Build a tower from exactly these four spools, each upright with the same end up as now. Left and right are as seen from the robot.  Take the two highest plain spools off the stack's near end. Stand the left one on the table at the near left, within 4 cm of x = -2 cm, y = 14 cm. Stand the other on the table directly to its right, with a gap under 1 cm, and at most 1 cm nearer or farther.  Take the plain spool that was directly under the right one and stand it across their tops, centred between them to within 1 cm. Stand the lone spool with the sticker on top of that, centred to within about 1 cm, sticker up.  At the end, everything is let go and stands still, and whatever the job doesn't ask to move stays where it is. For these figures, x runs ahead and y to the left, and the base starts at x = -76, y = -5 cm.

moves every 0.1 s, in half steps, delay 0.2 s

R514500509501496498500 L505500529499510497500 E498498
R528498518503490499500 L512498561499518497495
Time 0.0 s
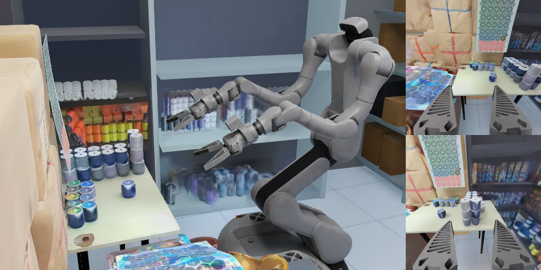C520 R459673740415544471469504595119e611651782 L494670636413542474471501596119e648651674 E500530

R527504519503490497500 L515502556499516496495
R530508525503492497495 L517504558499518496493
R536504524501490496495 L516502568499522496495
R539504530502488494493 L518504573499522496500
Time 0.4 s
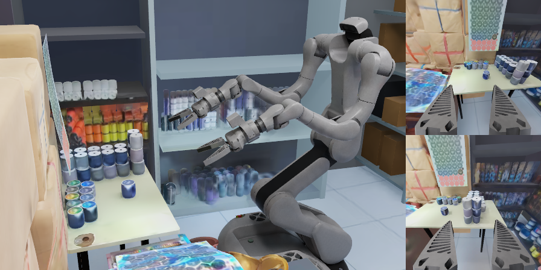C520 R464672742417545466464503593118e612652787 L496669646412543482482503598113e650652672 E500530

R525504521503492497495 L514504547499514497500
R527504521503492497492 L514502549499516496495
R537504523501488496495 L514502566499520496495
R538504531503488497500 L516498573499522496500
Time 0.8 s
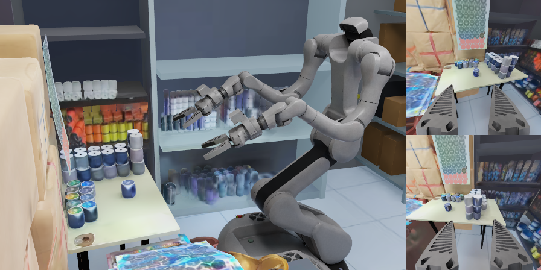C520 R470671746421547461457503590108e613654794 L499669658411545493495504600108e653652669 E500530

R527506521503492497500 L512500548499514497500
R527504519503492497495 L512502546499514497495
R537502523503488497495 L516500566499520496495
R541504530503488497500 L518500573499524496500
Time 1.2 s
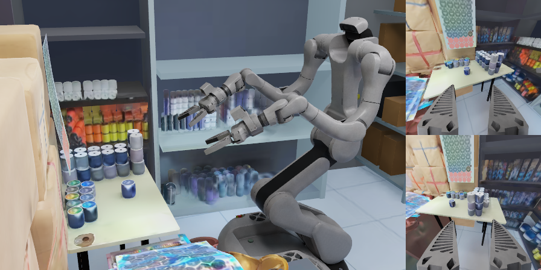C520 R476671750425549456450502587103e614655802 L501668670412547504507505600104e653651666 E500530

R527506521503492497500 L510498545499516497500
R527504519503492497495 L511498544499514497495
R537500523501488496495 L515498564499520496495
R541502528504486495500 L516496575499522496500
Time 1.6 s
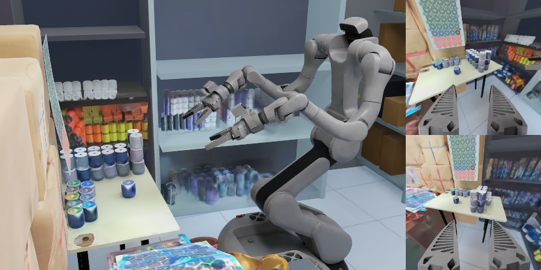C520 R482671754429551451444502583098e616655810 L503668682414549515521505598099e653649663 E500530

R527506519503492497500 L510496545499514497500
R527504521503492497495 L512496548499516497495
R537502523501488496495 L515498564499520496495
R539500530503488497500 L515496570499522496500
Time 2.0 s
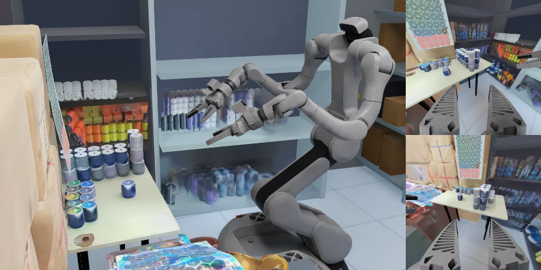C520 R489671759434553447438502578094e617655818 L506668694418551526533505594094e651647661 E500530

R528502518503492499500 L510496545499514497500
R529500516503490499495e508486545 L511496544499514497495
R536498518503486497495e508482553 L515498564499520496495
R535500528505488497500 L514496566499522496500
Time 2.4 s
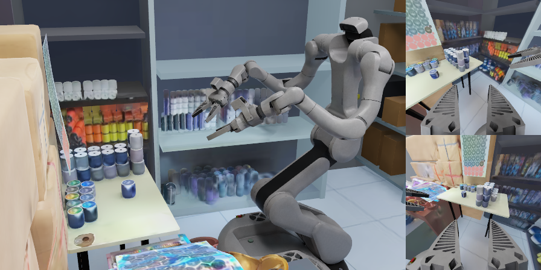C520 R496671763440555443432502574089e619653826 L508667706423553535545505589089e648645658 E500530

R525500519503492499500 L509496543499514497500
R523500514501492498495 L508496534499512497495
R522500511501492498495 L510498539499512497495e483482486
R517502512503494499495 L508498532501510498500
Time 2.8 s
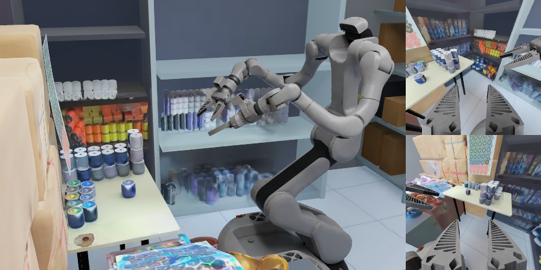C520 R502670767445557439427502568084e620650834 L510667717429555544556505583084e644641657 E500530

R516500509 L504498520498508499500
R512498508501496498500 L503498522500508500500
R511500504 L502496520
R508500507 L503498518501504498500
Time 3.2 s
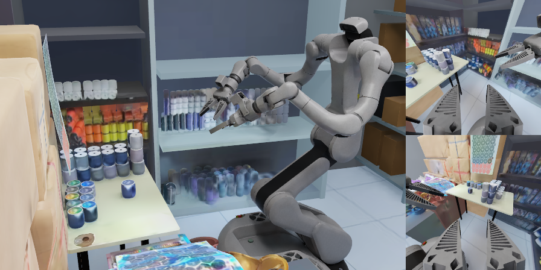C520 R505670769448558438425502566078e622649837 L512667724433556549561505579080e642639655 E500530

R509500505500496500500e507492517 L505498518501506498500
R510498503e505490518 L505500516
R506500508 L503500516500504500500
R505500504 L504498514e492488491
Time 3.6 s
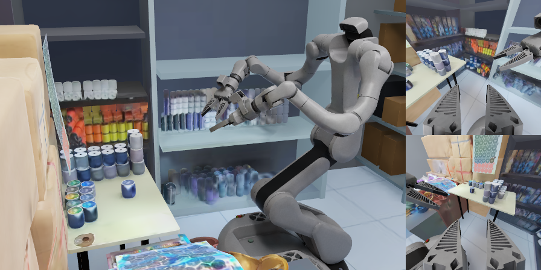C520 R507670770450559437423503564078e622648839 L512667727435557551564504577080e640638655 E500530

L501498509e495488490
L497498497
hold
hold
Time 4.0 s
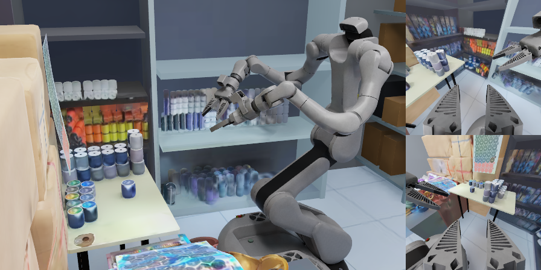C520 R507671771450559437423502564078e623647840 L513667728436557552565504576080e640637654 E500530

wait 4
B505500500
B510500500
B515500500
B519500500
B521500500
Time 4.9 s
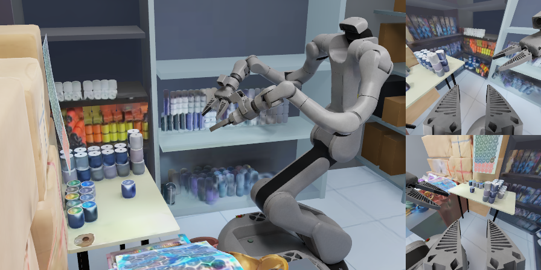C520 R507670770450559437423502564078e622647840 L512667728436556552565504576080e639636653 E500530

B522500500
B522500500
B522500500
B522500500
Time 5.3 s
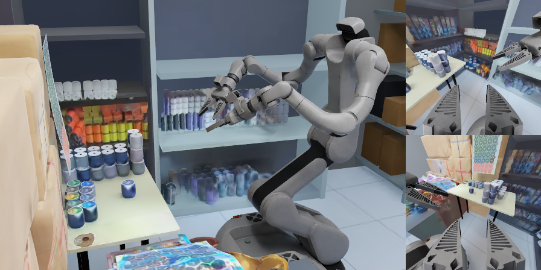C520 R503670769450559437423502564078e618647839 L508667727436556552565504576080e635636652 E500530

B522500500
B522500500
B522500500
B522500500
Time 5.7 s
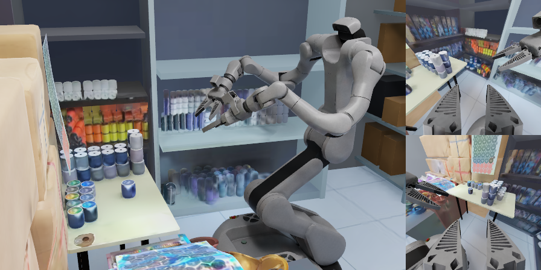C520 R498670767450559437423502564078e613647837 L503667725436556552565504576080e630636650 E500530

B522500500
B522500500
B522500500
B522500500
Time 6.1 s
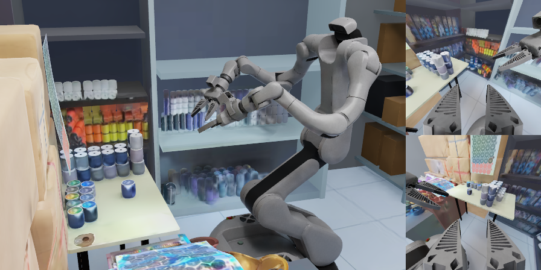C520 R493670766450559437423502564078e609647836 L498667724436556552565504576080e626636649 E500530

B523500500
B523500500
B523500500
B522500500
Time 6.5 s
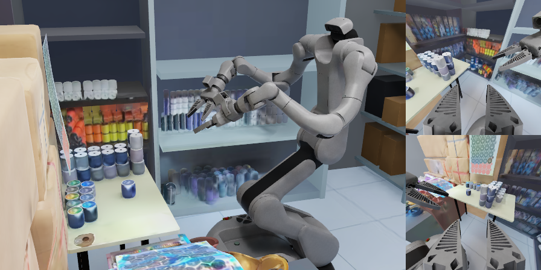C520 R489670764450559437423502564078e604647834 L494667722436556552565504576080e621636647 E500530

B522500500
B522500500
B522500500
B522500500
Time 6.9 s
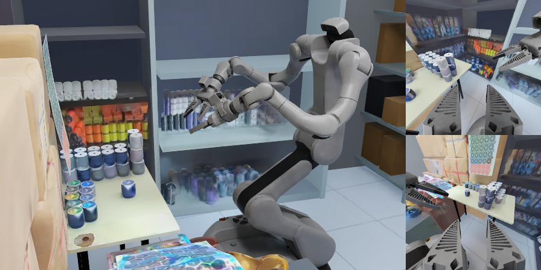C520 R484670763450559437423502564078e599647833 L489667721436556552565504576080e616636646 E500530

B522500500
B522500500
B522500500
B522500500
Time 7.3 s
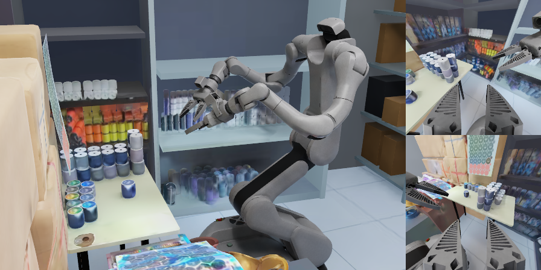C520 R479670761450559437423502564078e594647831 L484667719436556552565504576080e611636644 E500530

B523500500
B523500500
B523500500
B523500500
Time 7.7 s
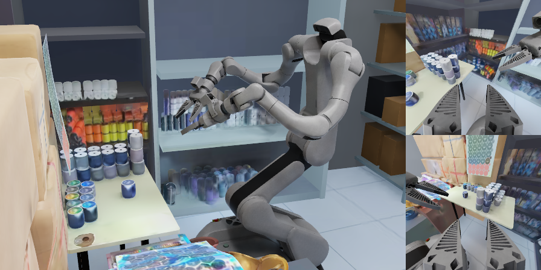C520 R474670760450559437423502564078e590647829 L479667718436556552565504576080e607636643 E500530

B522500500
B522500500
B522500500
B522500500
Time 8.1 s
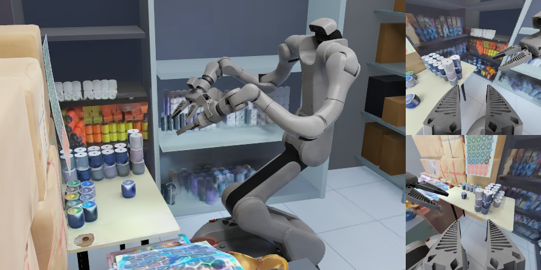C520 R469670758450559437423502564078e585647828 L475667716436556552565504576080e602636641 E500530

B522500500
B522500500
B522500500
B522500500
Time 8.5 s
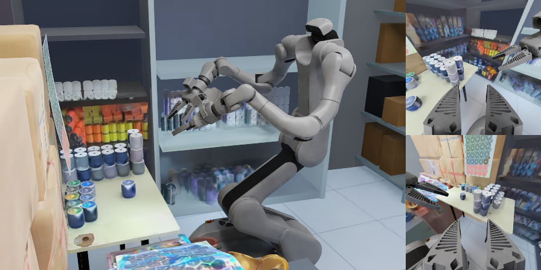C520 R465670757450559437423502564078e580647826 L470667715436556552565504576080e597636639 E500530

B522500500
B522500500
B523500500
B523500500
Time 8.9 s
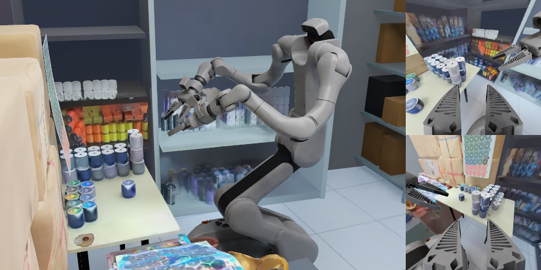C520 R460670755450559437423502564078e575647825 L465667713436556552565504576080e592636638 E500530

B523500500
B522500500
B522500500
B522500500
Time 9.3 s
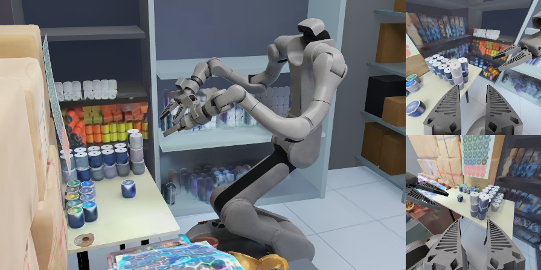C520 R455670753450559437423502564078e571647823 L460667711436556552565504576080e587636636 E500530

B522500500
B522500500
B522500500
B522500500
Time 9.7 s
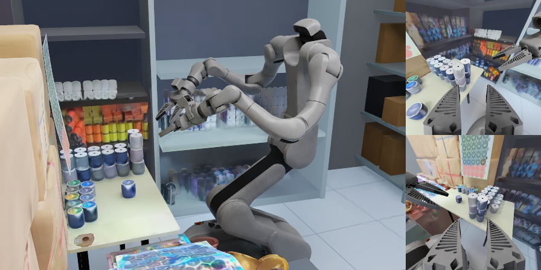C520 R450670752450559437423502564078e566647822 L456667710436556552565504576080e583636635 E500530

B522500500
B522500500
B523500500
B523500500
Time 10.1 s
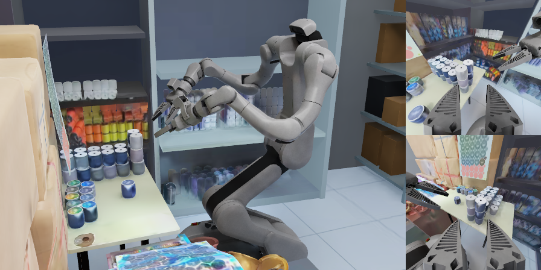C520 R446670750450559437423502564078e561647820 L451667708436556552565504576080e578636633 E500530

B523500500
B523500500
B522500500
B522500500
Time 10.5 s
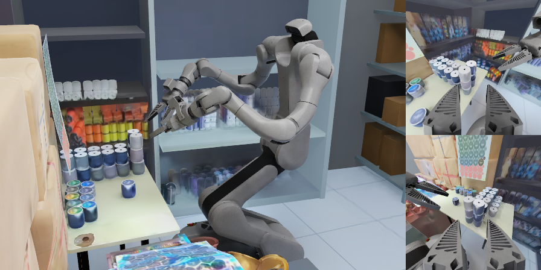C520 R441670749450559437423502564078e556647819 L446667707436556552565504576080e573636632 E500530

B522500500
B522500500
B522500500
B522500500
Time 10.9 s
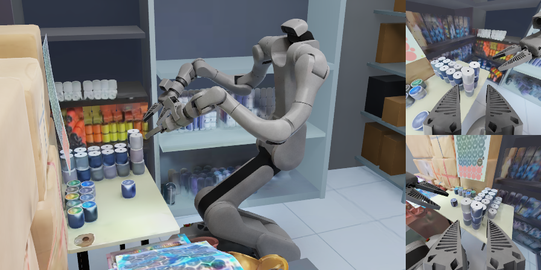C520 R436670747450559437423502564078e552647817 L441667705436556552565504576080e568636630 E500530

B517500500
B512500500
B508500500
hold
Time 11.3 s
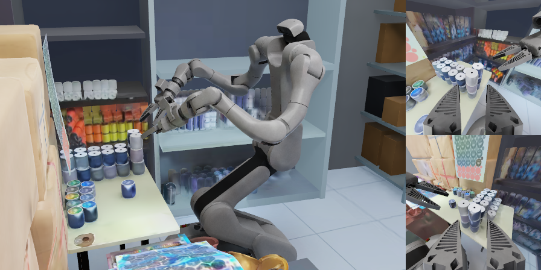C520 R432670746450559437423502564078e547647816 L437667704436556552565504576080e564636629 E500530

hold
hold
hold
hold
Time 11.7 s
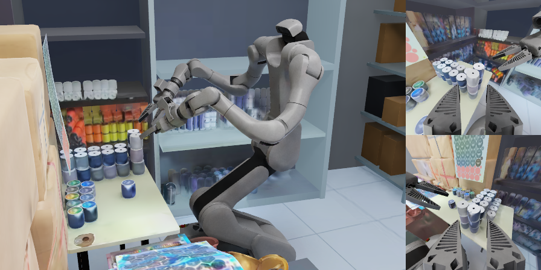C520 R431670745450559437423502564078e546647815 L436667703436556552565504576080e562636629 E500530

L480516515
L461534529
L470520522
L468518521
L455532527
L464526526
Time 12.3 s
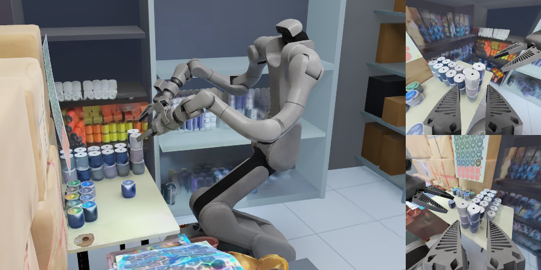C520 R431670745450559437423502564078e546647815 L431672708436557552565503576080e559636632 E500530

L468518521
L465524522
L470520520
L478512516
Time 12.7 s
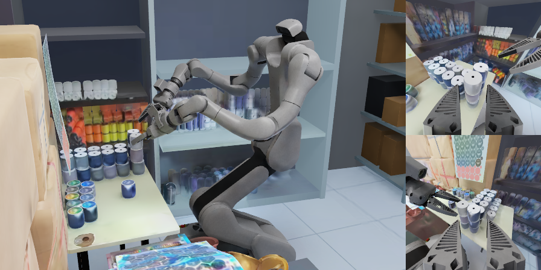C520 R431670745450559437423502564078e546647815 L424678713436557552565503576080e554636636 E500530

L487506506498500499495
L494500500498500499495
L497498497499500502492
L501502498500500500492
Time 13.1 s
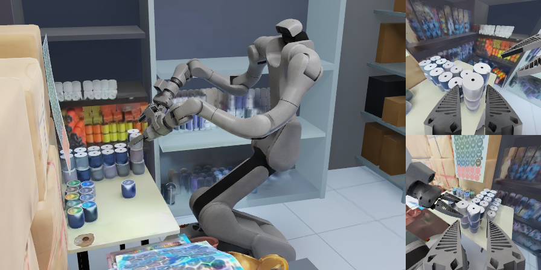C520 R431670745450559437423502564078e546647815 L420680716436557552565504576076e551635639 E500530

L501504498498500499492
L501502498498500499492
L500500500500500500492
L500500500500500500492
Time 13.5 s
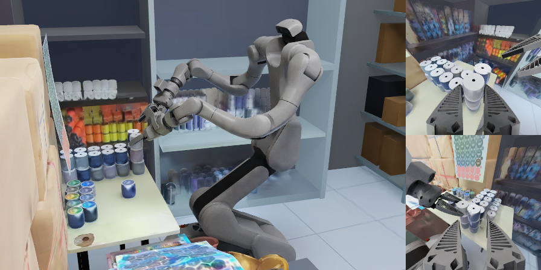C520 R431670745450559437423502564078e546647815 L420680716436557552565504576063e551635639 E500530

L500500500500500500492
L500500500500500500492
L500500500500500500495
L500500500500500500495
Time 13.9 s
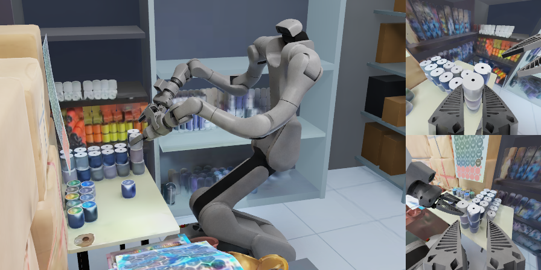C520 R431670745450559437423502564078e546647815 L420680716436557552565504576056e551635639 E500530

L504478495500500500506
L508456490
L508442484
L508440484
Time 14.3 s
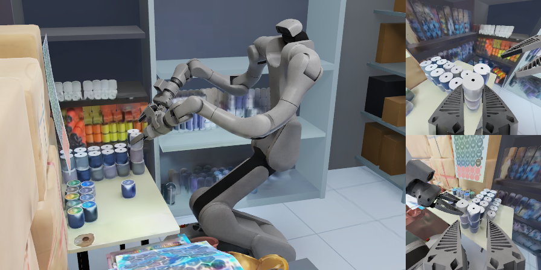C520 R431670745450559437423502564078e546647815 L421678715436557552565504576056e551634639 E500530

L504464489
L501486498
L503496503
L503496503
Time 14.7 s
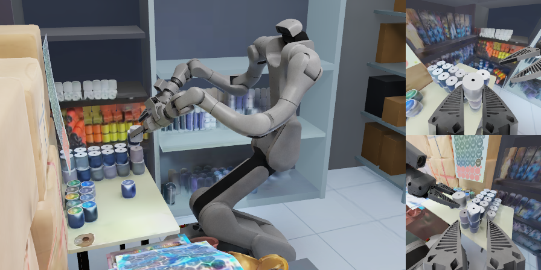C520 R431670745450559437423502564078e546647815 L421669712436557551565505576056e550632636 E500530

L503496503
L503498503
hold
hold
hold
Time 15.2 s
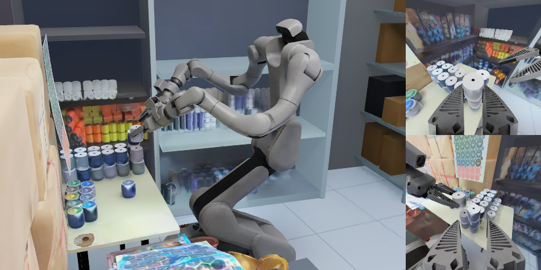C520 R431670745450559437423502564078e546647815 L422669712436557552565504576056e551632636 E500530

L507498471500496500500
L513496441500494500500
L514504444500494500500
L516508444500494500500
L521510437501492498500
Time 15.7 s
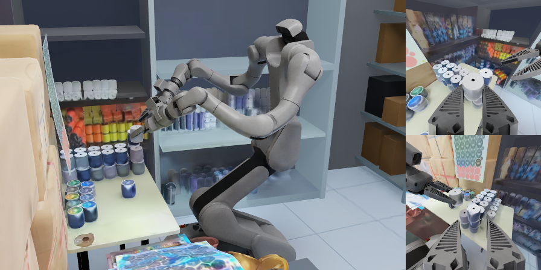C520 R431670745450559437423502564078e546647815 L423668705434556550563504578056e554633633 E500530

L521512429499492497500
L514512456
L513512454500494500500
L517512440500492500500
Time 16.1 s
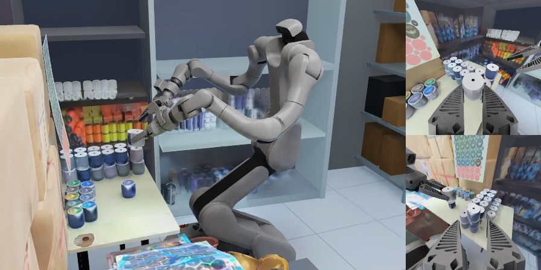C520 R431670745450559437423502564078e546647815 L426668693432557547559504581056e560634628 E500530

L521516431500492500500
L514512456
L512514458500496500500
L514514444500494500500
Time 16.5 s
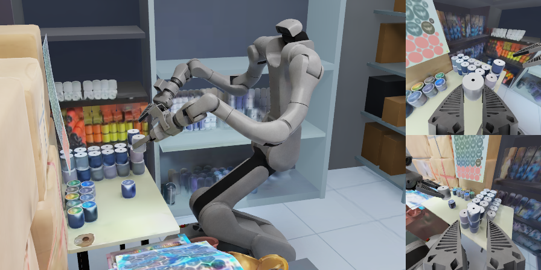C520 R431670745450559437423502564078e546647815 L429670681430557543555504584056e567635624 E500530

L516518432498490499500
L514514458
L514518458500496500500e529496482
L514520444502494501500e537496478
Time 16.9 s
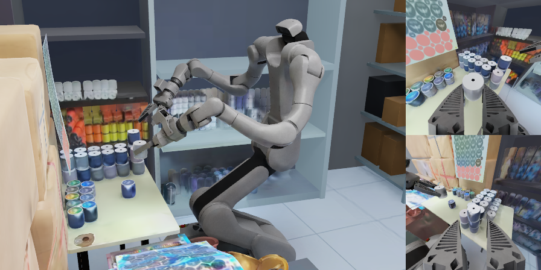C520 R431670745450559437423502564078e546647815 L432673670428557539551504586056e573636621 E500530

L516526425498490499500
L513520454498494499500
L512522458500494500500
L512526443500492500500
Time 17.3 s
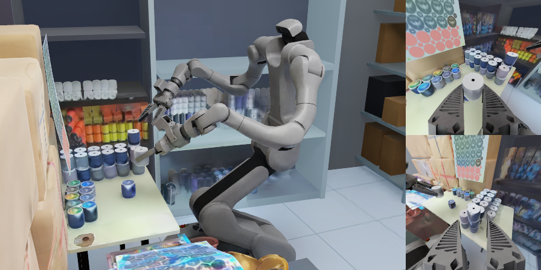C520 R431670745450559437423502564078e546647815 L435676659426557536547504588056e579635618 E500530

L517534434500492500500
L513524460
L513530460500496500500
L515534448500494500500
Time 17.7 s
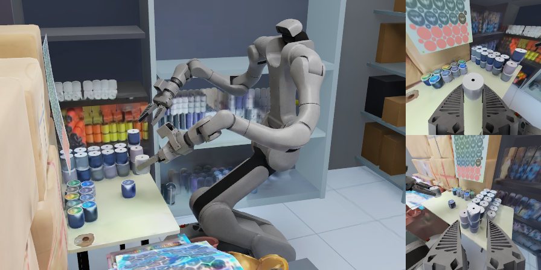C520 R431670745450559437423502564078e546647815 L437680648424557532542504591056e584635616 E500530

L516540438500492500500
L511528461
L512534462500494500500
L512542451500492500500
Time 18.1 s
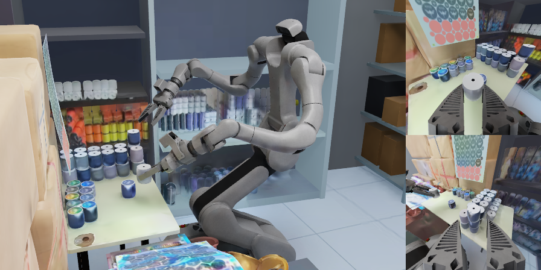C520 R431670745450559437423502564078e546647815 L440686638423557530538504592056e589636615 E500530

L516554444499490497500
L511536459498494499500
L507540465
L508550463
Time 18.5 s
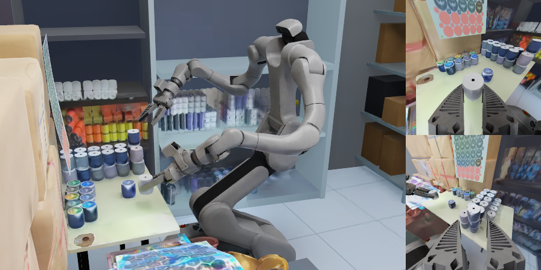C520 R431670745450559437423502564078e546647815 L442693629422557526534503594056e592636616 E500530

L510554463498498499500
L509544471
L504526487
L502524494
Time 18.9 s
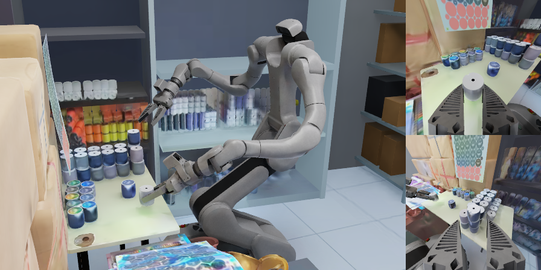C520 R431670745450559437423502564078e546647815 L443701622421557525532503595056e593636616 E500530

L501526496
L502526494
L499520496
L499516497
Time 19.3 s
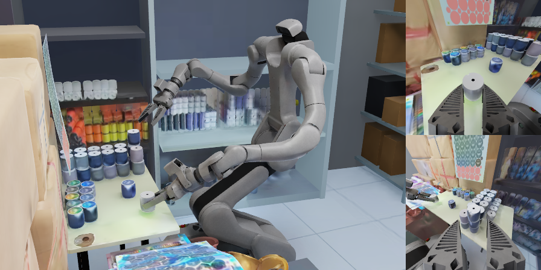C520 R431670745450559437423502564078e546647815 L444706620422557525532503595056e592637616 E500530

L499514497
L501516498
L501516498
L500514500
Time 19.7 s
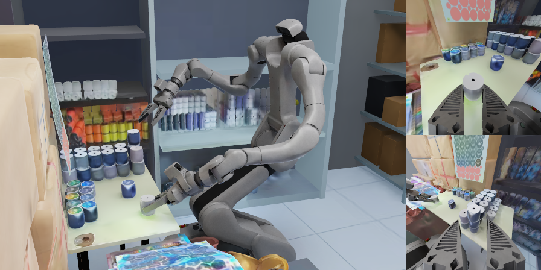C520 R431670745450559437423502564078e546647815 L444710620421557525532503595056e592637617 E500530

L498506499
hold
hold
hold
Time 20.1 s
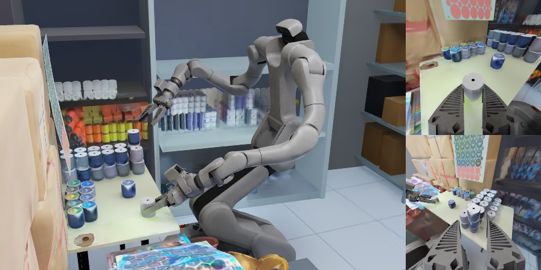C520 R431670745450559437423502564078e546647815 L444711619421557525532503595056e591638617 E500530

hold
hold
hold
hold
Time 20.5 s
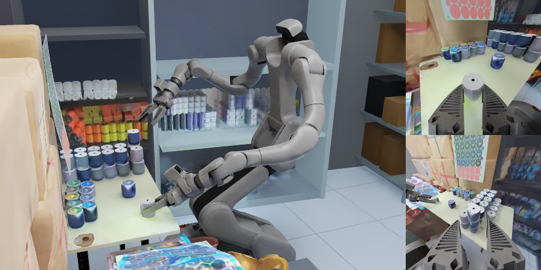C520 R431670745450559437423502564078e546647815 L444711619421557525532504595056e591638617 E500530

R487512487 L500502500500500500523
R475526473 L500502500500500500523
R462532460500498500500 L502502501500500500514
R457532458
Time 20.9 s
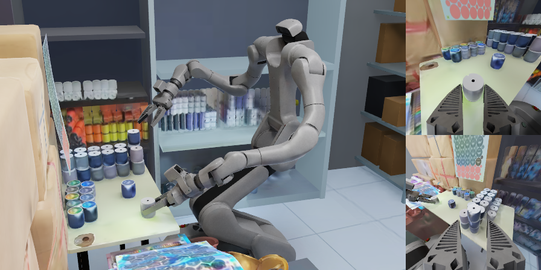C520 R430672744450559437423503564078e545648814 L444711619421557525532504595069e591638617 E500530

R457526463 L523484493
R464522467 L547466484
R475510479 L544478487
R484506484 L549484493
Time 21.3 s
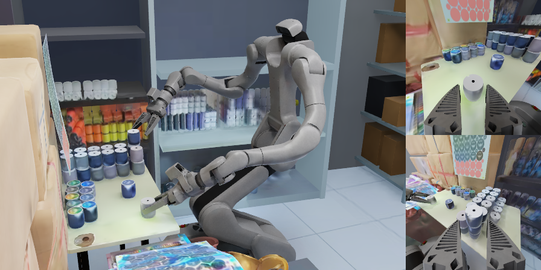C520 R423680736451559436422503563078e540649809 L446708618421556524532505594077e594637616 E500530

R486510485 L554470488
R485512482 L564468485
R489506490 L544486495
R490502492 L544486495
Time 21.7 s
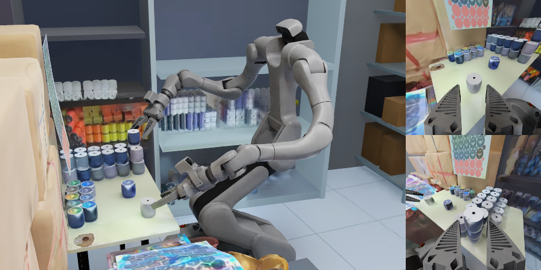C520 R420683732451559436422503563078e538649806 L455701615421556524532505595077e604635614 E500530

R490506491 L550472489
R492506491 L543482491
R495502496500500500495 L522502503
R497500497500500500495 L509504505
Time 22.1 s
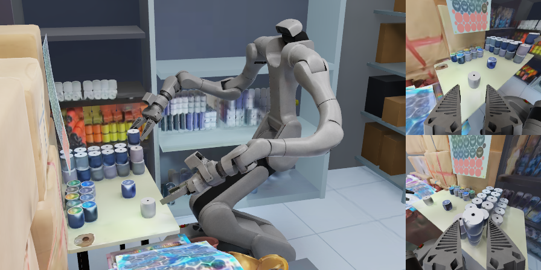C520 R418684731451559436422503563078e537650805 L464695612421556524532505595077e612632613 E500530

R499500497500500500492 L503500503
R501500498502500501492
R501500498502500501492
R501502498500500500492
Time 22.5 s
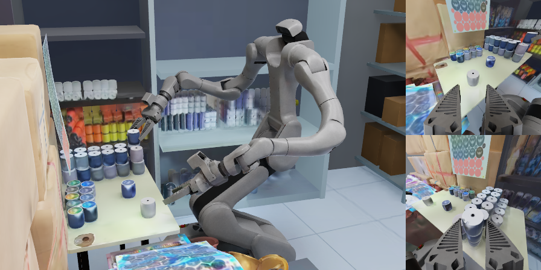C520 R418684731450559436422503563068e537650804 L465696613421557524533505594077e614631613 E500530

R500502500500500500492
R500500500500500500492
R500500500500500500492
R500500500500500500495
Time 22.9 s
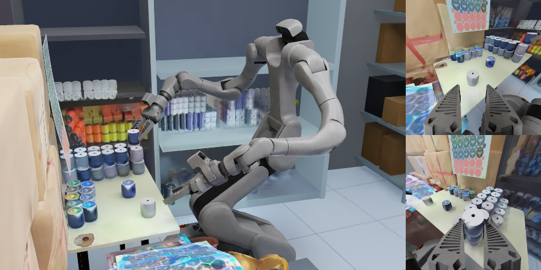C520 R418684730450559436422503563057e537650804 L466696613421557525532504594077e614631612 E500530

R500500500500500500495
R501482498500500500506
R501466496
R499462496
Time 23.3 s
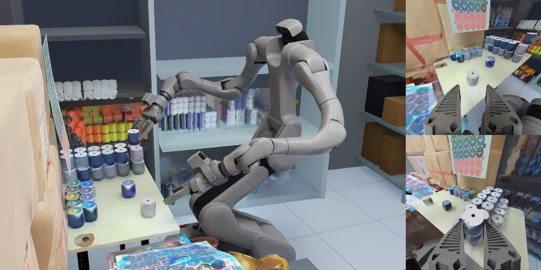C520 R418683730450559436422503563056e537650804 L466696613421557525532504595077e614631612 E500530

R499464497
R499470496
R499474496
R499478496
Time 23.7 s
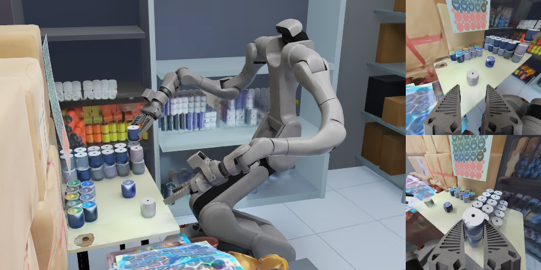C520 R418678729450560437422502563056e535649804 L466696613421557525532504595077e614631612 E500530

R499480496
R499480496
R501480496
R501482498
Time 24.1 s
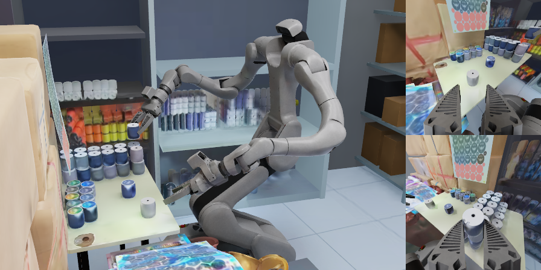C520 R418675728451560437422503563056e533648804 L466696613421557525532504595077e614631612 E500530

R498488499
R497492501
R499494502
R499494502
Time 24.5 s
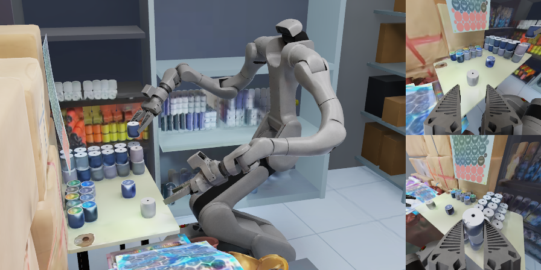C520 R419673728451559437422503563056e532648804 L466696613421557525532504595077e614631612 E500530

R499494502
hold
hold
hold
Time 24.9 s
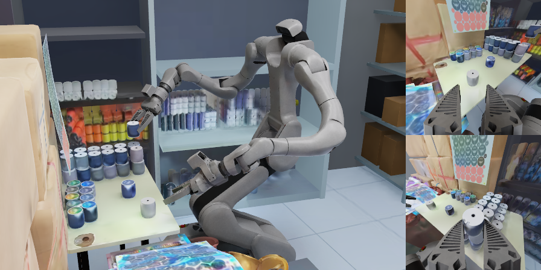C520 R418673728451559436422503563056e532648804 L466696613421557525532504595077e614631612 E500530

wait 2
R507498471500496500500
R515498442500492500500
R516496438500492500500
R511496440499494502500
R514500431499494502500
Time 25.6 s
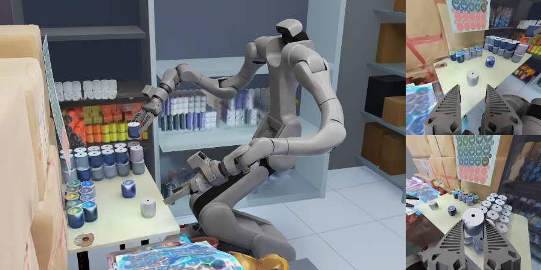C520 R420673722453559435421503561056e531648802 L466696613421557525532504595077e614631612 E500530

R518502426500492500500
R510500449500494500500
R507502452499494502500
R514510439502494501500
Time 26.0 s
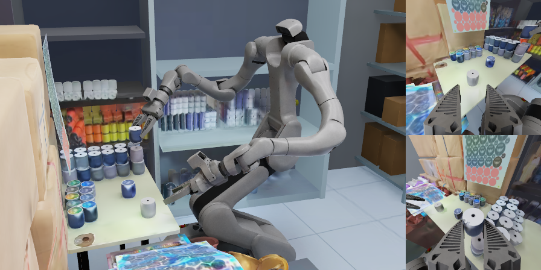C520 R424673709456559432418503557056e529649796 L466696613421557525532504595077e614631612 E500530

R516508425500492500500
R507502452
R507506454499494502500e490498486
R512514437501492503500e489498482
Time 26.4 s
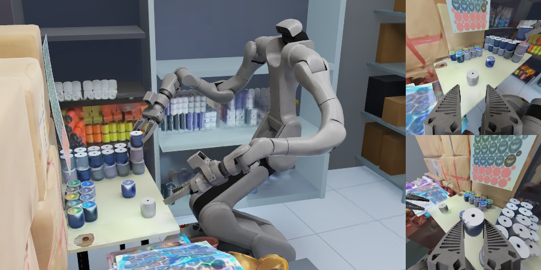C520 R427674697459559431415504553056e528649791 L466696613421557525532504595077e614631612 E500530

R518512426499492502500
R510502449
R510506449500494500500
R512514437500492500500
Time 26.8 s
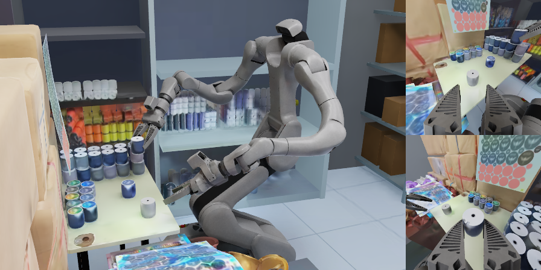C520 R429677687461559429413503550056e526649787 L466696613421557525532504595077e614631612 E500530

R514514427499490502500
R508508450499494502500
R507510452499494502500
R512520439499492502500
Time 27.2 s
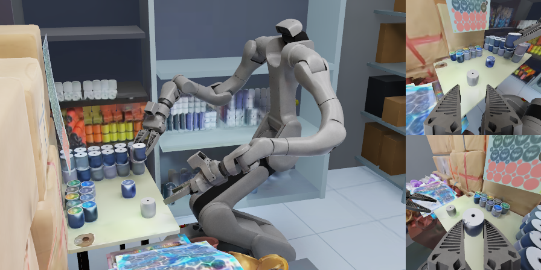C520 R432680675466560427411504545056e525649781 L466696613421557525532504595077e614631612 E500530

R517524428499492502500
R507512452
R509516453499494502500
R513528441499492502500
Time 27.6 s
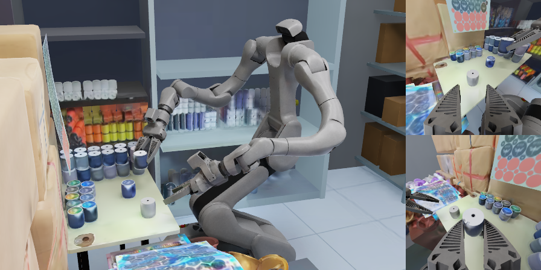C520 R435685665469559426409504541056e524649776 L466696613421557525532504595077e614631612 E500530

R516532432499490502500
R509518453499494502500
R508520456499494502500
R511536447499492502500
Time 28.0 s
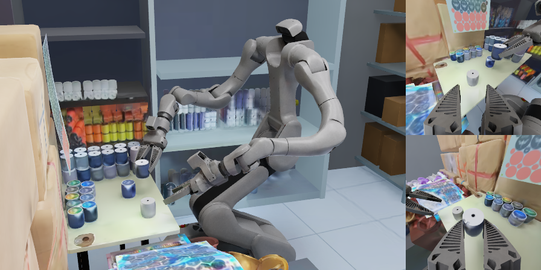C520 R438691655472559424407504537056e524649770 L466696613421557525532504595077e614631612 E500530

R515542440499490502500
R512526458499494502500
R508530463
R509544461501496503500
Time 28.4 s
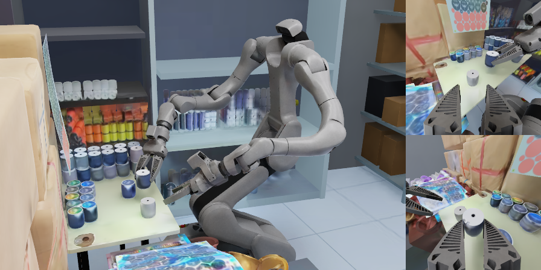C520 R440698646475559423406504533056e524648764 L466696613421557525532504595077e614631612 E500530

R513546460
R507534466
R505518478
R505516485
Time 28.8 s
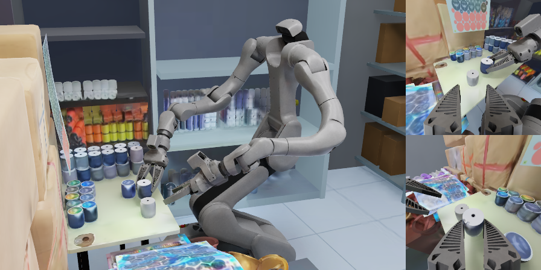C520 R441706640476559423405504532056e525647759 L466696613421557525532504595077e614631612 E500530

R502520486
R504522487
R504516489
R503512490
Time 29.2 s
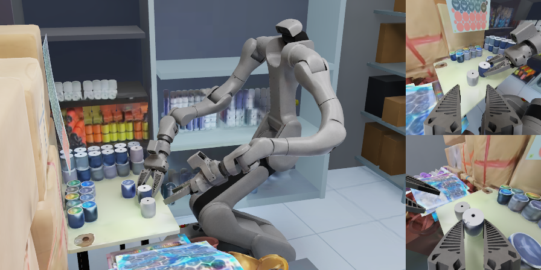C520 R441711637476559423405504532056e525646756 L466696613421557525532504595077e614631612 E500530

R503512490
R503512490
R503512490
R503510490
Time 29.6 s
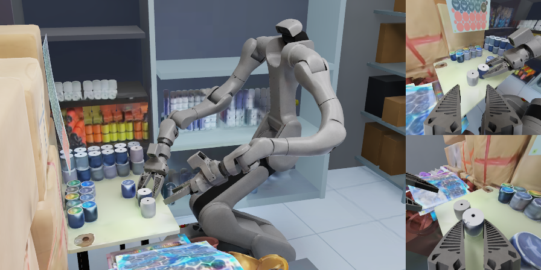C520 R442714636476559423405504532056e526646755 L466696613421557525532504595077e614631612 E500530

R502504492
R502500494
R504500495
R504500495
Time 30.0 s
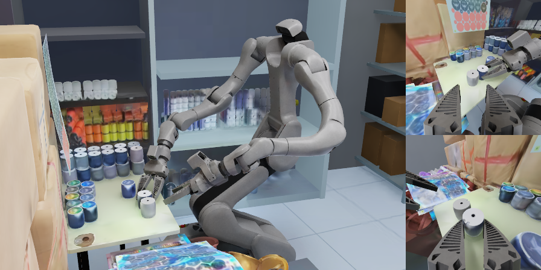C520 R441715636476559423405504532056e526645754 L466696613421557525532504595077e614631612 E500530

R504502495
R504500495
hold
hold
hold
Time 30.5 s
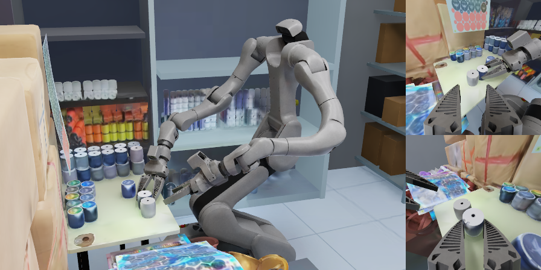C520 R442715635476559423405503531056e526645754 L466696613421557525532504595077e614631612 E500530

R502500501500500500522
R500500500500500500522
R500502500500500500513
R501504503
hold
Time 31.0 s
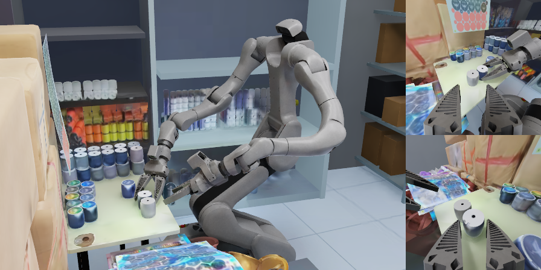C520 R442715635476559423405503531076e526645754 L466696613421557525532504595077e614631612 E500530

hold
hold
R506478527
R512454552
R509448583
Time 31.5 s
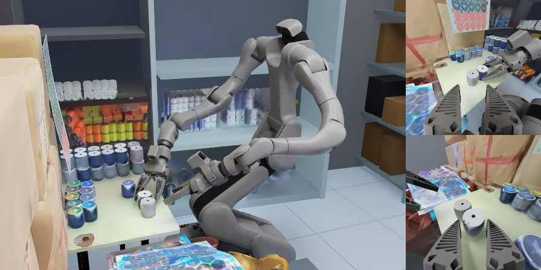C520 R442714635476559423405502531076e526646755 L466696613421557525532504595077e614631612 E500530

R509446595
R504458590501504498500
R502470577
R504474571
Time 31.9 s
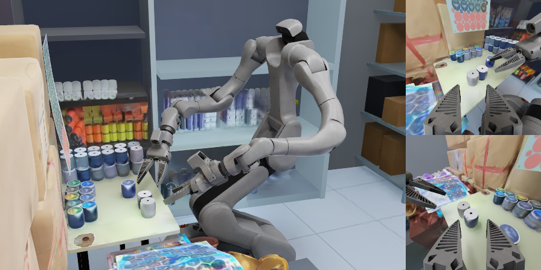C520 R443702650475558423405501531076e527650769 L466696613421557525532504595077e614631612 E500530

R502484547
R500486546
R498476558499502497500
R492474571501504498500
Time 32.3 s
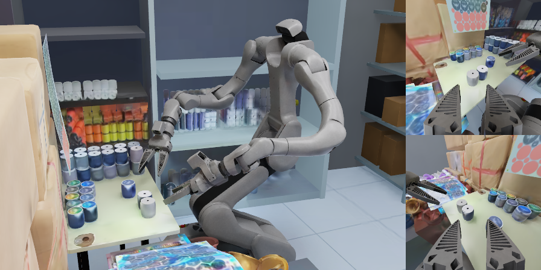C520 R443696661475559423405501532076e529652779 L466696613421557525532504595077e614631612 E500530

R500490546
R497490547
R495480561499502497500
R490478575
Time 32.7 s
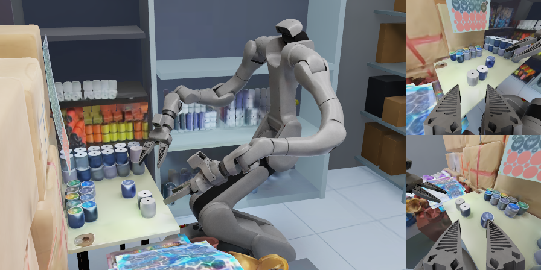C520 R442692672474559423406502533076e529651786 L466696613421557525532504595077e614631612 E500530

R500492546
R495494547503502499500
R493486561
R488484574501504498500
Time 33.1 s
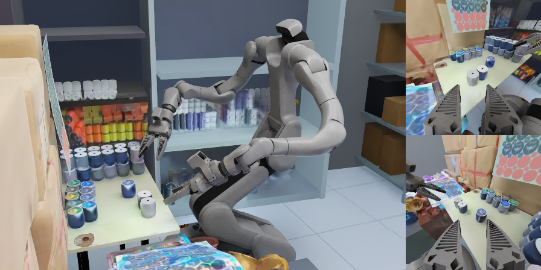C520 R441688683473558423406502534076e530650794 L466696613421557525532504595077e614631612 E500530

R495492547
R496494545
R491488560
R485486573500502500500
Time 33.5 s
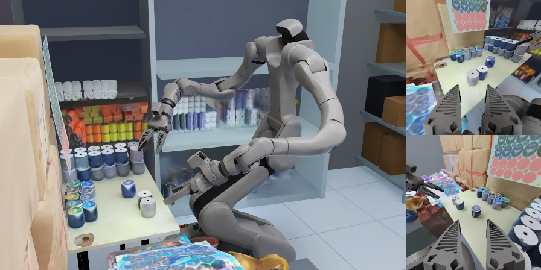C520 R439685694472559424407502536076e531648800 L466696613421557525532504595077e614631612 E500530

R493494546
R493498546
R487492559499502497500
R480492573
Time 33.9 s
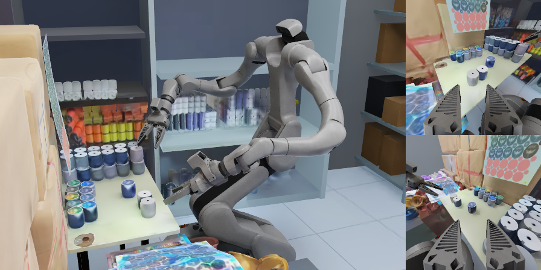C520 R436683705472559425407502536076e532646806 L466696613421557525532504595077e614631612 E500530

R491496546
R491500547
R486498561498502499500
R480498573
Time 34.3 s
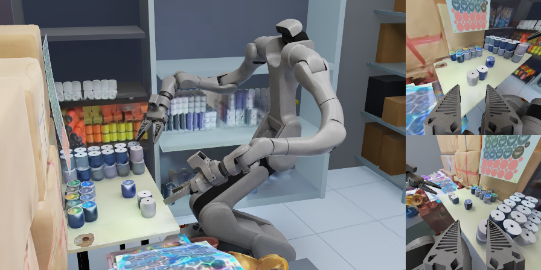C520 R433682716471559425407502537076e533644812 L466696613421557525532504595077e614631612 E500530

R492502544
R489504545
R485504560498502499500
R480504567
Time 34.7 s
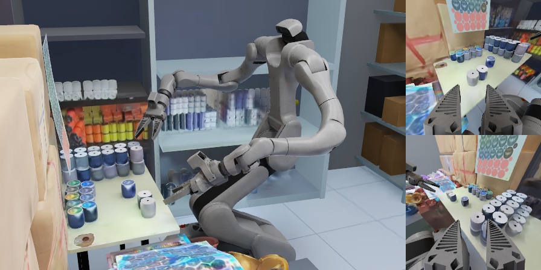C520 R431683727471559425408502538076e534642816 L466696613421557525532504595077e614631612 E500530

R489504545
R490504537500502500500
R491506535
R491506533
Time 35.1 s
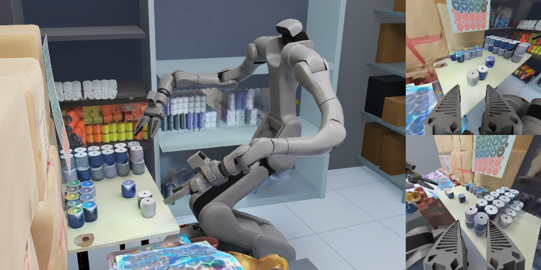C520 R428684738470559425408502539076e535640818 L466696613421557525532504595077e614631612 E500530

R491504527
R491502522
R491500520500502500500
R492498518
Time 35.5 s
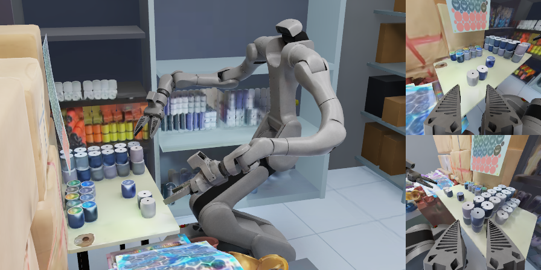C520 R427686743470559425408503539076e535639819 L466696613421557525532504595077e614631612 E500530

R493498516
R493500516
R493498516
R494496513
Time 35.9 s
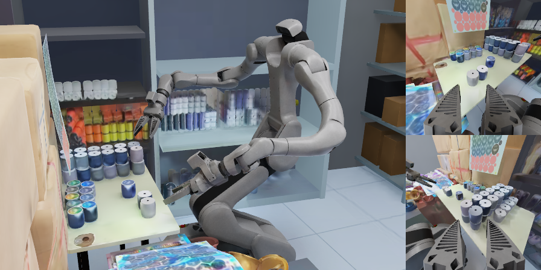C520 R426687746470559426408503540076e535639820 L466696613421557525532504595077e614631612 E500530

R494494506
R494494504
R495494503
R495492503
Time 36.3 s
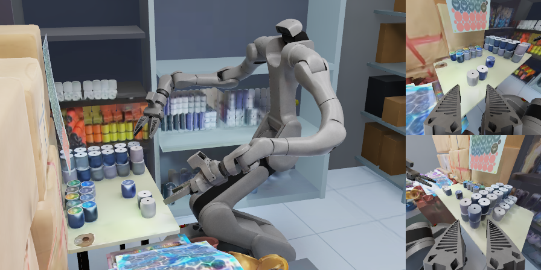C520 R426688747470559426408503540076e535639820 L466696613421557525532504595077e614631612 E500530

R495492503
R497494503
R497496501
hold
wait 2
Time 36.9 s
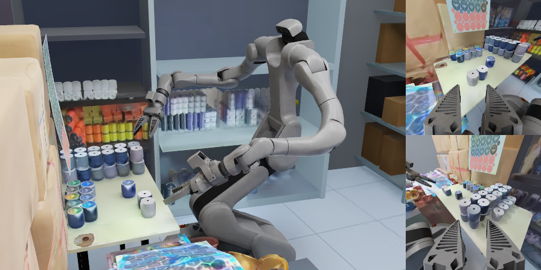C520 R425687747469559426408503540076e534639819 L466696613421557525532504595077e614631612 E500530

hold
R490516480
R480534458
R474540443
R471534442
R480518460
R484516465
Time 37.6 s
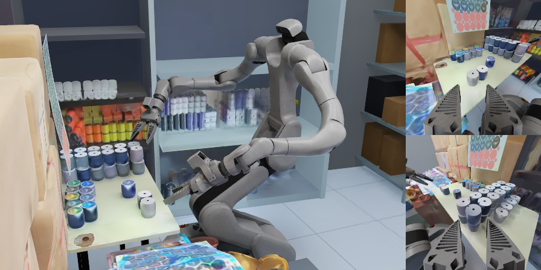C520 R421694740469560426408503540076e531641814 L466696613421557525532504595077e614631612 E500530

R485526462
R488522465
R490512473
R496508486500502500495
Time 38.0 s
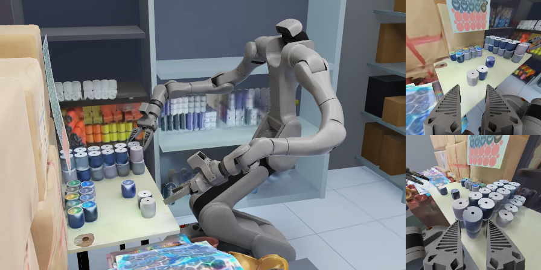C520 R418698733469559426409503540076e528643808 L466696613421557525532504595077e614631612 E500530

R501504492500500500495
R504504495498500499492
R505506497498500499492
R506504496500500500492
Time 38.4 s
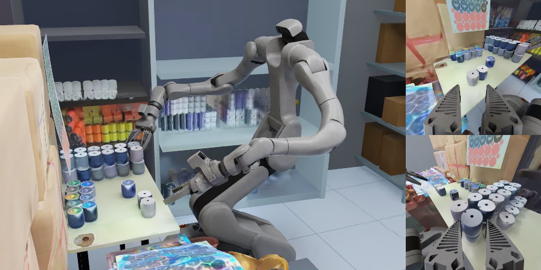C520 R417699731468559426409502541071e527643806 L466696613421557525532504595077e614631612 E500530

R503504499501500498492
R503502499501500498492
R501502498500500500492
R503502499500500500492
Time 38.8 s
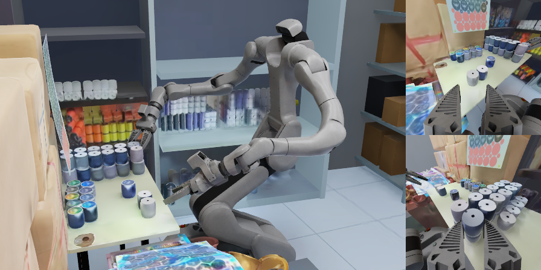C520 R417699731468559426409502541058e527644806 L466696613421557525532504595077e614631612 E500530

R503502499500500500495
R503502499500500500495
R501478503500500500506
R503454505
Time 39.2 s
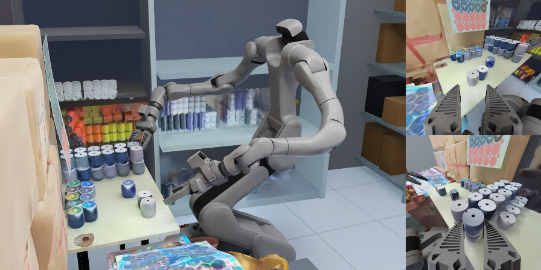C520 R417699731468559426409502541056e527643806 L466696613421557525532504595077e614631612 E500530

R501426509
R503416509
R502422507
R501432504
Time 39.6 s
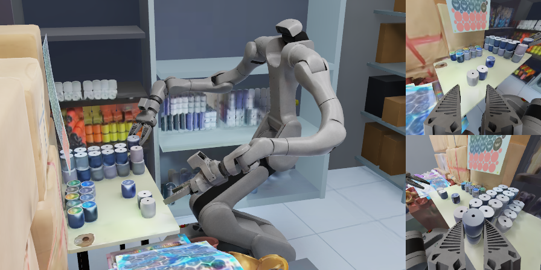C520 R418689731468559426409502541056e527642809 L466696613421557525532504595077e614631612 E500530

R497458501
R496480501
R497490501
R497490501
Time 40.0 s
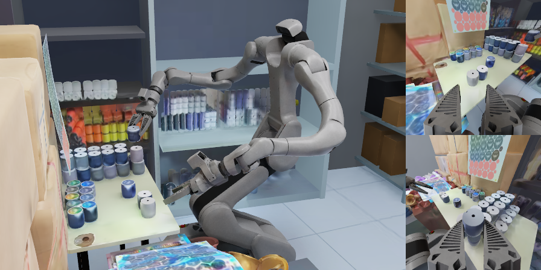C520 R418680732469559426409502541056e525639812 L466696613421557525532504595077e614631612 E500530

R498492499
R498492499
R497494501
R497496501
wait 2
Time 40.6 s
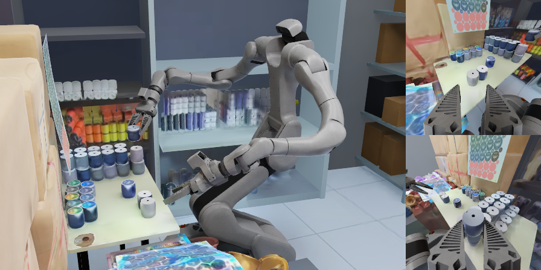C520 R418679732468559426409502541056e525639812 L466696613421557525532504595077e614631612 E500530

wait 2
R507498471
R515496442
R519498437
R519502437500496500500
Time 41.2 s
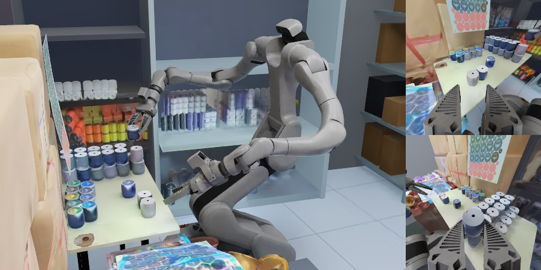C520 R418678729468559426409502541056e525639811 L466696613421557525532504595077e614631612 E500530

R519504430
R518504426
R513502447
R515504448
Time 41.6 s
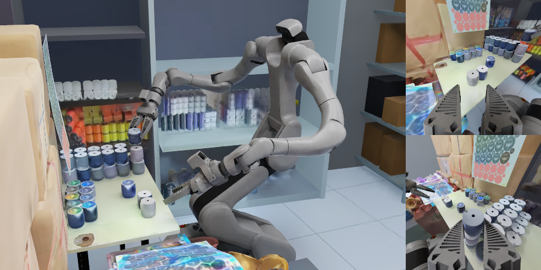C520 R422678716469559425408503540056e524641806 L466696613421557525532504595077e614631612 E500530

R516508438
R520508425
R513504447
R514504446500498500500
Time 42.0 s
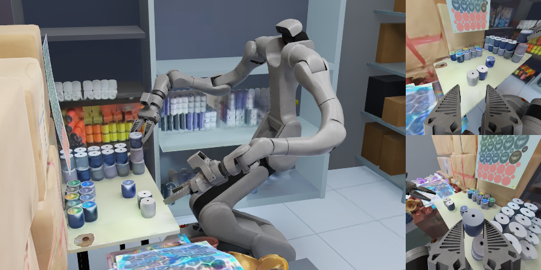C520 R425678704469559425408503540056e524644801 L466696613421557525532504595077e614631612 E500530

R515508435
R520506425
R513502447
R513504447500496500500
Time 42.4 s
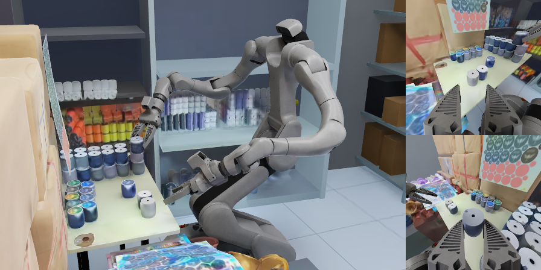C520 R428679693470559425408503539056e523646794 L466696613421557525532504595077e614631612 E500530

R515510435
R517510428
R512506449
R513506447
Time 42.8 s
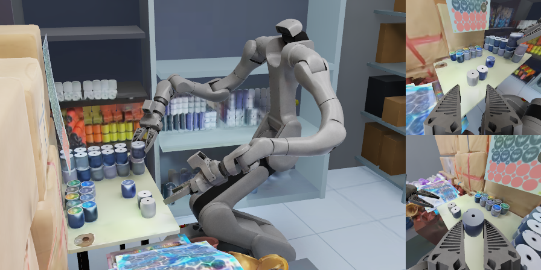C520 R431680681471559424408503538056e522647787 L466696613421557525532504595077e614631612 E500530

R514512437
R522512425
R515508448
R515508448499498502500
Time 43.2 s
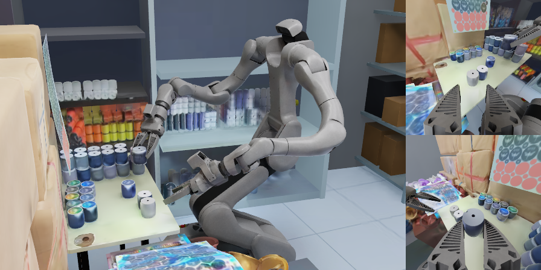C520 R434682669471559425408503538056e522648780 L466696613421557525532504595077e614631612 E500530

R514514437
R520512425500496500500
R512504445
R509504446
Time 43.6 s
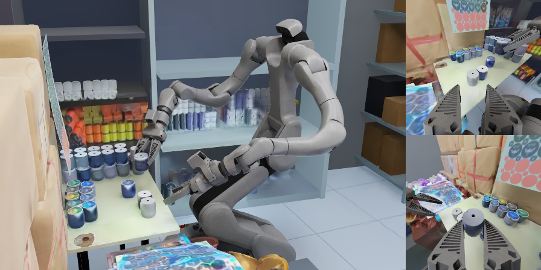C520 R437685658472559424407504537056e523648772 L466696613421557525532504595077e614631612 E500530

R515512435
R523514423
R514508446
R513512447
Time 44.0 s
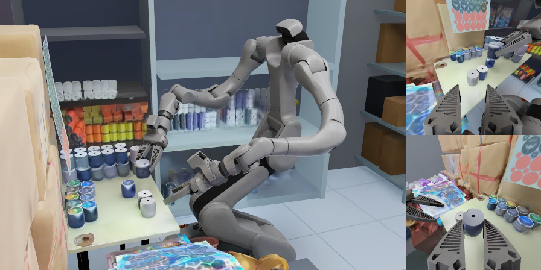C520 R440687647473559424407504537056e523647764 L466696613421557525532504595077e614631612 E500530

R512520443
R517520440
R512516449
R508508469
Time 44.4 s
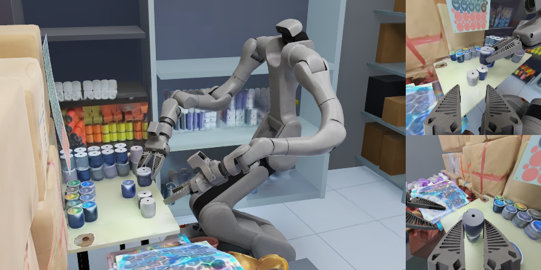C520 R442691636473559424407504537056e525646757 L466696613421557525532504595077e614631612 E500530

R506512481
R503520484
R505522485
R504516487
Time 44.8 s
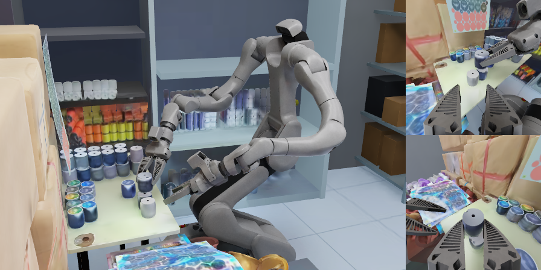C520 R443694631473559424407504537056e526645753 L466696613421557525532504595077e614631612 E500530

R504512489
R504512489
R504512489
R503510490
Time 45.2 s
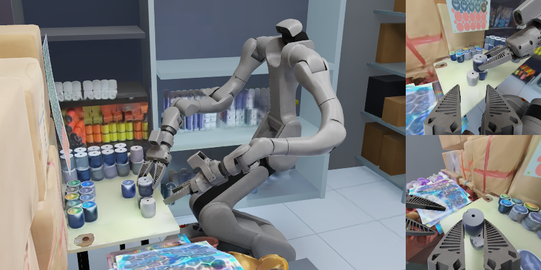C520 R444697629473559424407504537056e527645752 L466696613421557525532504595077e614631612 E500530

R503510490
R502506492
R502502494
R503502497
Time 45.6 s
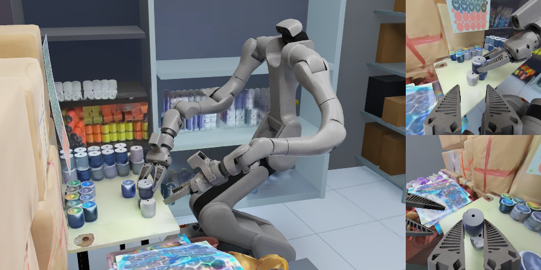C520 R444699628473559424407504537056e527645751 L466696613421557525532504595077e614631612 E500530

R503502497
R503502497
R503502497
hold
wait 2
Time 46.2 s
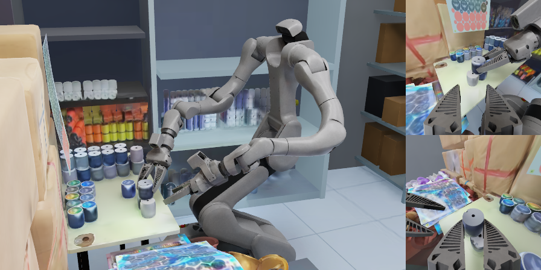C520 R444699628472559424407504537056e527645750 L466696613421557525532504595077e614631612 E500530

hold
R502502501500498500522
R500502500500498500522
R497500501500500500513
hold
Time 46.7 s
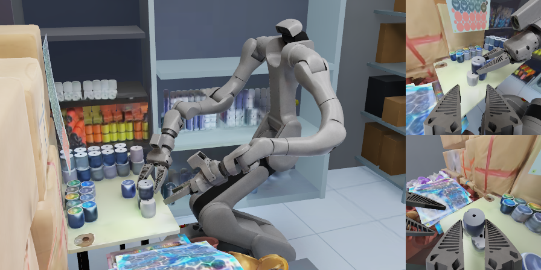C520 R445700627473559424407503536070e527645750 L466696613421557525532504595077e614631612 E500530

hold
hold
hold
R506488527500500500507
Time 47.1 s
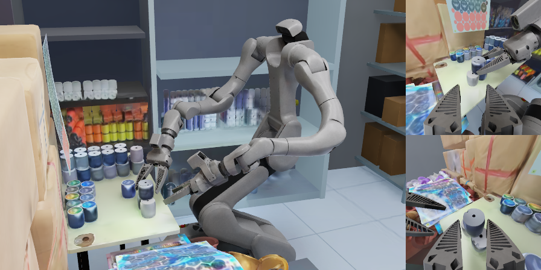C520 R445699627473559424407503536076e527645751 L466696613421557525532504595077e614631612 E500530

R512476554500500500507
R510490545
R509502549501500498508
R510500564501500498508
R508504572501502498505
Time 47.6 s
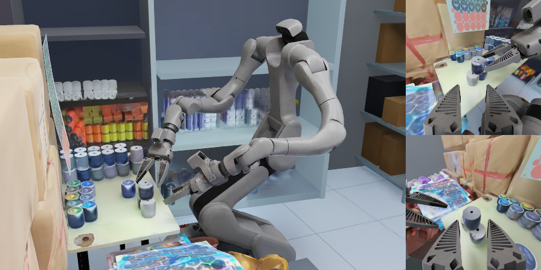C520 R446695635472558424407502535084e528648758 L466696613421557525532504595077e614631612 E500530

R507514570501508498508
R504522573501512498507
R507524570501512496500
R502530570501514496508
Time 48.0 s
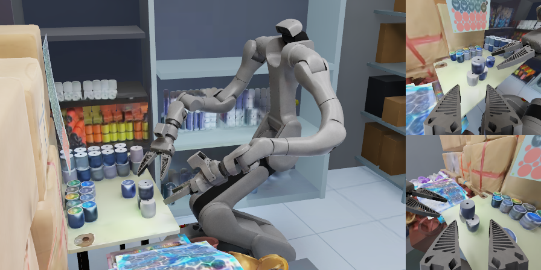C520 R446695648469558425408501539093e532652767 L466696613421557525532504595077e614631612 E500530

R498532569501514498508
R500536565501514498500
R493538561499514497507
R486542556499514497507
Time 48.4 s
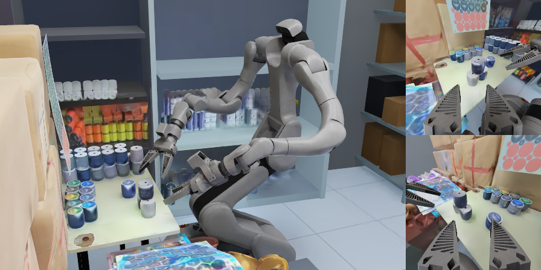C520 R444700662462559428412501547101e539656775 L466696613421557525532504595077e614631612 E500530

R485542552499512497500
R470544528501514498508
R456542507501516498507
R454532493498512499500
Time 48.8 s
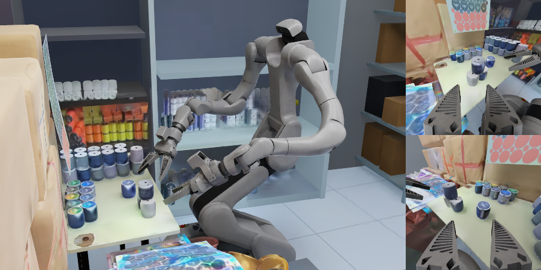C520 R441707672456559432417502556108e544658778 L466696613421557525532504595077e614631612 E500530

R471512491497506501500
R478502484499506502508
R476500477500506500508
R480500472498506499500
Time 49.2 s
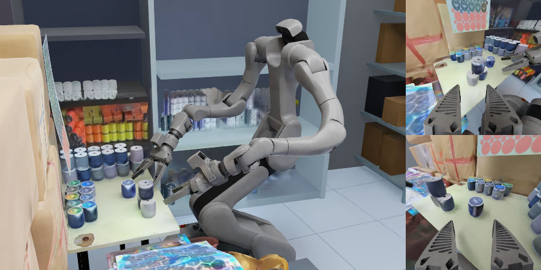C520 R434713672451559436421503562114e544658773 L466696613421557525532504595077e614631612 E500530

R482498477
R487500481499502502500
R488498486
R490498486500504500500
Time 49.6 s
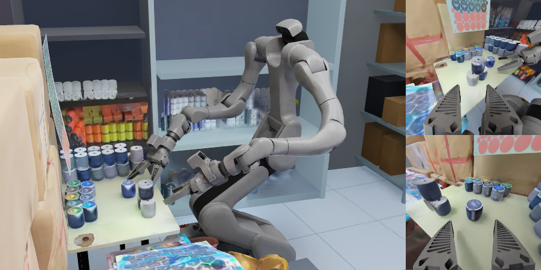C520 R430714668449559437424503565118e542657768 L466696613421557525532504595077e614631612 E500530

R490498486
R492500485
R491502489500502500500
R494500492
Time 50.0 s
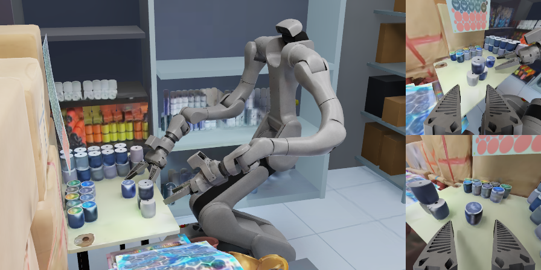C520 R428714666448559439425503566118e541656765 L466696613421557525532504595077e614631612 E500530

R498498493
R499498496
R499496497
hold
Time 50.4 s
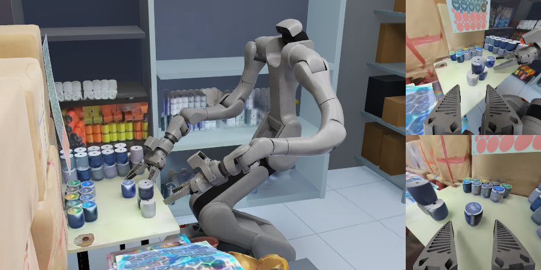C520 R427715665447559439426503567118e541655764 L466696613421557525532504595077e614631612 E500530

hold
hold
R485502482499500502495
R471506467500500500495
R473502468500500500492
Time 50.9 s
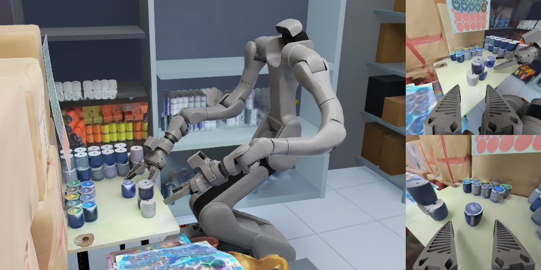C520 R426715665447559439426503567118e540655763 L466696613421557525532504595077e614631612 E500530

R476498475499500502492
R489500488500500500492
R497498497500500500492
R500500500500500500492
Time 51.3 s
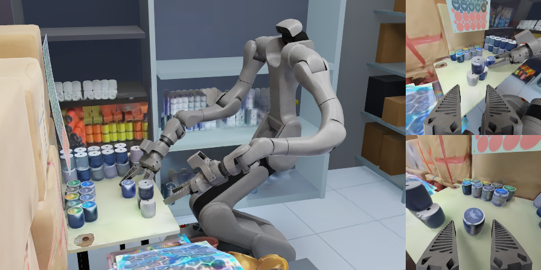C520 R422716659447559439426503567106e536652758 L466696613421557525532504595077e614631612 E500530

R500502500500500500492
R502502501501500498492
R502502501501500498492
R502502501500500500492
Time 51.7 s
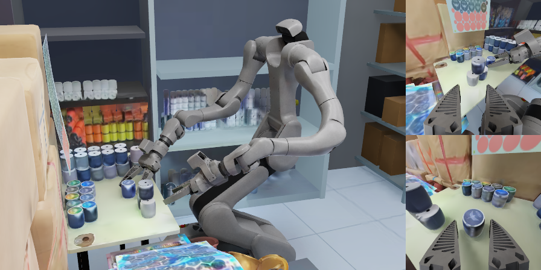C520 R421715659447559439426502567093e536652758 L466696613421557525532504595077e614631612 E500530

R500502500500500500492
R500502500500500500492
R500502500500500500492
R500500500500500500492
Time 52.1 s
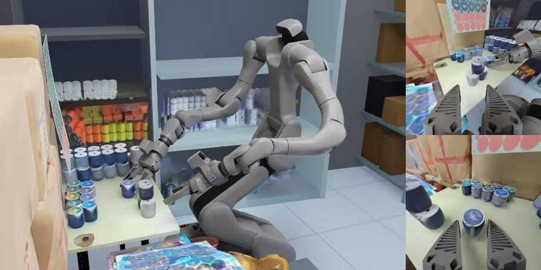C520 R421715659447559439426502567080e535652757 L466696613421557525532504595077e614631612 E500530

R500500500500500500492
R501500498500500500492
R500500500500500500492
R500500500500500500492
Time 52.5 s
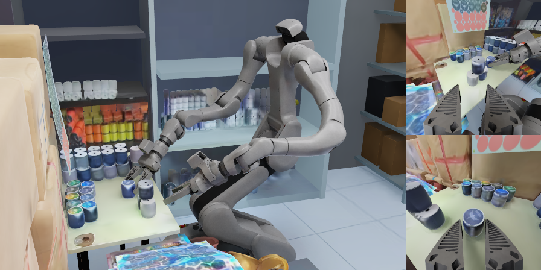C520 R421716659447559439426503567066e535652757 L466696613421557525532504595077e614631612 E500530

R500500500500500500492
R500500500500500500492
R500500500500500500492
R500500500500500500495
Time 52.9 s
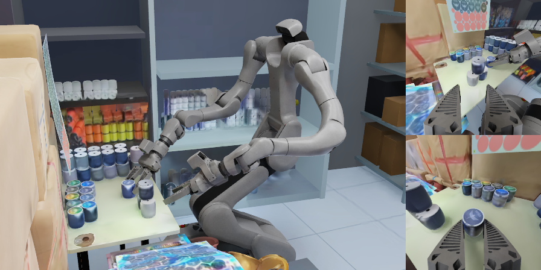C520 R421716659447559439426503567057e535652757 L466696613421557525532504595077e614631612 E500530

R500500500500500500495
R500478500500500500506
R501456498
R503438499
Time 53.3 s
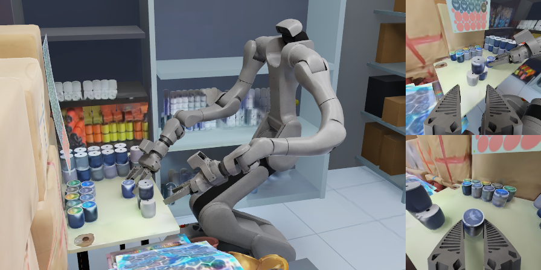C520 R421715659447559439426503567057e535652757 L466696613421557525532504595077e614631612 E500530

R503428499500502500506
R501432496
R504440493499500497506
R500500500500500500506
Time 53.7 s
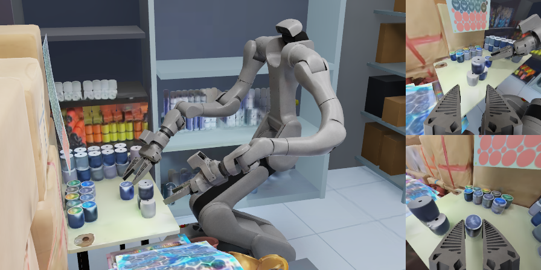C520 R422703658447559439426501567050e535652758 L466696613421557525532504595077e614631612 E500530

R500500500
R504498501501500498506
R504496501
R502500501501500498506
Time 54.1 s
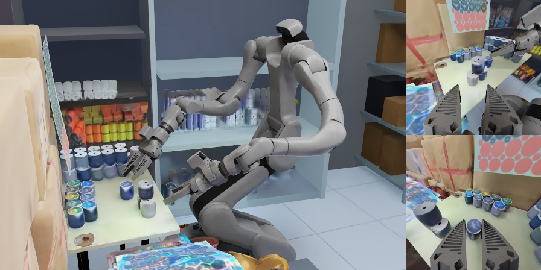C520 R423699657447559439426502567045e535651757 L466696613421557525532504595077e614631612 E500530

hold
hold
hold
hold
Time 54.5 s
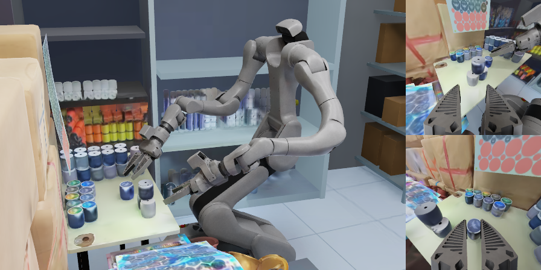C520 R423699657447559439426502567041e534651757 L466696613421557525532504595077e614631612 E500530

R500498500500500500538
R500498500500500500538
R500500500500500500520
hold
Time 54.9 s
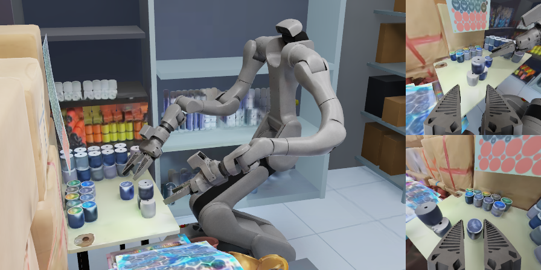C520 R423699657447559439426502567066e534651757 L466696613421557525532504595077e614631612 E500530

hold
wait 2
R497530501498500499507
R496560501498500499507
R499554502
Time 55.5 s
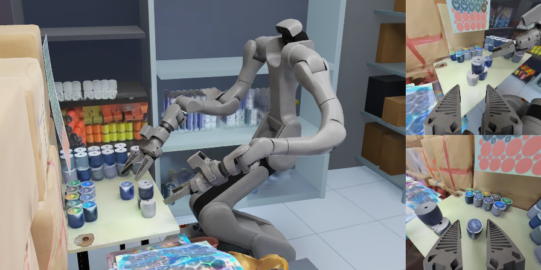C520 R423699657447559439426502567078e534651757 L466696613421557525532504595077e614631612 E500530

R501552498501500498508
R497562495500500500507
R495548490500500500510
R492528487500500500508
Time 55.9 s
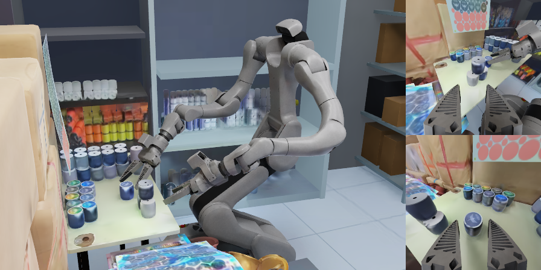C520 R422710657447559439426503567087e535651756 L466696613421557525532504595077e614631612 E500530

R493508489501500503492
R497502495501498503492
R499500497501498503492
R498500499499500502492
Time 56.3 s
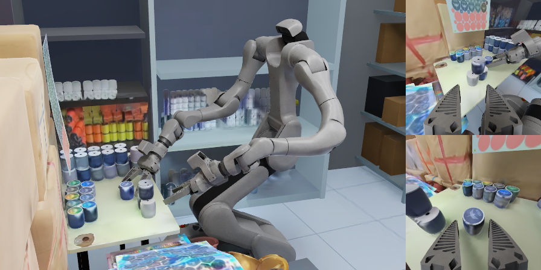C520 R421716656448560439426504567087e534650754 L466696613421557525532504595077e614631612 E500530

R497500501500500500495
R499502502502500501492
R499502502502500501492
R499502502500500500492
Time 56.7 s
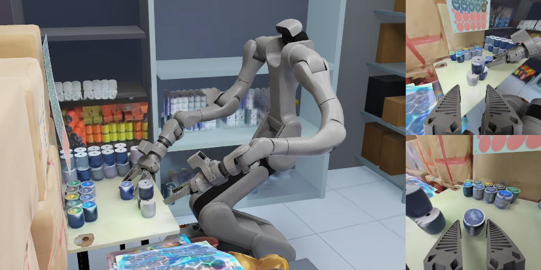C520 R421715655447559439426504567076e534650754 L466696613421557525532504595077e614631612 E500530

R502502501500500500492
R502502501500500500492
R500500500500500500492
R500500500500500500492
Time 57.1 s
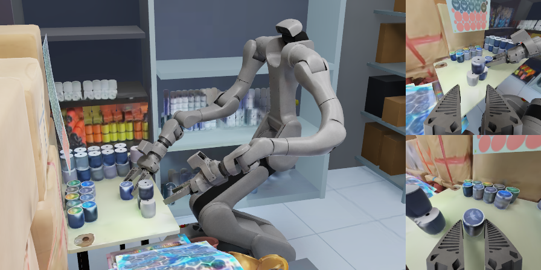C520 R420715655447559439426503567062e534650754 L466696613421557525532504595077e614631612 E500530

R500500500500500500492
R500500500500500500492
R500500500500500500495
R500500500500500500506
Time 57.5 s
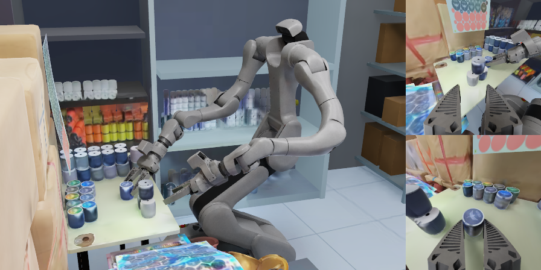C520 R420715655447559439426503567056e534650754 L466696613421557525532504595077e614631612 E500530

R501476498
R501452498
R501428496
R503416497
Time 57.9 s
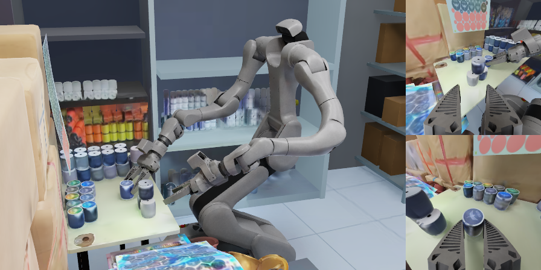C520 R421712655447559439426503567056e534650754 L466696613421557525532504595077e614631612 E500530

R504420493
R503428490
R501456492
R497480497
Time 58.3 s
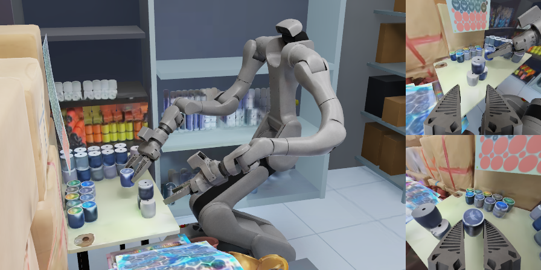C520 R422698654447560440426502567056e533650754 L466696613421557525532504595077e614631612 E500530

R496492501
R496492499
R496494499
R496494499
R498496499
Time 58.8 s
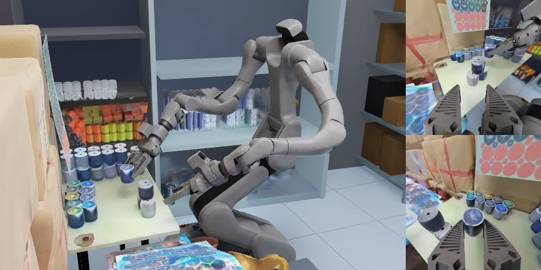C520 R422695653447560439426502567056e533649754 L466696613421557525532504595077e614631612 E500530

hold
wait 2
R510468489500494500500
R521436475500488500500
R533416456499482502500
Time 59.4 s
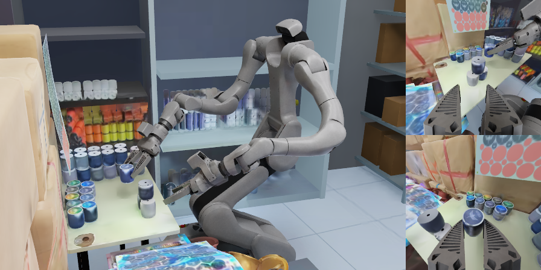C520 R422694653448559439425503567056e532649753 L466696613421557525532504595077e614631612 E500530

R548416442499480502500
R548436442502482501500
R546456443502486501500
R546464443500486500500
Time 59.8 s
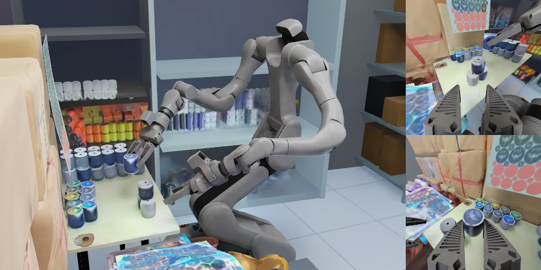C520 R429679645455559433419503558056e527646752 L466696613421557525532504595077e614631612 E500530

R531478462500490500500
R531500464499490502500
R539518458500490500500
R540518456500490500500
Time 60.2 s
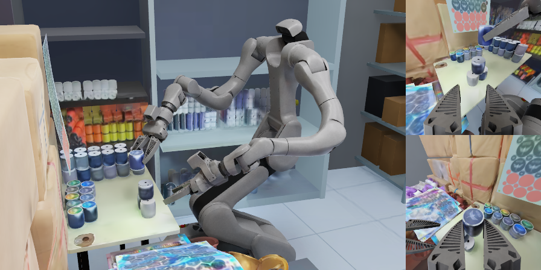C520 R436673636460559430414503551056e525643748 L466696613421557525532504595077e614631612 E500530

R533514464500490500500
R518518476
R508522488
R507524492
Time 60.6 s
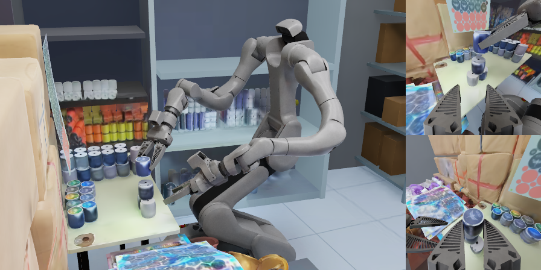C520 R443676629465560428411503546056e526643747 L466696613421557525532504595077e614631612 E500530

R508524494
R508522496
R506520496
R505520497
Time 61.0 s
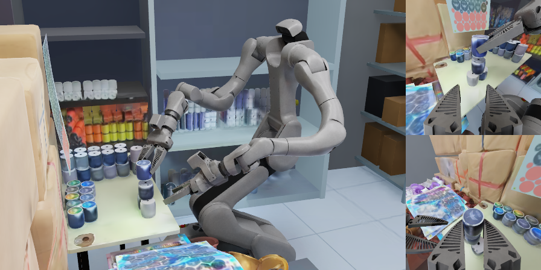C520 R443679628465559427411504546056e527643747 L466696613421557525532504595077e614631612 E500530

R505520497
R505520497
R504514499
R504508499
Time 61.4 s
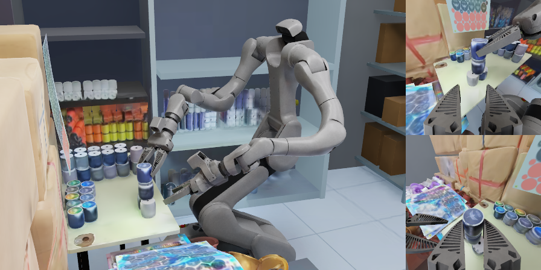C520 R444682627465559427411504546056e528644747 L466696613421557525532504595077e614631612 E500530

R504506499
R503506499
R503506499
R503504499
hold
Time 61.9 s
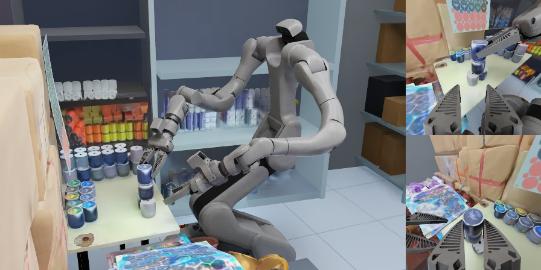C520 R444683627465559427411504546056e528644747 L466696613421557525532504595077e614631612 E500530

hold
hold
hold
R500500500500500500522
R500500500500500500522
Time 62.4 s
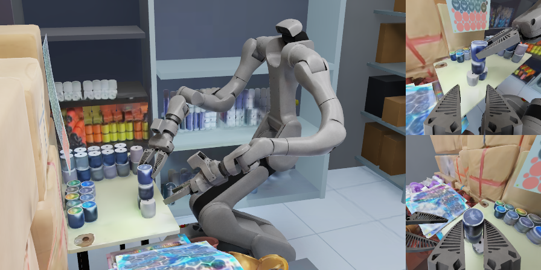C520 R444683627465559427411503545056e529644747 L466696613421557525532504595077e614631612 E500530

R500500500500500500513
hold
hold
hold
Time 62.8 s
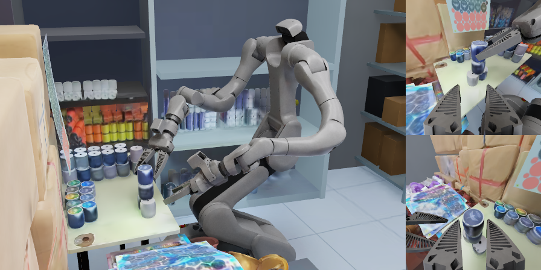C520 R444683627465559427411503545076e529644748 L466696613421557525532504595077e614631612 E500530

hold
R508486520
R517472537
R524464556
R529458564
R529462560
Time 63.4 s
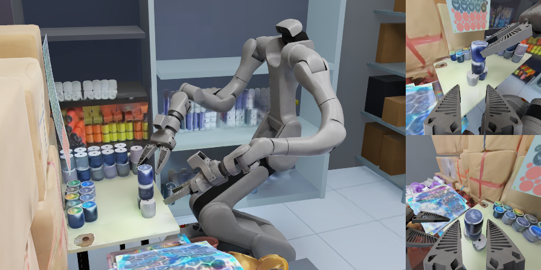C520 R446679631465559427411502545076e529646750 L466696613421557525532504595077e614631612 E500530

R525468552
R515484532
R506498513
R503502505
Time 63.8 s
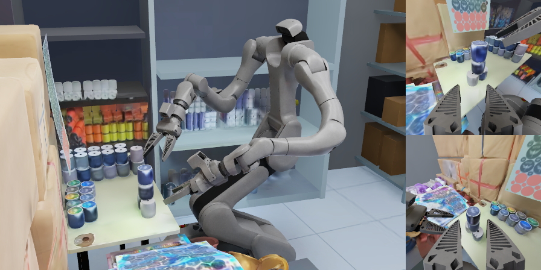C520 R451671642464559427411502545076e530649756 L466696613421557525532504595077e614631612 E500530

hold
hold
hold
hold
hold
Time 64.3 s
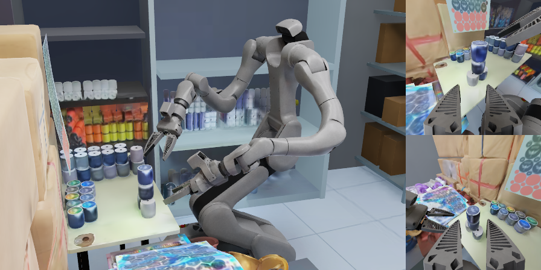C520 R452671643465559427411503545076e531649757 L466696613421557525532504595077e614631612 E500530

hold
hold
hold
hold
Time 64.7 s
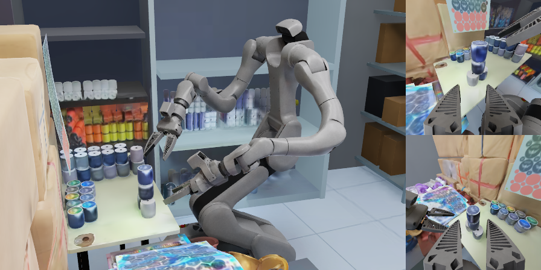C520 R452671643465559427411503545076e530649757 L466696613421557525532504595077e614631612 E500530

hold
hold
hold
hold
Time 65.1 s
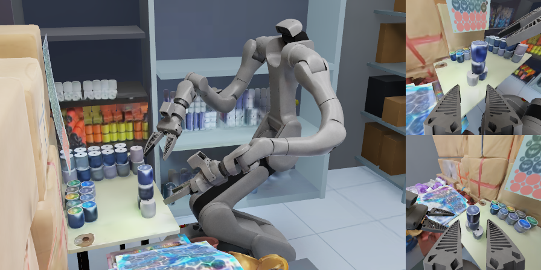C520 R452671643465559427411503545076e530649757 L466696613421557525532504595077e614631612 E500530

hold
hold
hold
hold
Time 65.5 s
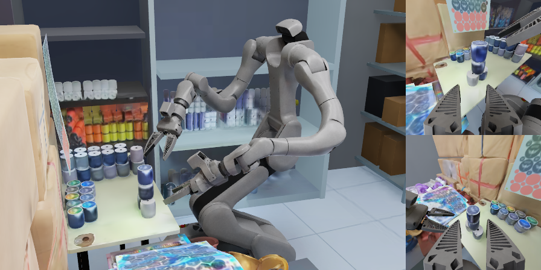C520 R452671643465559427411503545076e530649757 L466696613421557525532504595077e614631612 E500530

done
